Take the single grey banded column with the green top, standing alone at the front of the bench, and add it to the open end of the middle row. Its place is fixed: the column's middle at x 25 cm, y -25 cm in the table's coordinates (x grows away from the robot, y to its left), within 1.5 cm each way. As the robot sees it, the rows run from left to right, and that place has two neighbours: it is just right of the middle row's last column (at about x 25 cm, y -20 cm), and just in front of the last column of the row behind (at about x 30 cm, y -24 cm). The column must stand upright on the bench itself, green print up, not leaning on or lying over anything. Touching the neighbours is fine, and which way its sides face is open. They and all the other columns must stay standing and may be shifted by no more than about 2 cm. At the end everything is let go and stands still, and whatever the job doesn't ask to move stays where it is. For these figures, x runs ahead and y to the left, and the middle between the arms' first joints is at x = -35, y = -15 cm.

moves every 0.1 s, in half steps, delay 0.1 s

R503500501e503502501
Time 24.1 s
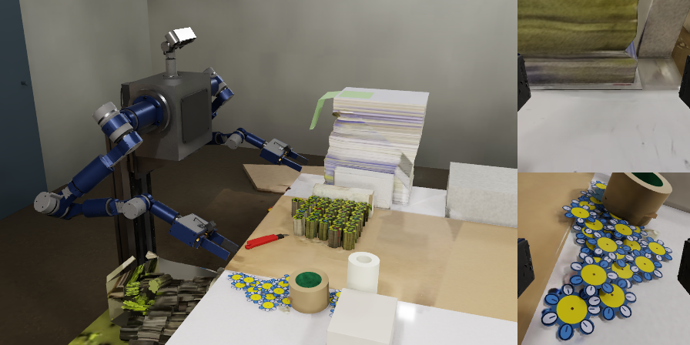C520 R481689594586539466476472407086e344669632 L550687783587537468465501406086e417672834

R511508507508500499500e510508498
R524512514516500496500e523514498
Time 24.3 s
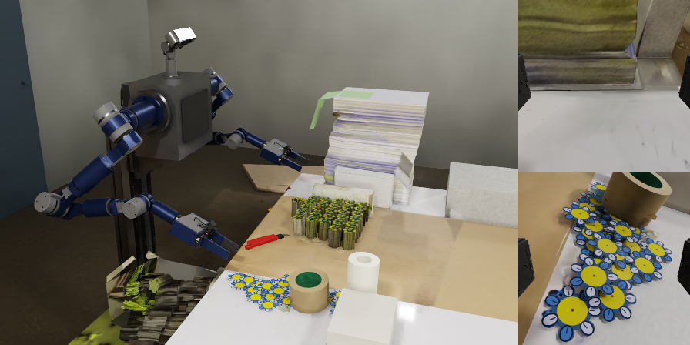C520 R482689595586538467476473407086e344670632 L550687783587537467465501406086e417672834

R540512522523500494500e535522498
R553512534529500492500e546528498
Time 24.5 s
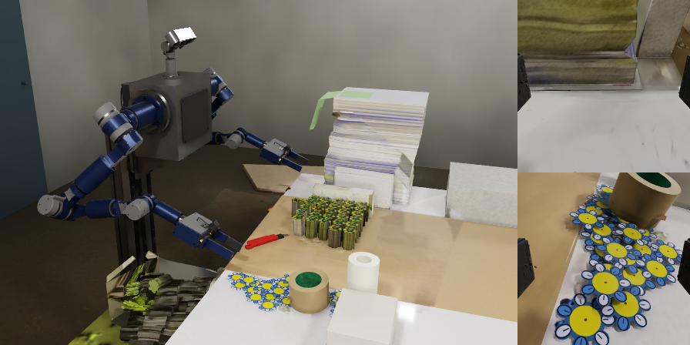C520 R485690597587539469475480405086e347671632 L550687783587537467465501406086e417672834

R567510550533498490500e557530498
R582504566539494490500e569532496
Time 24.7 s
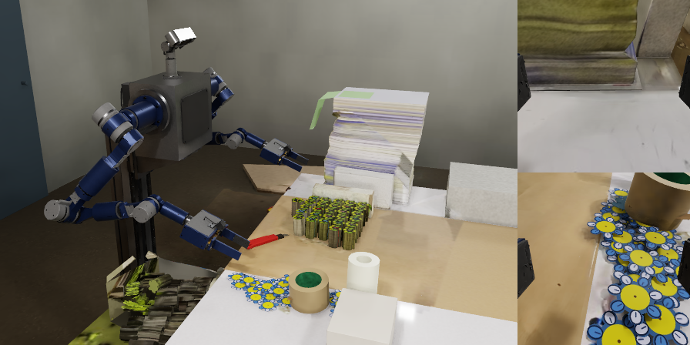C520 R491691601589539474475493403086e353675632 L550687783587537467465501406086e417672834

R592496582543490489500e582532496
R601484602545486488500e590530495
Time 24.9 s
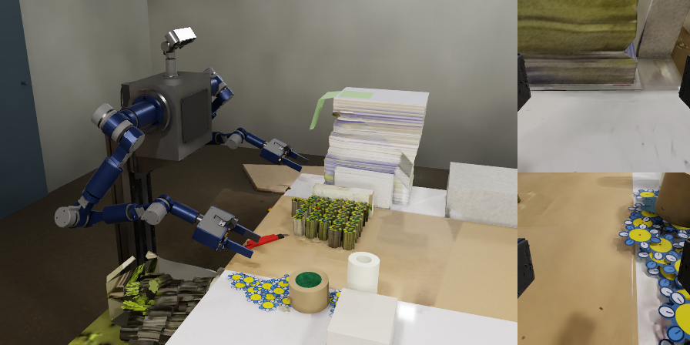C520 R501691609591538482478508403086e361678632 L550687783587537467465501406086e417672834

R607472623545480490500e602526493
R606458644544474492500e612520491
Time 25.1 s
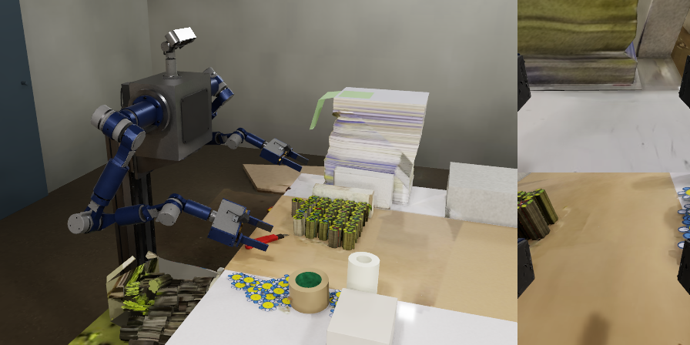C520 R512688621593536495484526405086e371681631 L550687783587537467465501406086e417672834

R601444665541470496500e619512488
R590430682537464497500e625502486
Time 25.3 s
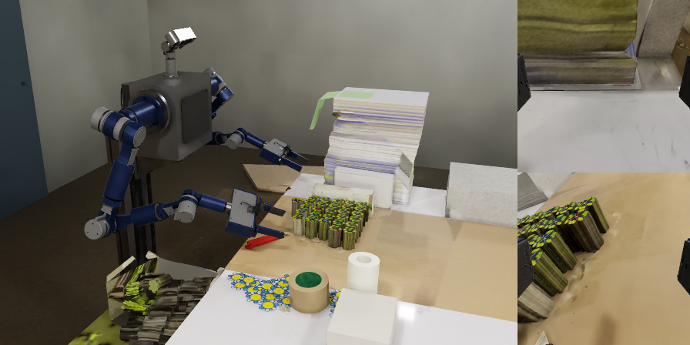C520 R523683638594533510495542410086e383683631 L550687783587537467465501406086e417672834

R573422693531460497500e625490486
R549420704526456501500e627480486
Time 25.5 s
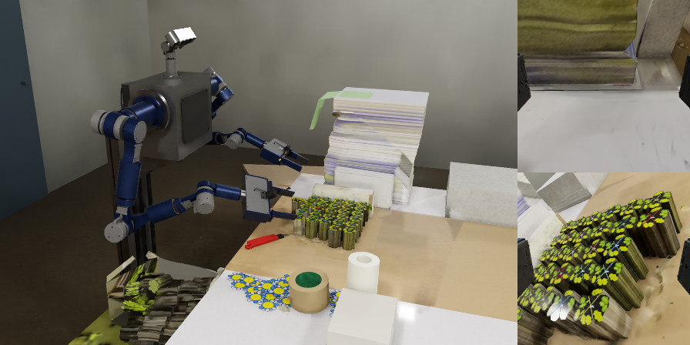C520 R533675659592529528508554416086e397683629 L550687783587537467465501406086e417672834

R524424706517452505500e629466485
R499436701507452508500e627454486
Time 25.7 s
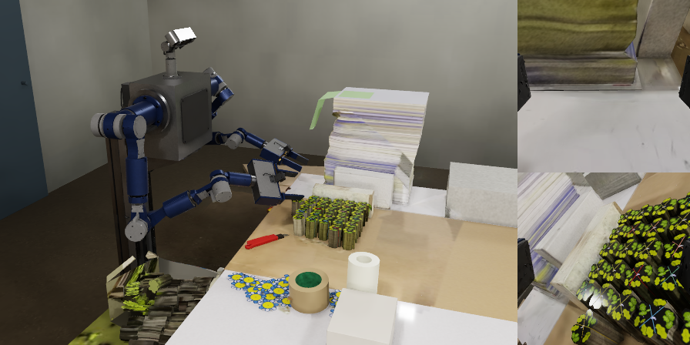C520 R537666682585526546521562424086e411680628 L550687783587537467465501406086e417672834

R476452690497454510500e622444485
R459474668489456510500e614432486
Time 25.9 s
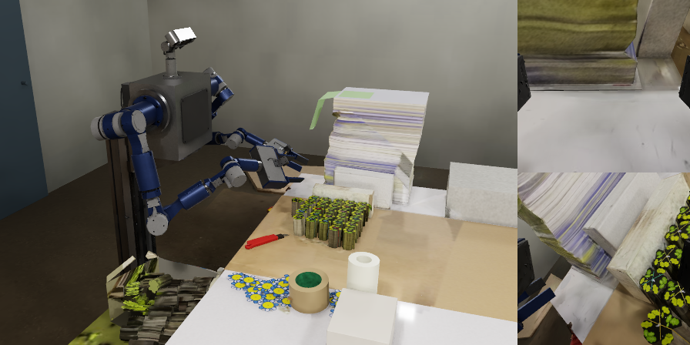C520 R536660704574528561533564430086e424675627 L550687783587537467465501406086e417672834

R448500643481460511500e607424489
R443524612470466511500e598416490
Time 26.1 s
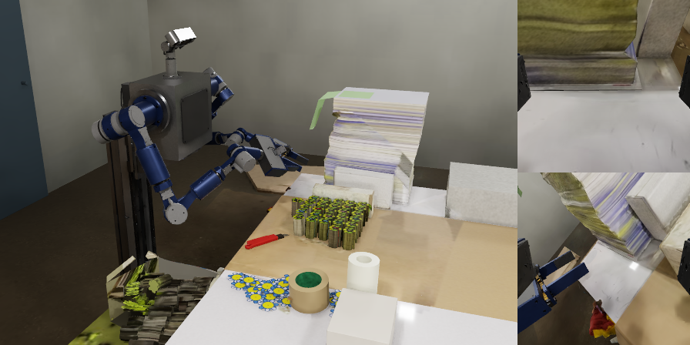C520 R530658722562534570541562433086e437667625 L550687783587537467465501406086e417672834

R448542579463474509500e591410492
R459558545460480508500e578406493
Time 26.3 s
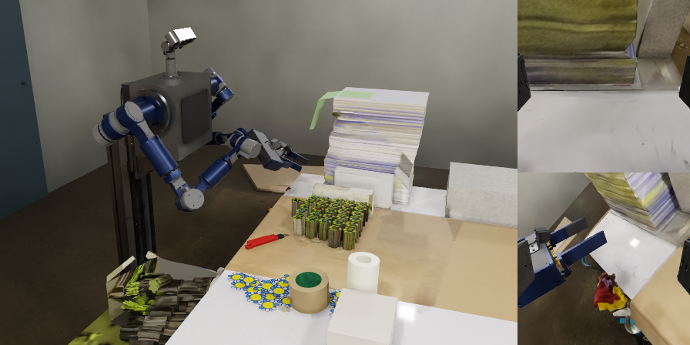C520 R524661734552545573547556432086e447658625 L550687783587537467465501406086e417672834

R473568512457486505500e566406495
R488568483456492503500e557406498
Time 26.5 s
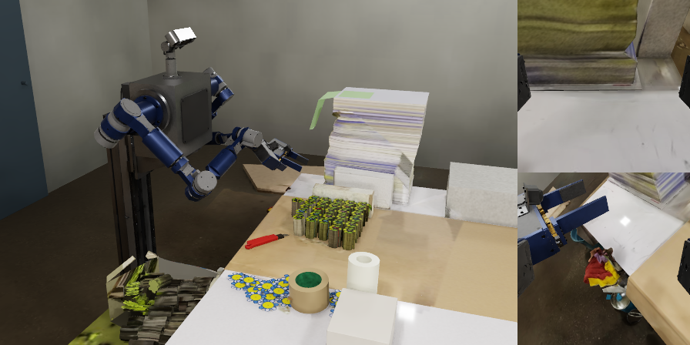C520 R520667738546557568551546427086e455648624 L550687783587537467465501406086e417672834

R503564461458498501500e547408500
R516556445459502498500e537414503
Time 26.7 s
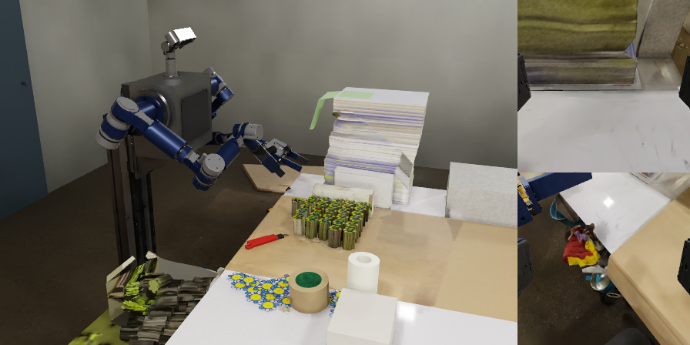C520 R518675736544567559553534422086e461638624 L550687783587537467465501406086e417672834

R527546433461506497500e529420504
R532534429466508495500e523428504
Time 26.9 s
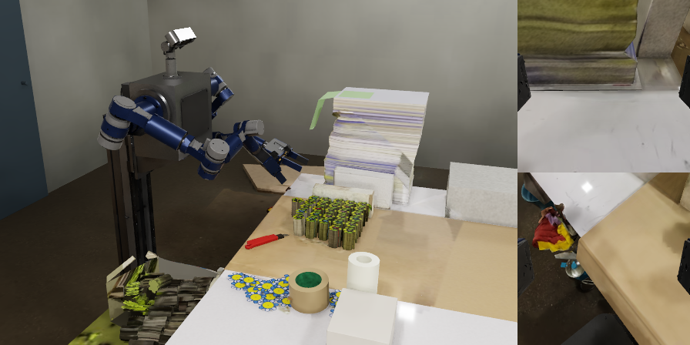C520 R520681731545575548552521417086e465629625 L550687783587537467465501406086e417672834

R533522433473508495500e516440503
R529514440477508496500e510452505
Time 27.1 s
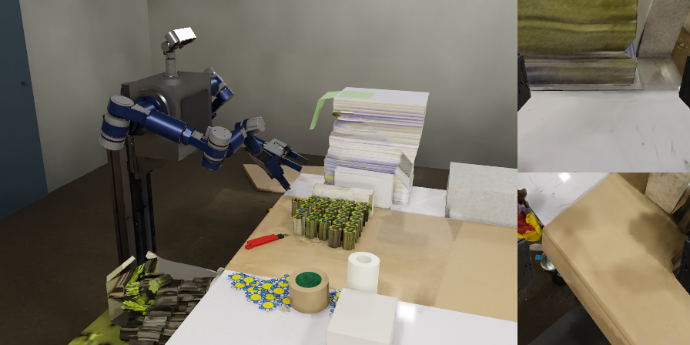C520 R523684724548579538550510414086e467622625 L550687783587537467465501406086e417672834

R524508455484508497500e508466504
R515504471491504499500e503480501
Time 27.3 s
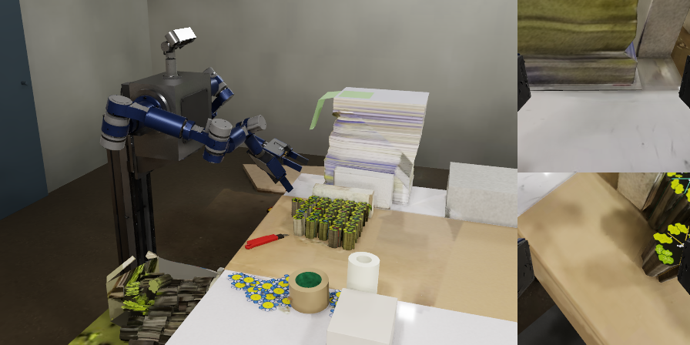C520 R526685718550581531548503412086e468617626 L550687783587537467465501406086e417672834

R505502485e502492499
R502502493
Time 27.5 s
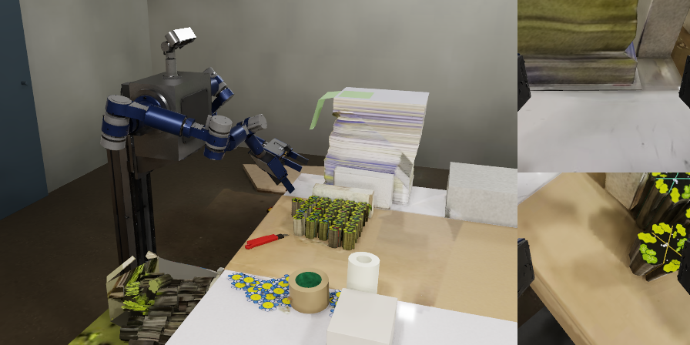C520 R527685717551581528548501412086e468615626 L550687783587537467465501406086e417672834

R502502493
R502502493
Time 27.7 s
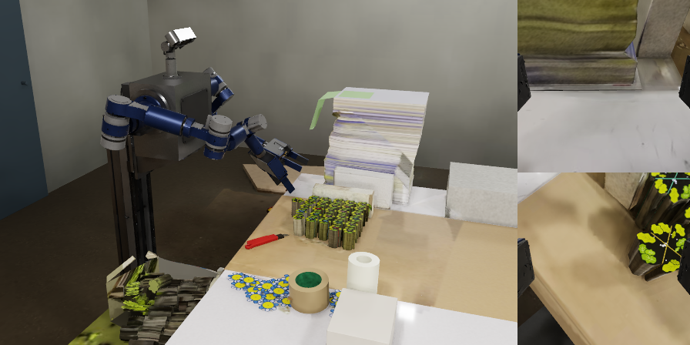C520 R527685717551581528548501412086e468615626 L550687783587537467465501406086e417672834

R502502493
R502502493
R501502497
hold
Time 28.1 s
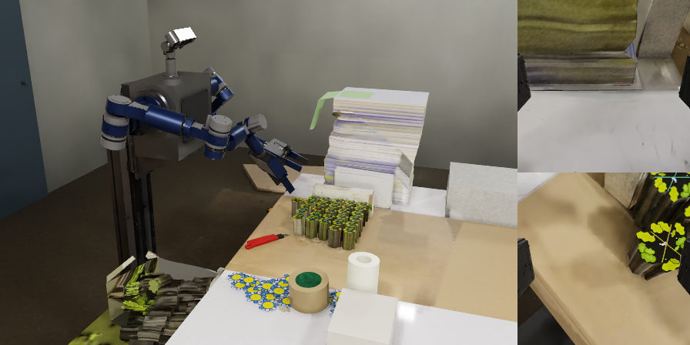C520 R527685716551581528547501412086e468615626 L550687783587537467465501406086e417672834

hold
hold
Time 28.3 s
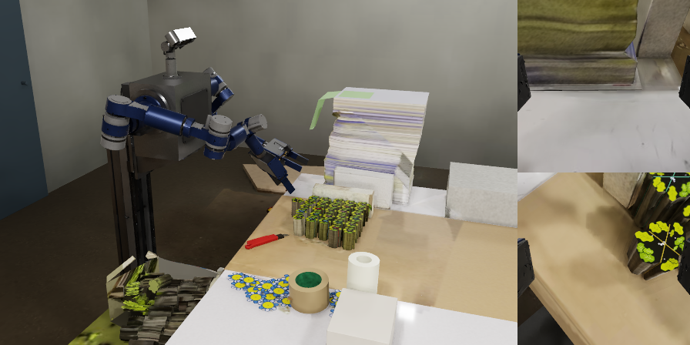C520 R527685716551581528547501412086e468615626 L550687783587537467465501406086e417672834

R504502499500504500500e500500506
R511506496499516503500e504500522
R518510496498528505500e505502543
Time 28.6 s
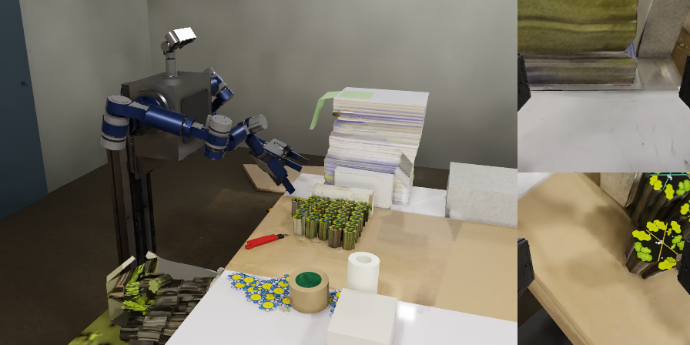C520 R528686715551582526544501410086e469615627 L550687783587537467465501406086e417672834

R522512496498540505500e504502558
R521514494499548504500e505500571
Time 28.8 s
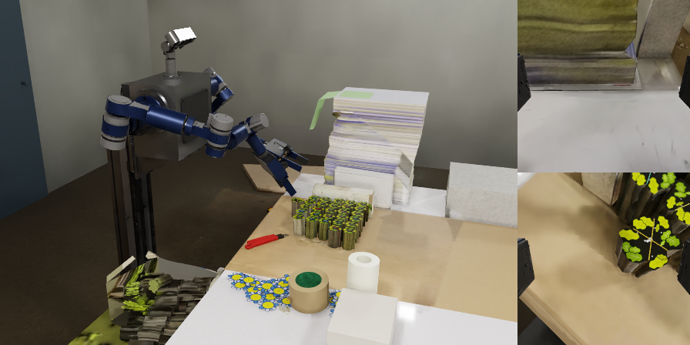C520 R530688714552583518532500405086e469615632 L550687783587537467465501406086e417672834

R517510494499552503500e500500577
R509504490498556501500e496498582
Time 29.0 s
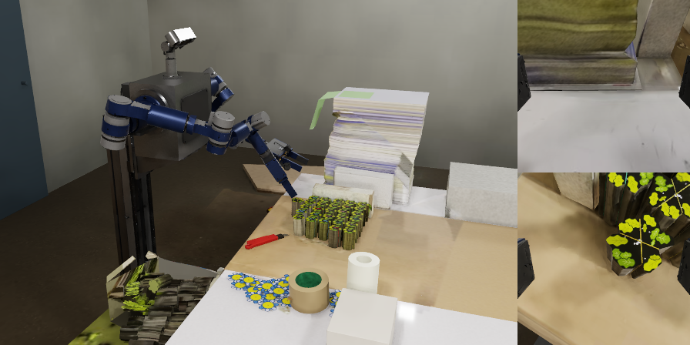C520 R533689713554584507512501401086e469615640 L550687783587537467465501406086e417672834

R501498491499556496500e491496580
R495494491498550494500e489496574
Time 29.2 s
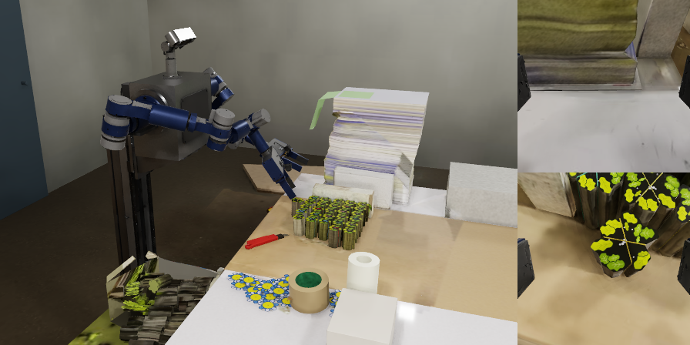C520 R534689712554584495490500401086e469615649 L550687783587537467465501406086e417672834

R491492493498542494500e487496562
R489492493499532496500e488496549
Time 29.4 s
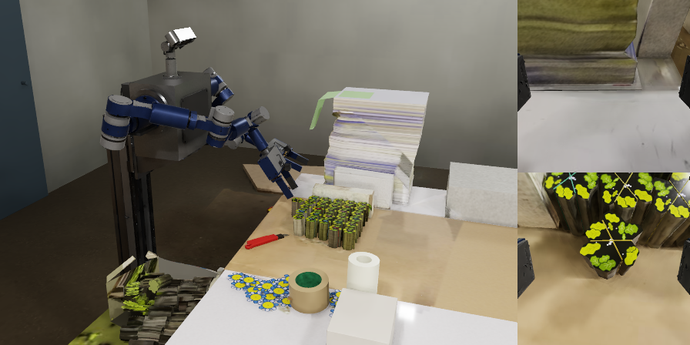C520 R533688710554583484472500404086e468614656 L550687783587537467465501406086e417672834

R491496499499518498500e493496528
R498498501499506498500e496498512
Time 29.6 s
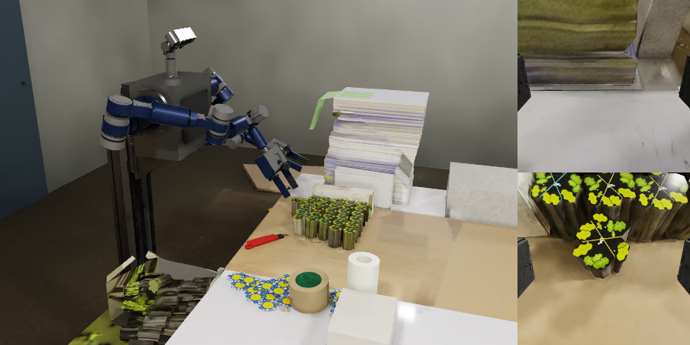C520 R532688710553582478462500408086e467614660 L550687783587537467465501406086e417672834

hold
hold
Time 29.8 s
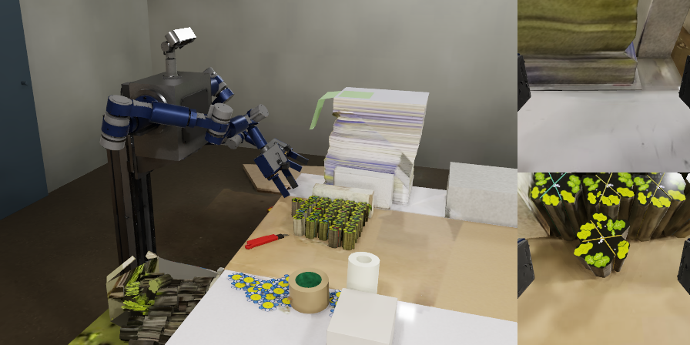C520 R532687710553582478461500408086e466614661 L550687783587537467465501406086e417672834

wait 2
R508518499e498508505
R526560495503502501500e491528516
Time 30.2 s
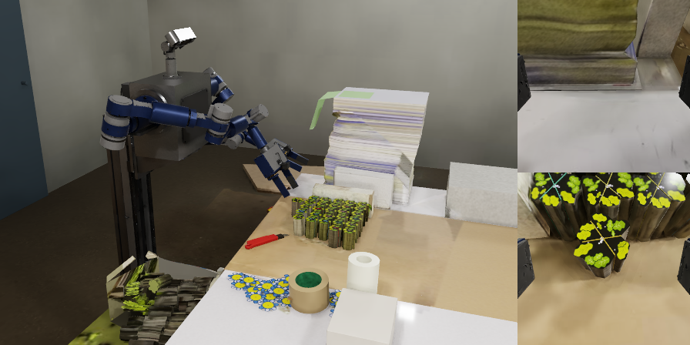C520 R533688710553582477460501408086e466614662 L550687783587537467465501406086e417672834

R536588489e485540523
R526572489498500501500e486530520
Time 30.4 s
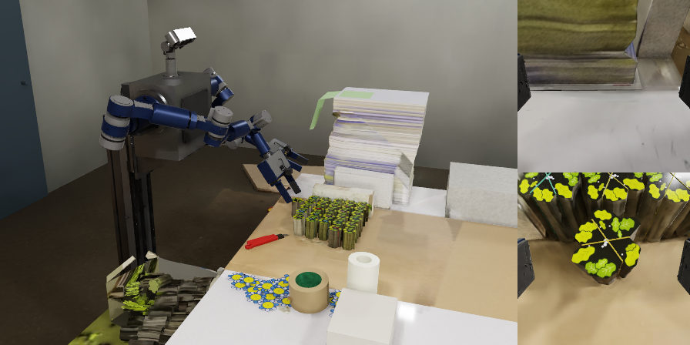C520 R536696709553582478459501409086e465617663 L550687783587537467465501406086e417672834

R509532495e493512511
R501506502
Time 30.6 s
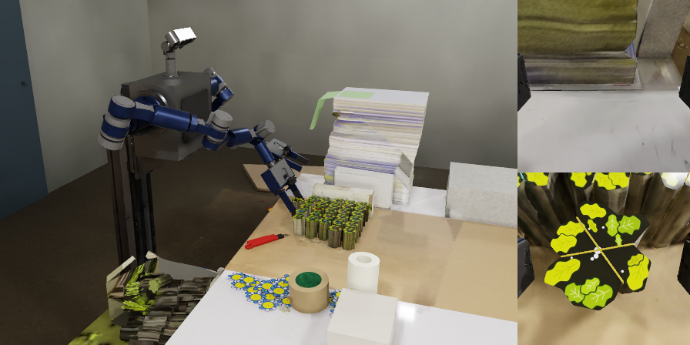C520 R538702707552582477459500409086e464620665 L550687783587537467465501406086e417672834

hold
hold
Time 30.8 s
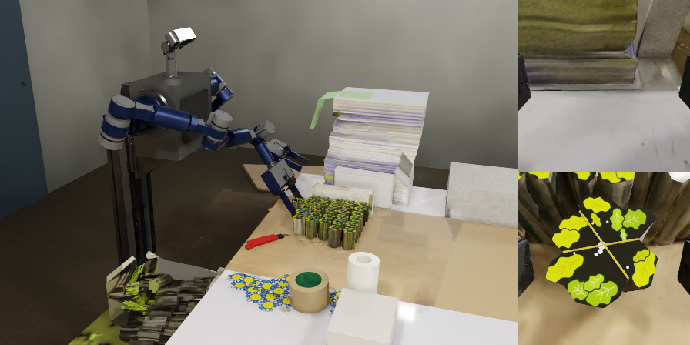C520 R538702708552582477459500409086e464620665 L550687783587537467465501406086e417672834

hold
R500500500500500500460
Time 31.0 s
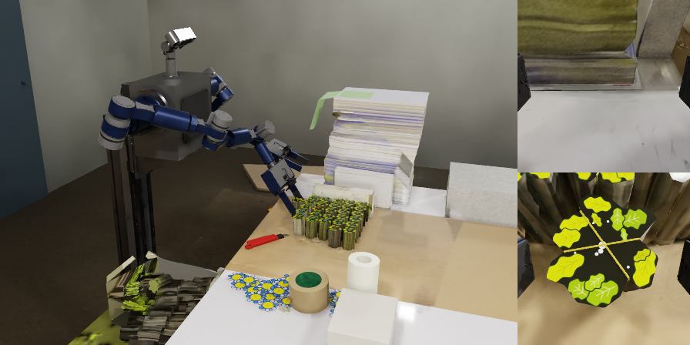C520 R538702708552582477459500409086e464620665 L550687783587537467465501406086e417672834

R500500500500500500460
R499500498500500500460
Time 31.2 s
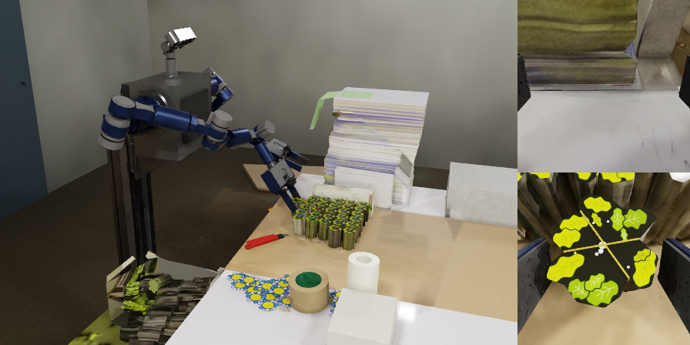C520 R538702708552582477459500409056e464620665 L550687783587537467465501406086e417672834

R502500499500500500460
R500500500500500500460
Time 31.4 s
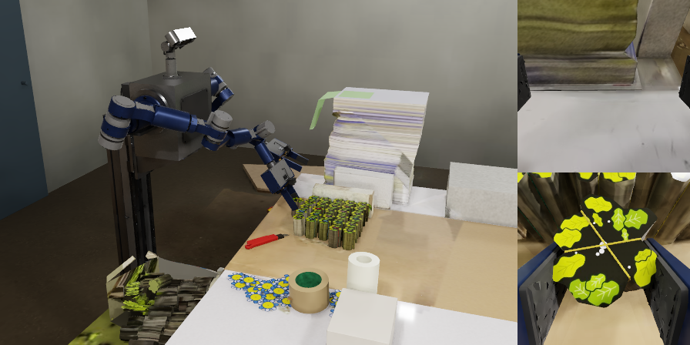C520 R538702708552582477460500409040e464620665 L550687783587537467465501406086e417672834

R500500500500500500460
R500500500500500500460
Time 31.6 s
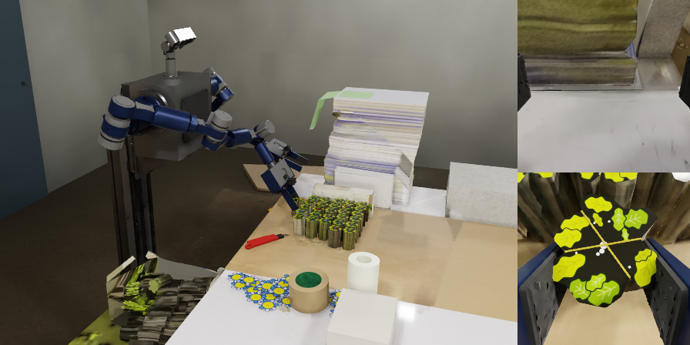C520 R538702708553582477460500408040e464620666 L550687783587537467465501406086e417672834

R498488501
R496476501
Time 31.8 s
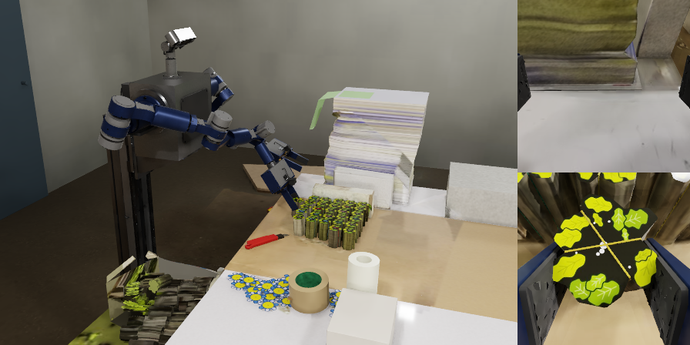C520 R538702708552582477460500408040e464620665 L550687783587537467465501406086e417672834

R498474501
R498474501
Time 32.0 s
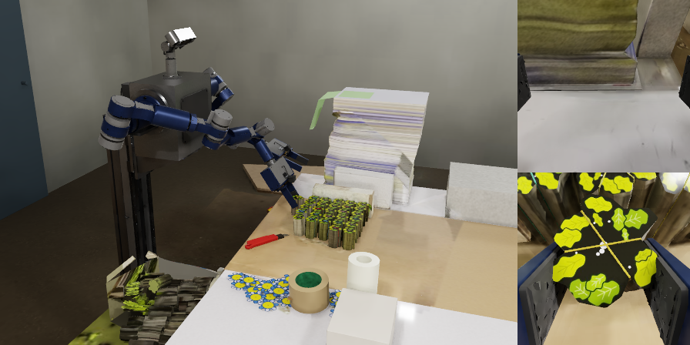C520 R538699708553582477460500408040e464619665 L550687783587537467465501406086e417672834

R496472501
R496472501
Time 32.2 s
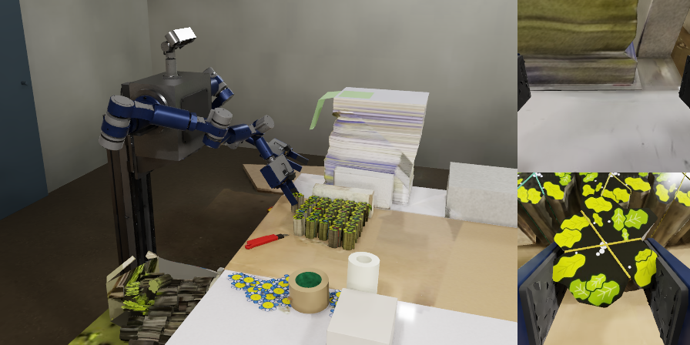C520 R537696708553582477460500408040e465618664 L550687783587537467465501406086e417672834

R498474501
R497474499
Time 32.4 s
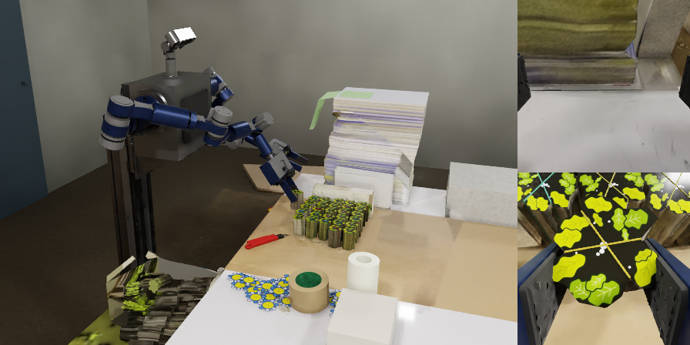C520 R537694708553582477460500408040e465616664 L550687783587537467465501406086e417672834

R496472499
R496472501
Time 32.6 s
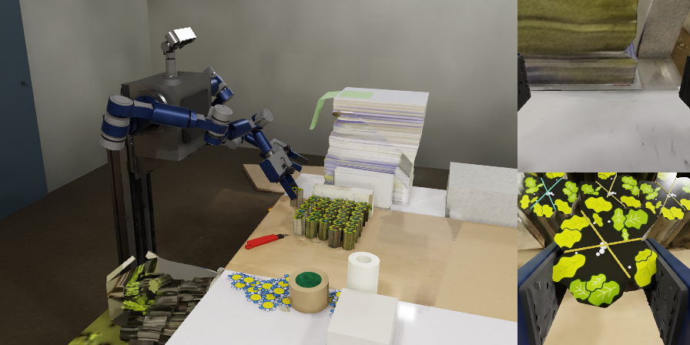C520 R537691708553582477460500408040e466615663 L550687783587537467465501406086e417672834

R498474501
R498474501
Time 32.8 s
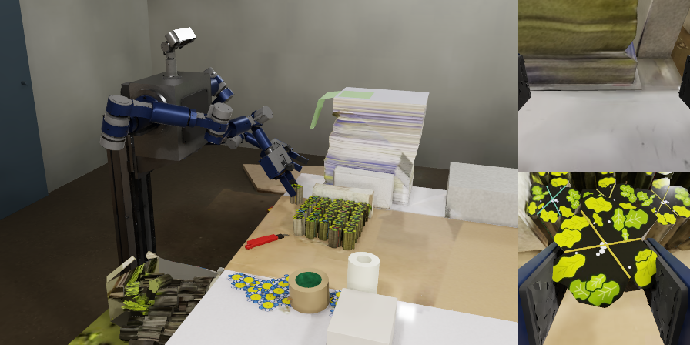C520 R536688709553582477460500408040e466613662 L550687783587537467465501406086e417672834

R496472501
R496474501
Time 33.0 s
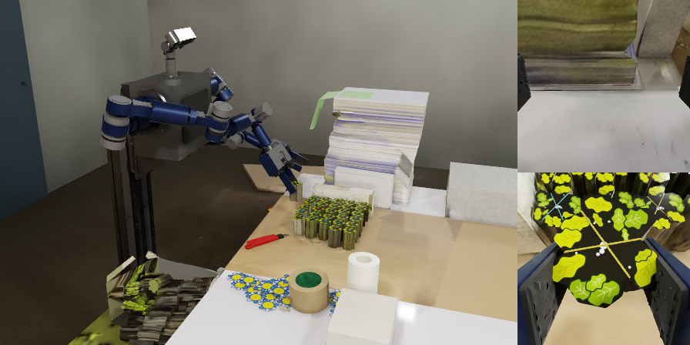C520 R536685709553582477460500408040e466612662 L550687783587537467465501406086e417672834

R498474501
R498472501
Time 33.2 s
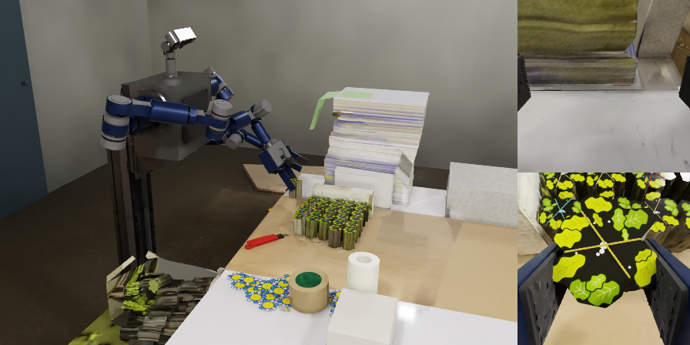C520 R536682709553582477460500408040e467610662 L550687783587537467465501406086e417672834

R496472501
R496474501
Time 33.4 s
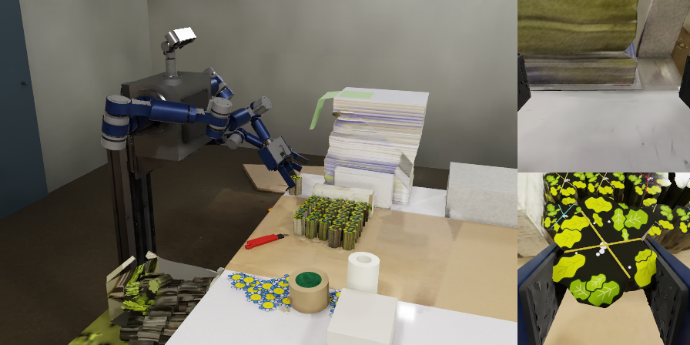C520 R535679709553582477460500408040e467609662 L550687783587537467465501406086e417672834

R496474499
R496472499
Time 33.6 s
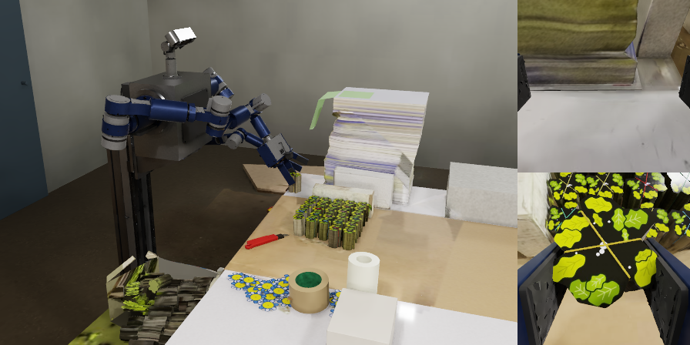C520 R535676709553582477460500408040e467607661 L550687783587537467465501406086e417672834

R500484500
hold
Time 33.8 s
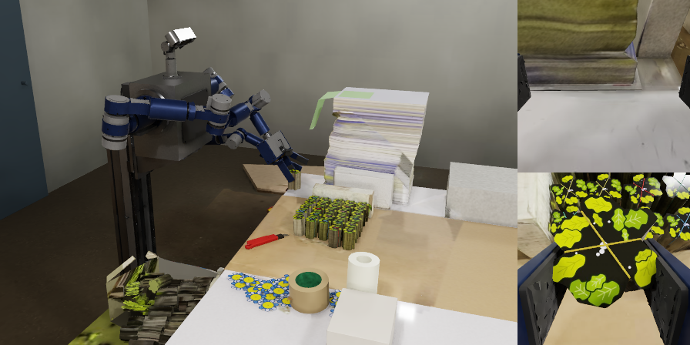C520 R534674709553582477460500408040e467606661 L550687783587537467465501406086e417672834

hold
hold
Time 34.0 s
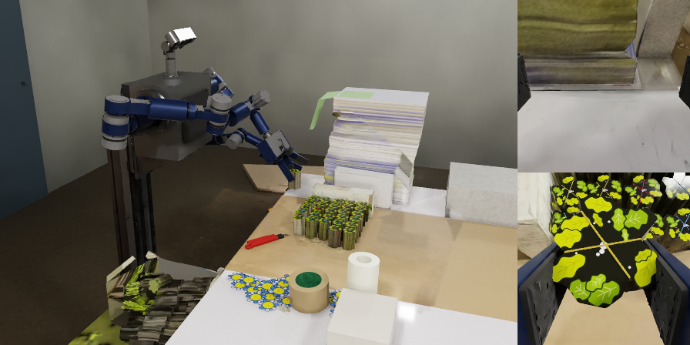C520 R534673709553582477460500408040e467606661 L550687783587537467465501406086e417672834

R502502495500498500490e503502490
R512510481501492504490e508506469
R525518459501484508490e514508444
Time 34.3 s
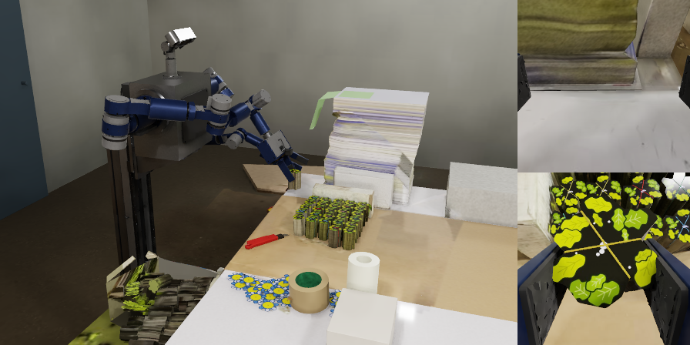C520 R535674708553582478462500408040e468606659 L550687783587537467465501406086e417672834

R534524436501480508490e515510418
R538528418503476509490e512514398
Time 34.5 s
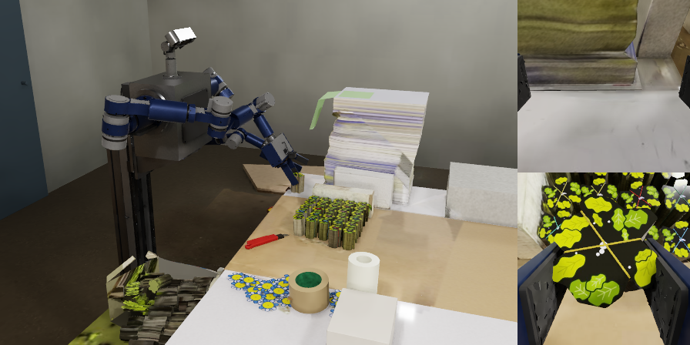C520 R538676703552584482468499405040e469607652 L550687783587537467465501406086e417672834

R538526405503472509490e504514382
R532522395504470505490e493514370
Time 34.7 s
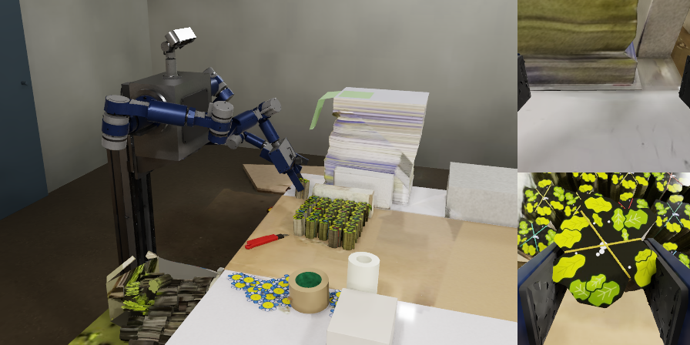C520 R542679694550586488479499402040e470609640 L550687783587537467465501406086e417672834

R527518386505468502490e479512361
R516512381504468501490e466510361
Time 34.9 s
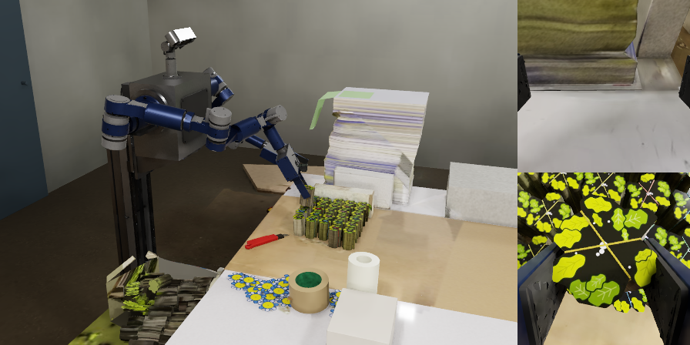C520 R545681683550587496492499400040e469610626 L550687783587537467465501406086e417672834

R505504381503470497490e454506368
R499496386502474493490e445504378
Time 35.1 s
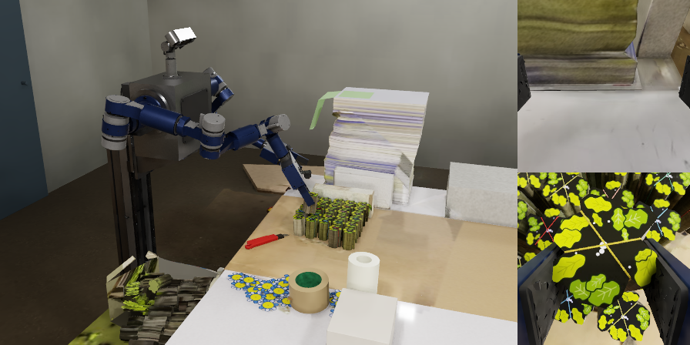C520 R547682670550587503505501400040e465611611 L550687783587537467465501406086e417672834

R492490396501476491490e439500392
R486488409501480491490e439498407
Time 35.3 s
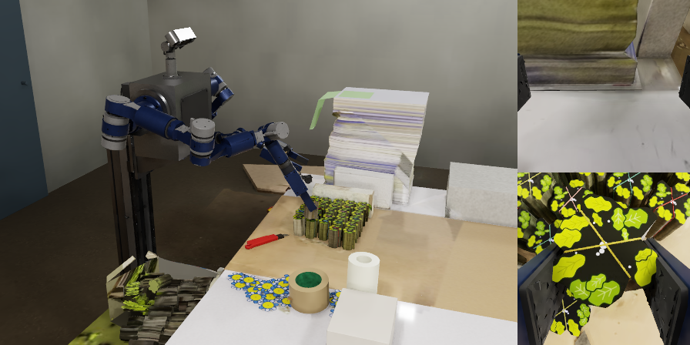C520 R546681659552585509516501401040e459611598 L550687783587537467465501406086e417672834

R484488427501484491490e444498427
R486490443500488494490e456498448
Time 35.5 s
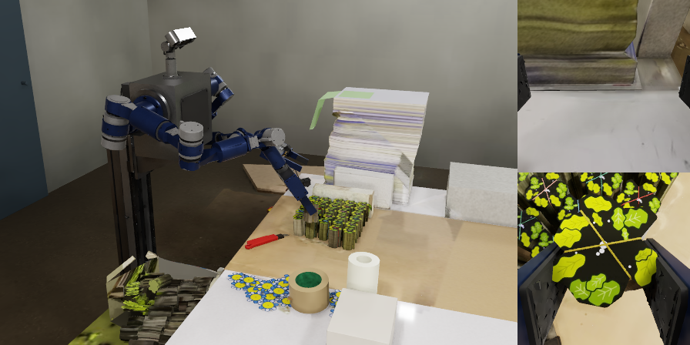C520 R545680650554583513524500403040e453611589 L550687783587537467465501406086e417672834

R492492467501494496490e473498472
R498498488e490498489
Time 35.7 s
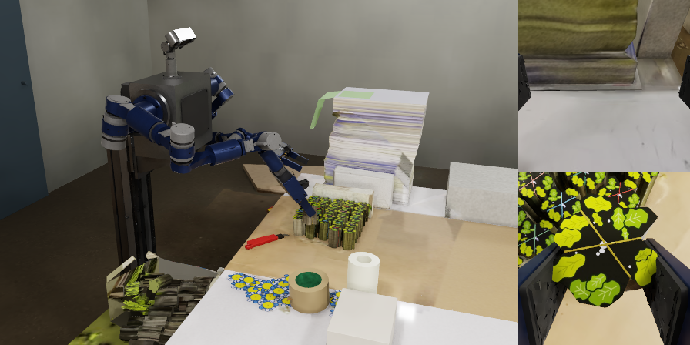C520 R543679645555582515527499404040e448611584 L550687783587537467465501406086e417672834

hold
hold
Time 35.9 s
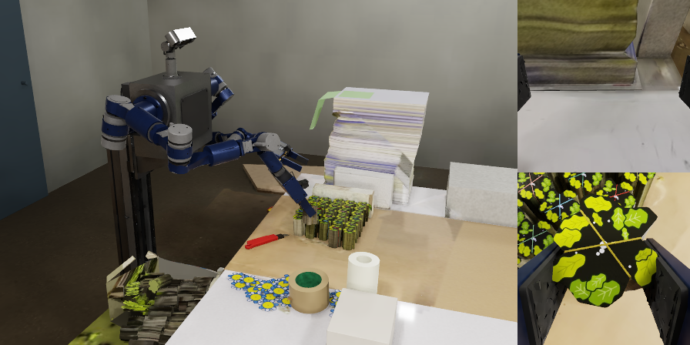C520 R543679644556582516528500404040e447611583 L550687783587537467465501406086e417672834

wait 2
R505508502500498500490e503506503
R516530509501490502490e509522514
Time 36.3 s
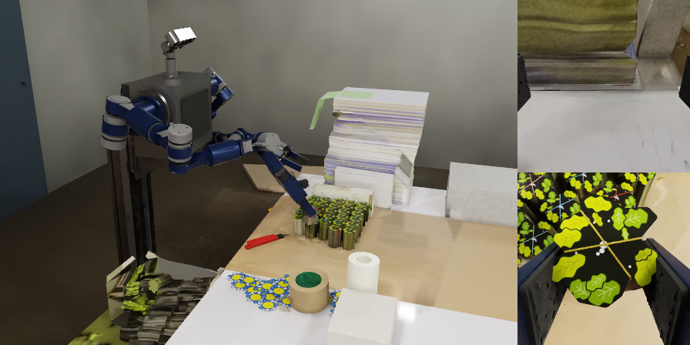C520 R544679644556581516528500404040e448611584 L550687783587537467465501406086e417672834

R528558518501484502490e515540522
R532576523501484502490e517550530
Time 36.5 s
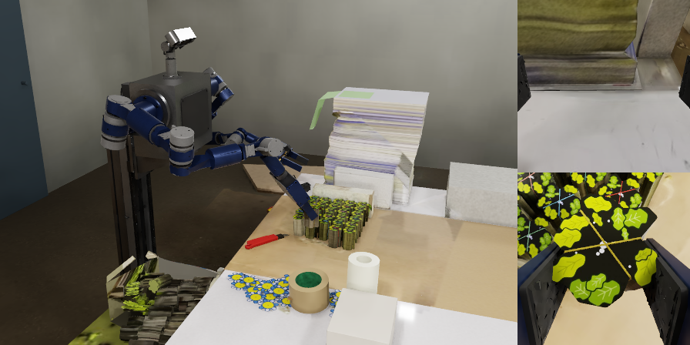C520 R546684645554582519533499406040e449614585 L550687783587537467465501406086e417672834

R527582520500484500490e514552531
R521574516502486499490e508546527
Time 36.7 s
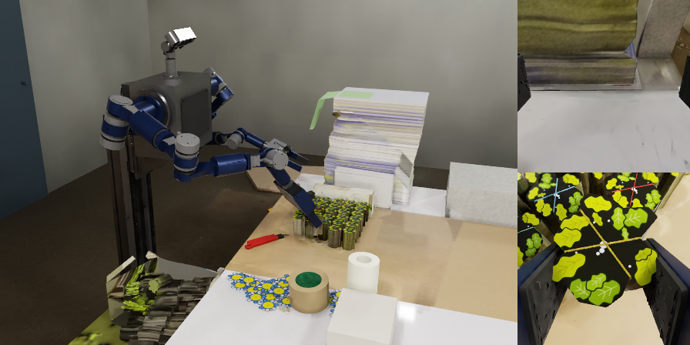C520 R549692647553582522539499408040e450619589 L550687783587537467465501406086e417672834

R512548509500492500490e504530518
R503520503e503512508
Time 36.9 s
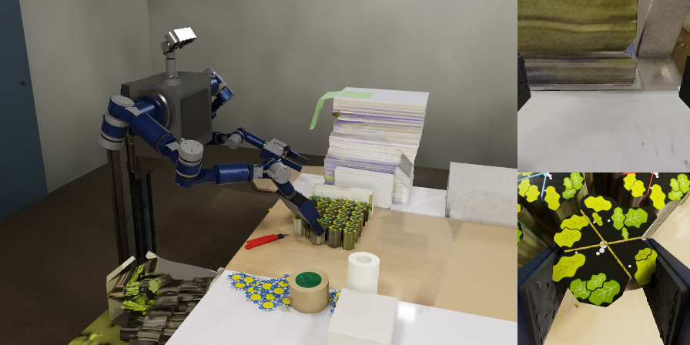C520 R551699649552582524544499410040e451624591 L550687783587537467465501406086e417672834

R501502502
hold
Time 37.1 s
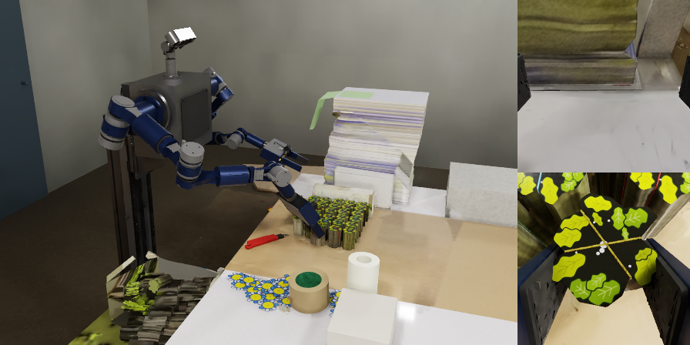C520 R551701649551582525544500410040e451625592 L550687783587537467465501406086e417672834

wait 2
R503504501
R503506503
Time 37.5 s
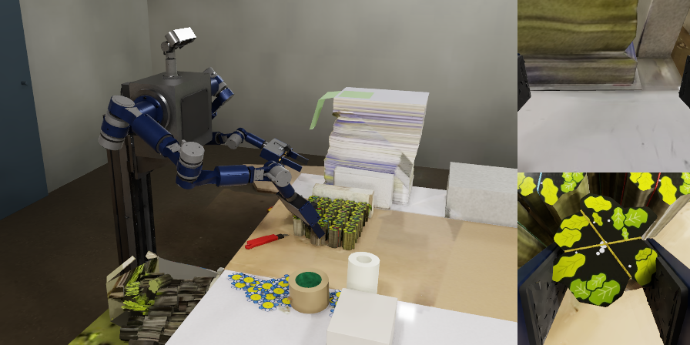C520 R551701649552582525544500410040e451625592 L550687783587537467465501406086e417672834

R503506503
R503506503
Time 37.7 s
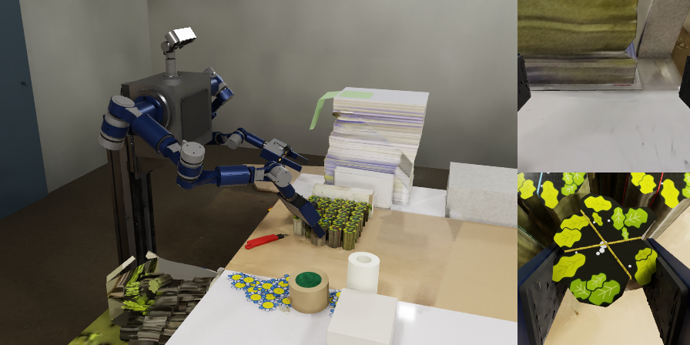C520 R552701650552582525544500410040e452625593 L550687783587537467465501406086e417672834

R503506501502498499490
R503506501
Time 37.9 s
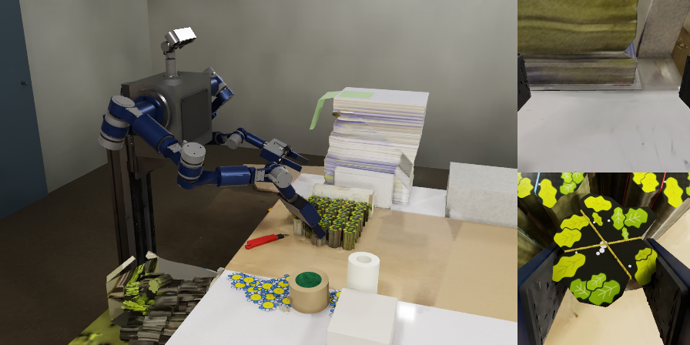C520 R552702650552582525544499410040e452626593 L550687783587537467465501406086e417672834

R503508501
R503508501
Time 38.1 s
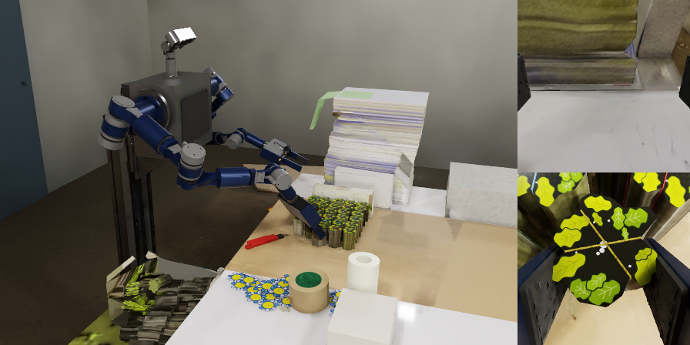C520 R552702650552582526545500411040e452626593 L550687783587537467465501406086e417672834

R503508501
R501508502
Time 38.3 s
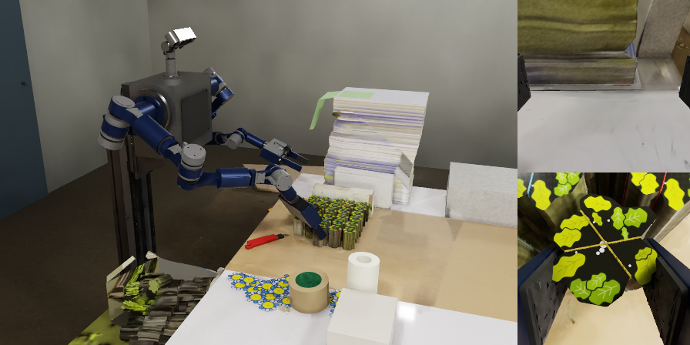C520 R553703650552581526545500410040e452627593 L550687783587537467465501406086e417672834

R501506502
hold
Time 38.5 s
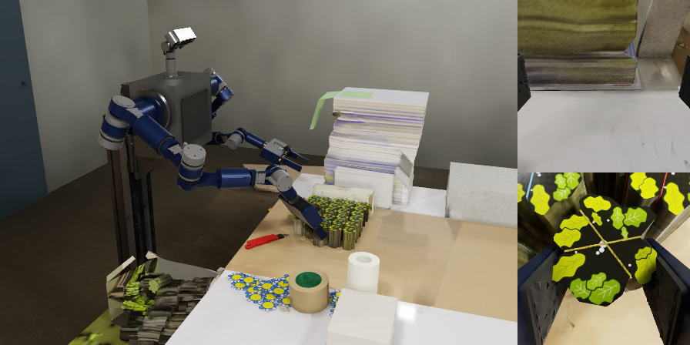C520 R554703650552581526544500410040e452627594 L550687783587537467465501406086e417672834

hold
hold
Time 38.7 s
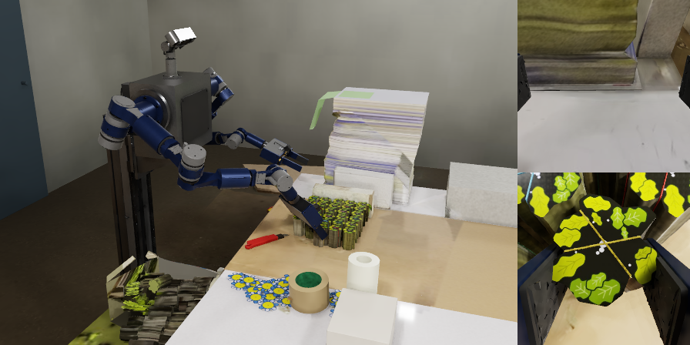C520 R554703650552581526544500410040e452627594 L550687783587537467465501406086e417672834

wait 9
R497502499501500502514
R497502499501500502514
R498504501500500500508
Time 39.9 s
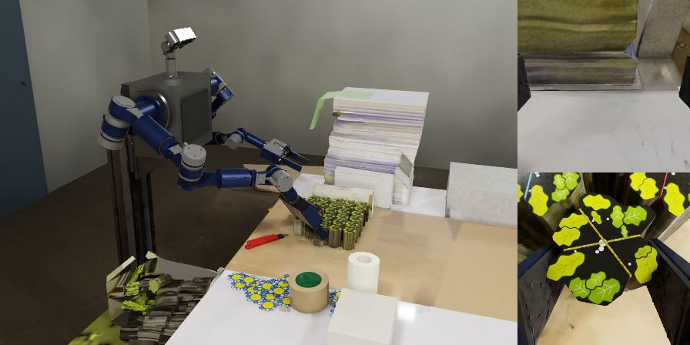C520 R554703650552581526544501410050e452627594 L550687783587537467465501406086e417672834

hold
hold
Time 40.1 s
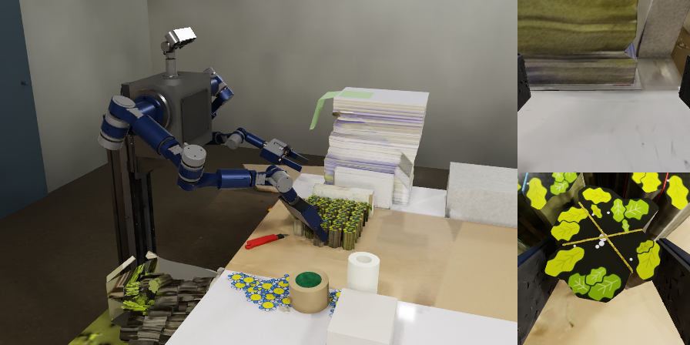C520 R553704650552581526545500410055e452627594 L550687783587537467465501406086e417672834

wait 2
R495490498
R490478495
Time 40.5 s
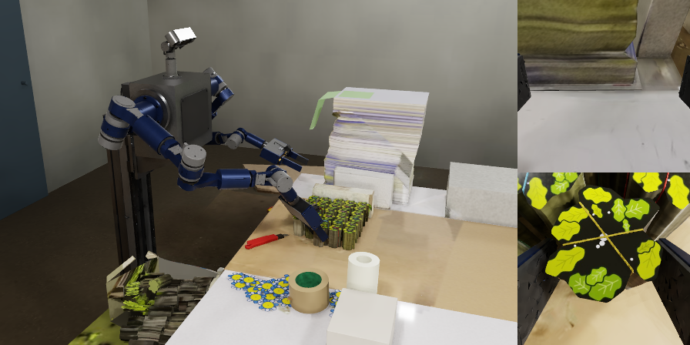C520 R553703650552581526545501411054e452627594 L550687783587537467465501406086e417672834

R489476493
R489476493
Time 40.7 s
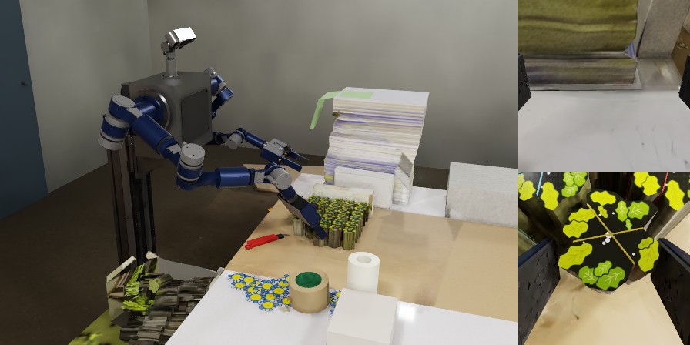C520 R552701650552581526545501411054e451626592 L550687783587537467465501406086e417672834

R489476493
R489476493
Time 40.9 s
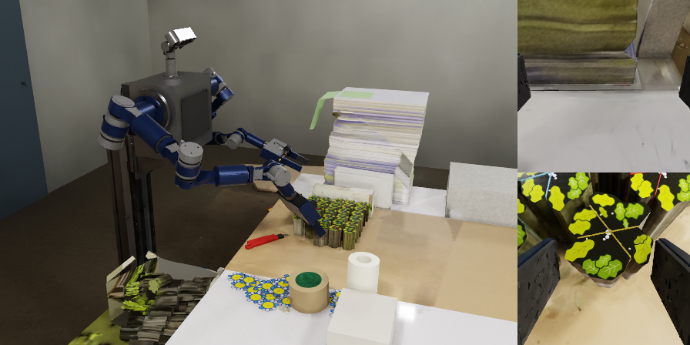C520 R551698649552581526545500411054e451624591 L550687783587537467465501406086e417672834

R489476493
R489476493
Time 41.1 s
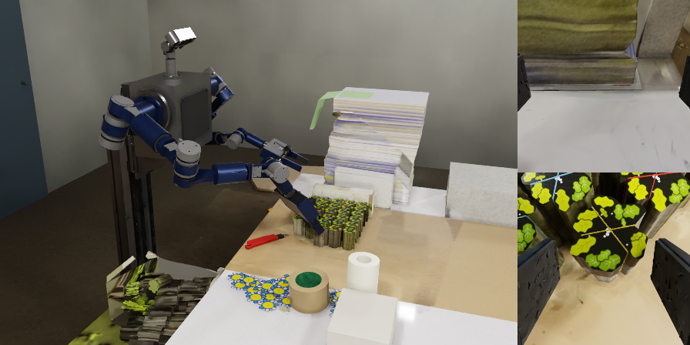C520 R549696649552581526545500411054e450623589 L550687783587537467465501406086e417672834

R489476493
R489476493
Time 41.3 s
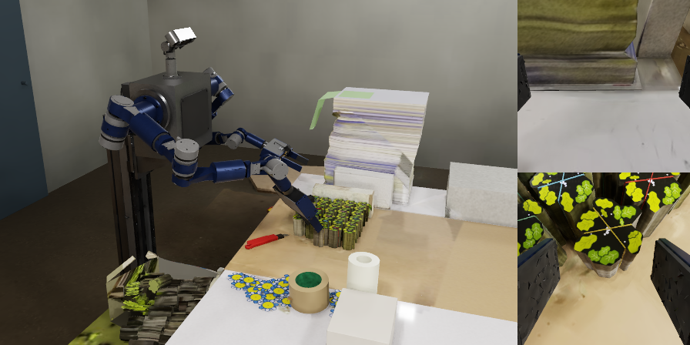C520 R548693648552581526545500411054e449621587 L550687783587537467465501406086e417672834

R489476493
R489476493
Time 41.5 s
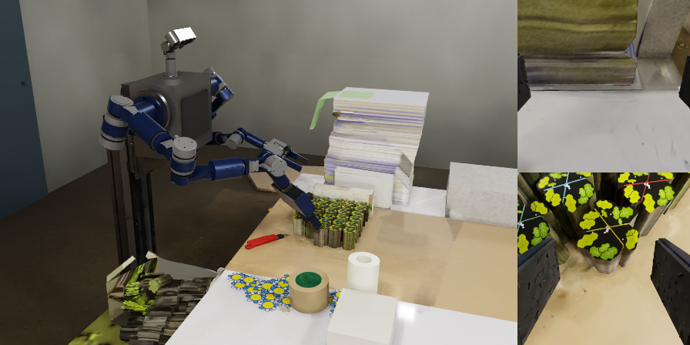C520 R547691647552581526545500411054e448620586 L550687783587537467465501406086e417672834

R495486498
hold
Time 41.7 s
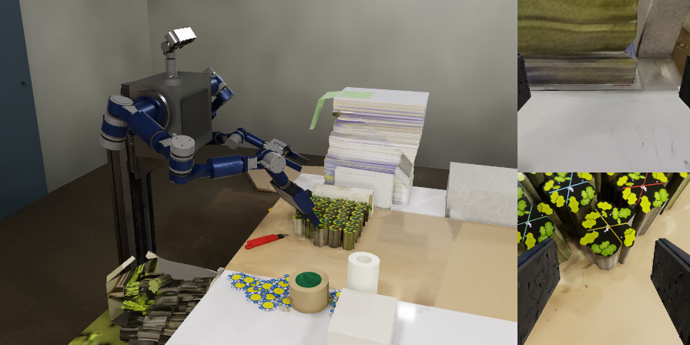C520 R546688647552581526545500411054e447619585 L550687783587537467465501406086e417672834

hold
hold
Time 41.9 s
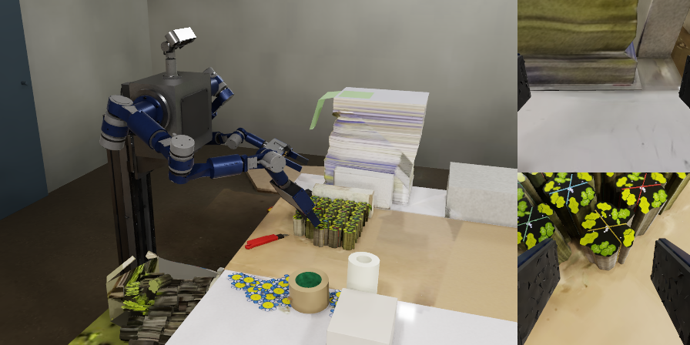C520 R546688647552581526545500411054e447618585 L550687783587537467465501406086e417672834

hold
hold
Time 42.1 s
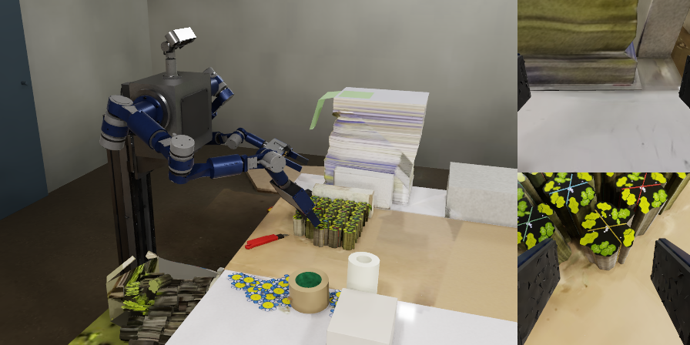C520 R546688647552581526545500411054e447618585 L550687783587537467465501406086e417672834

hold
hold
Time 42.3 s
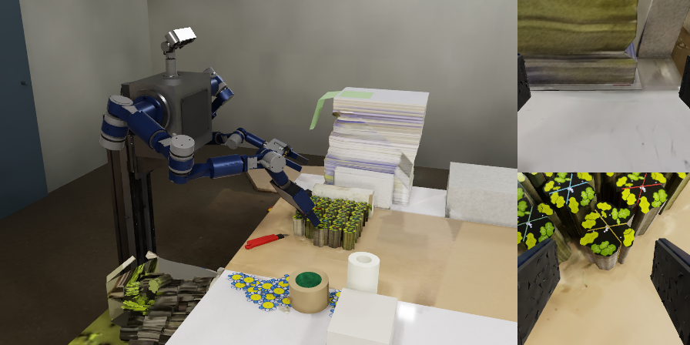C520 R546688647552581526545500411054e447618585 L550687783587537467465501406086e417672834

hold
hold
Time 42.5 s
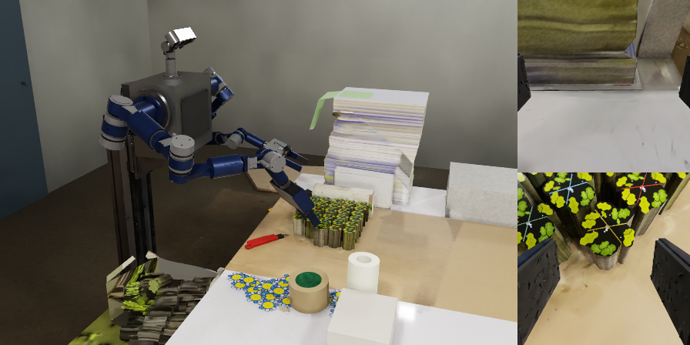C520 R546688647552581526545500411054e447618585 L550687783587537467465501406086e417672834

hold
hold
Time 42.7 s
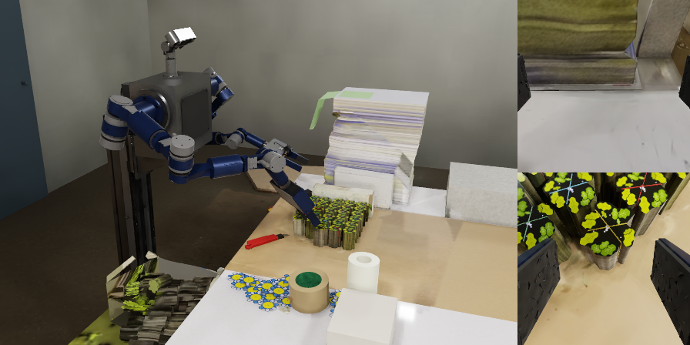C520 R546688647552581526545500411054e447618585 L550687783587537467465501406086e417672834

hold
hold
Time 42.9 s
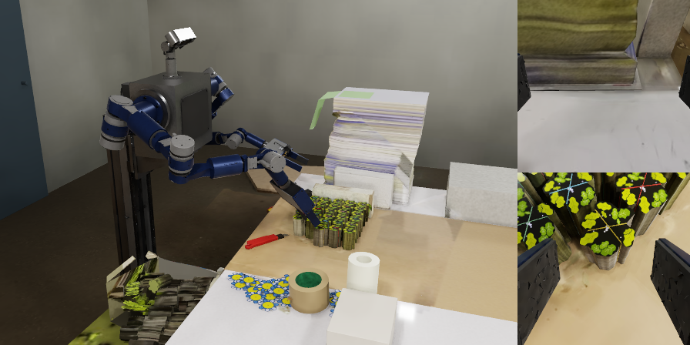C520 R546688647552581526545500411054e447618585 L550687783587537467465501406086e417672834

done
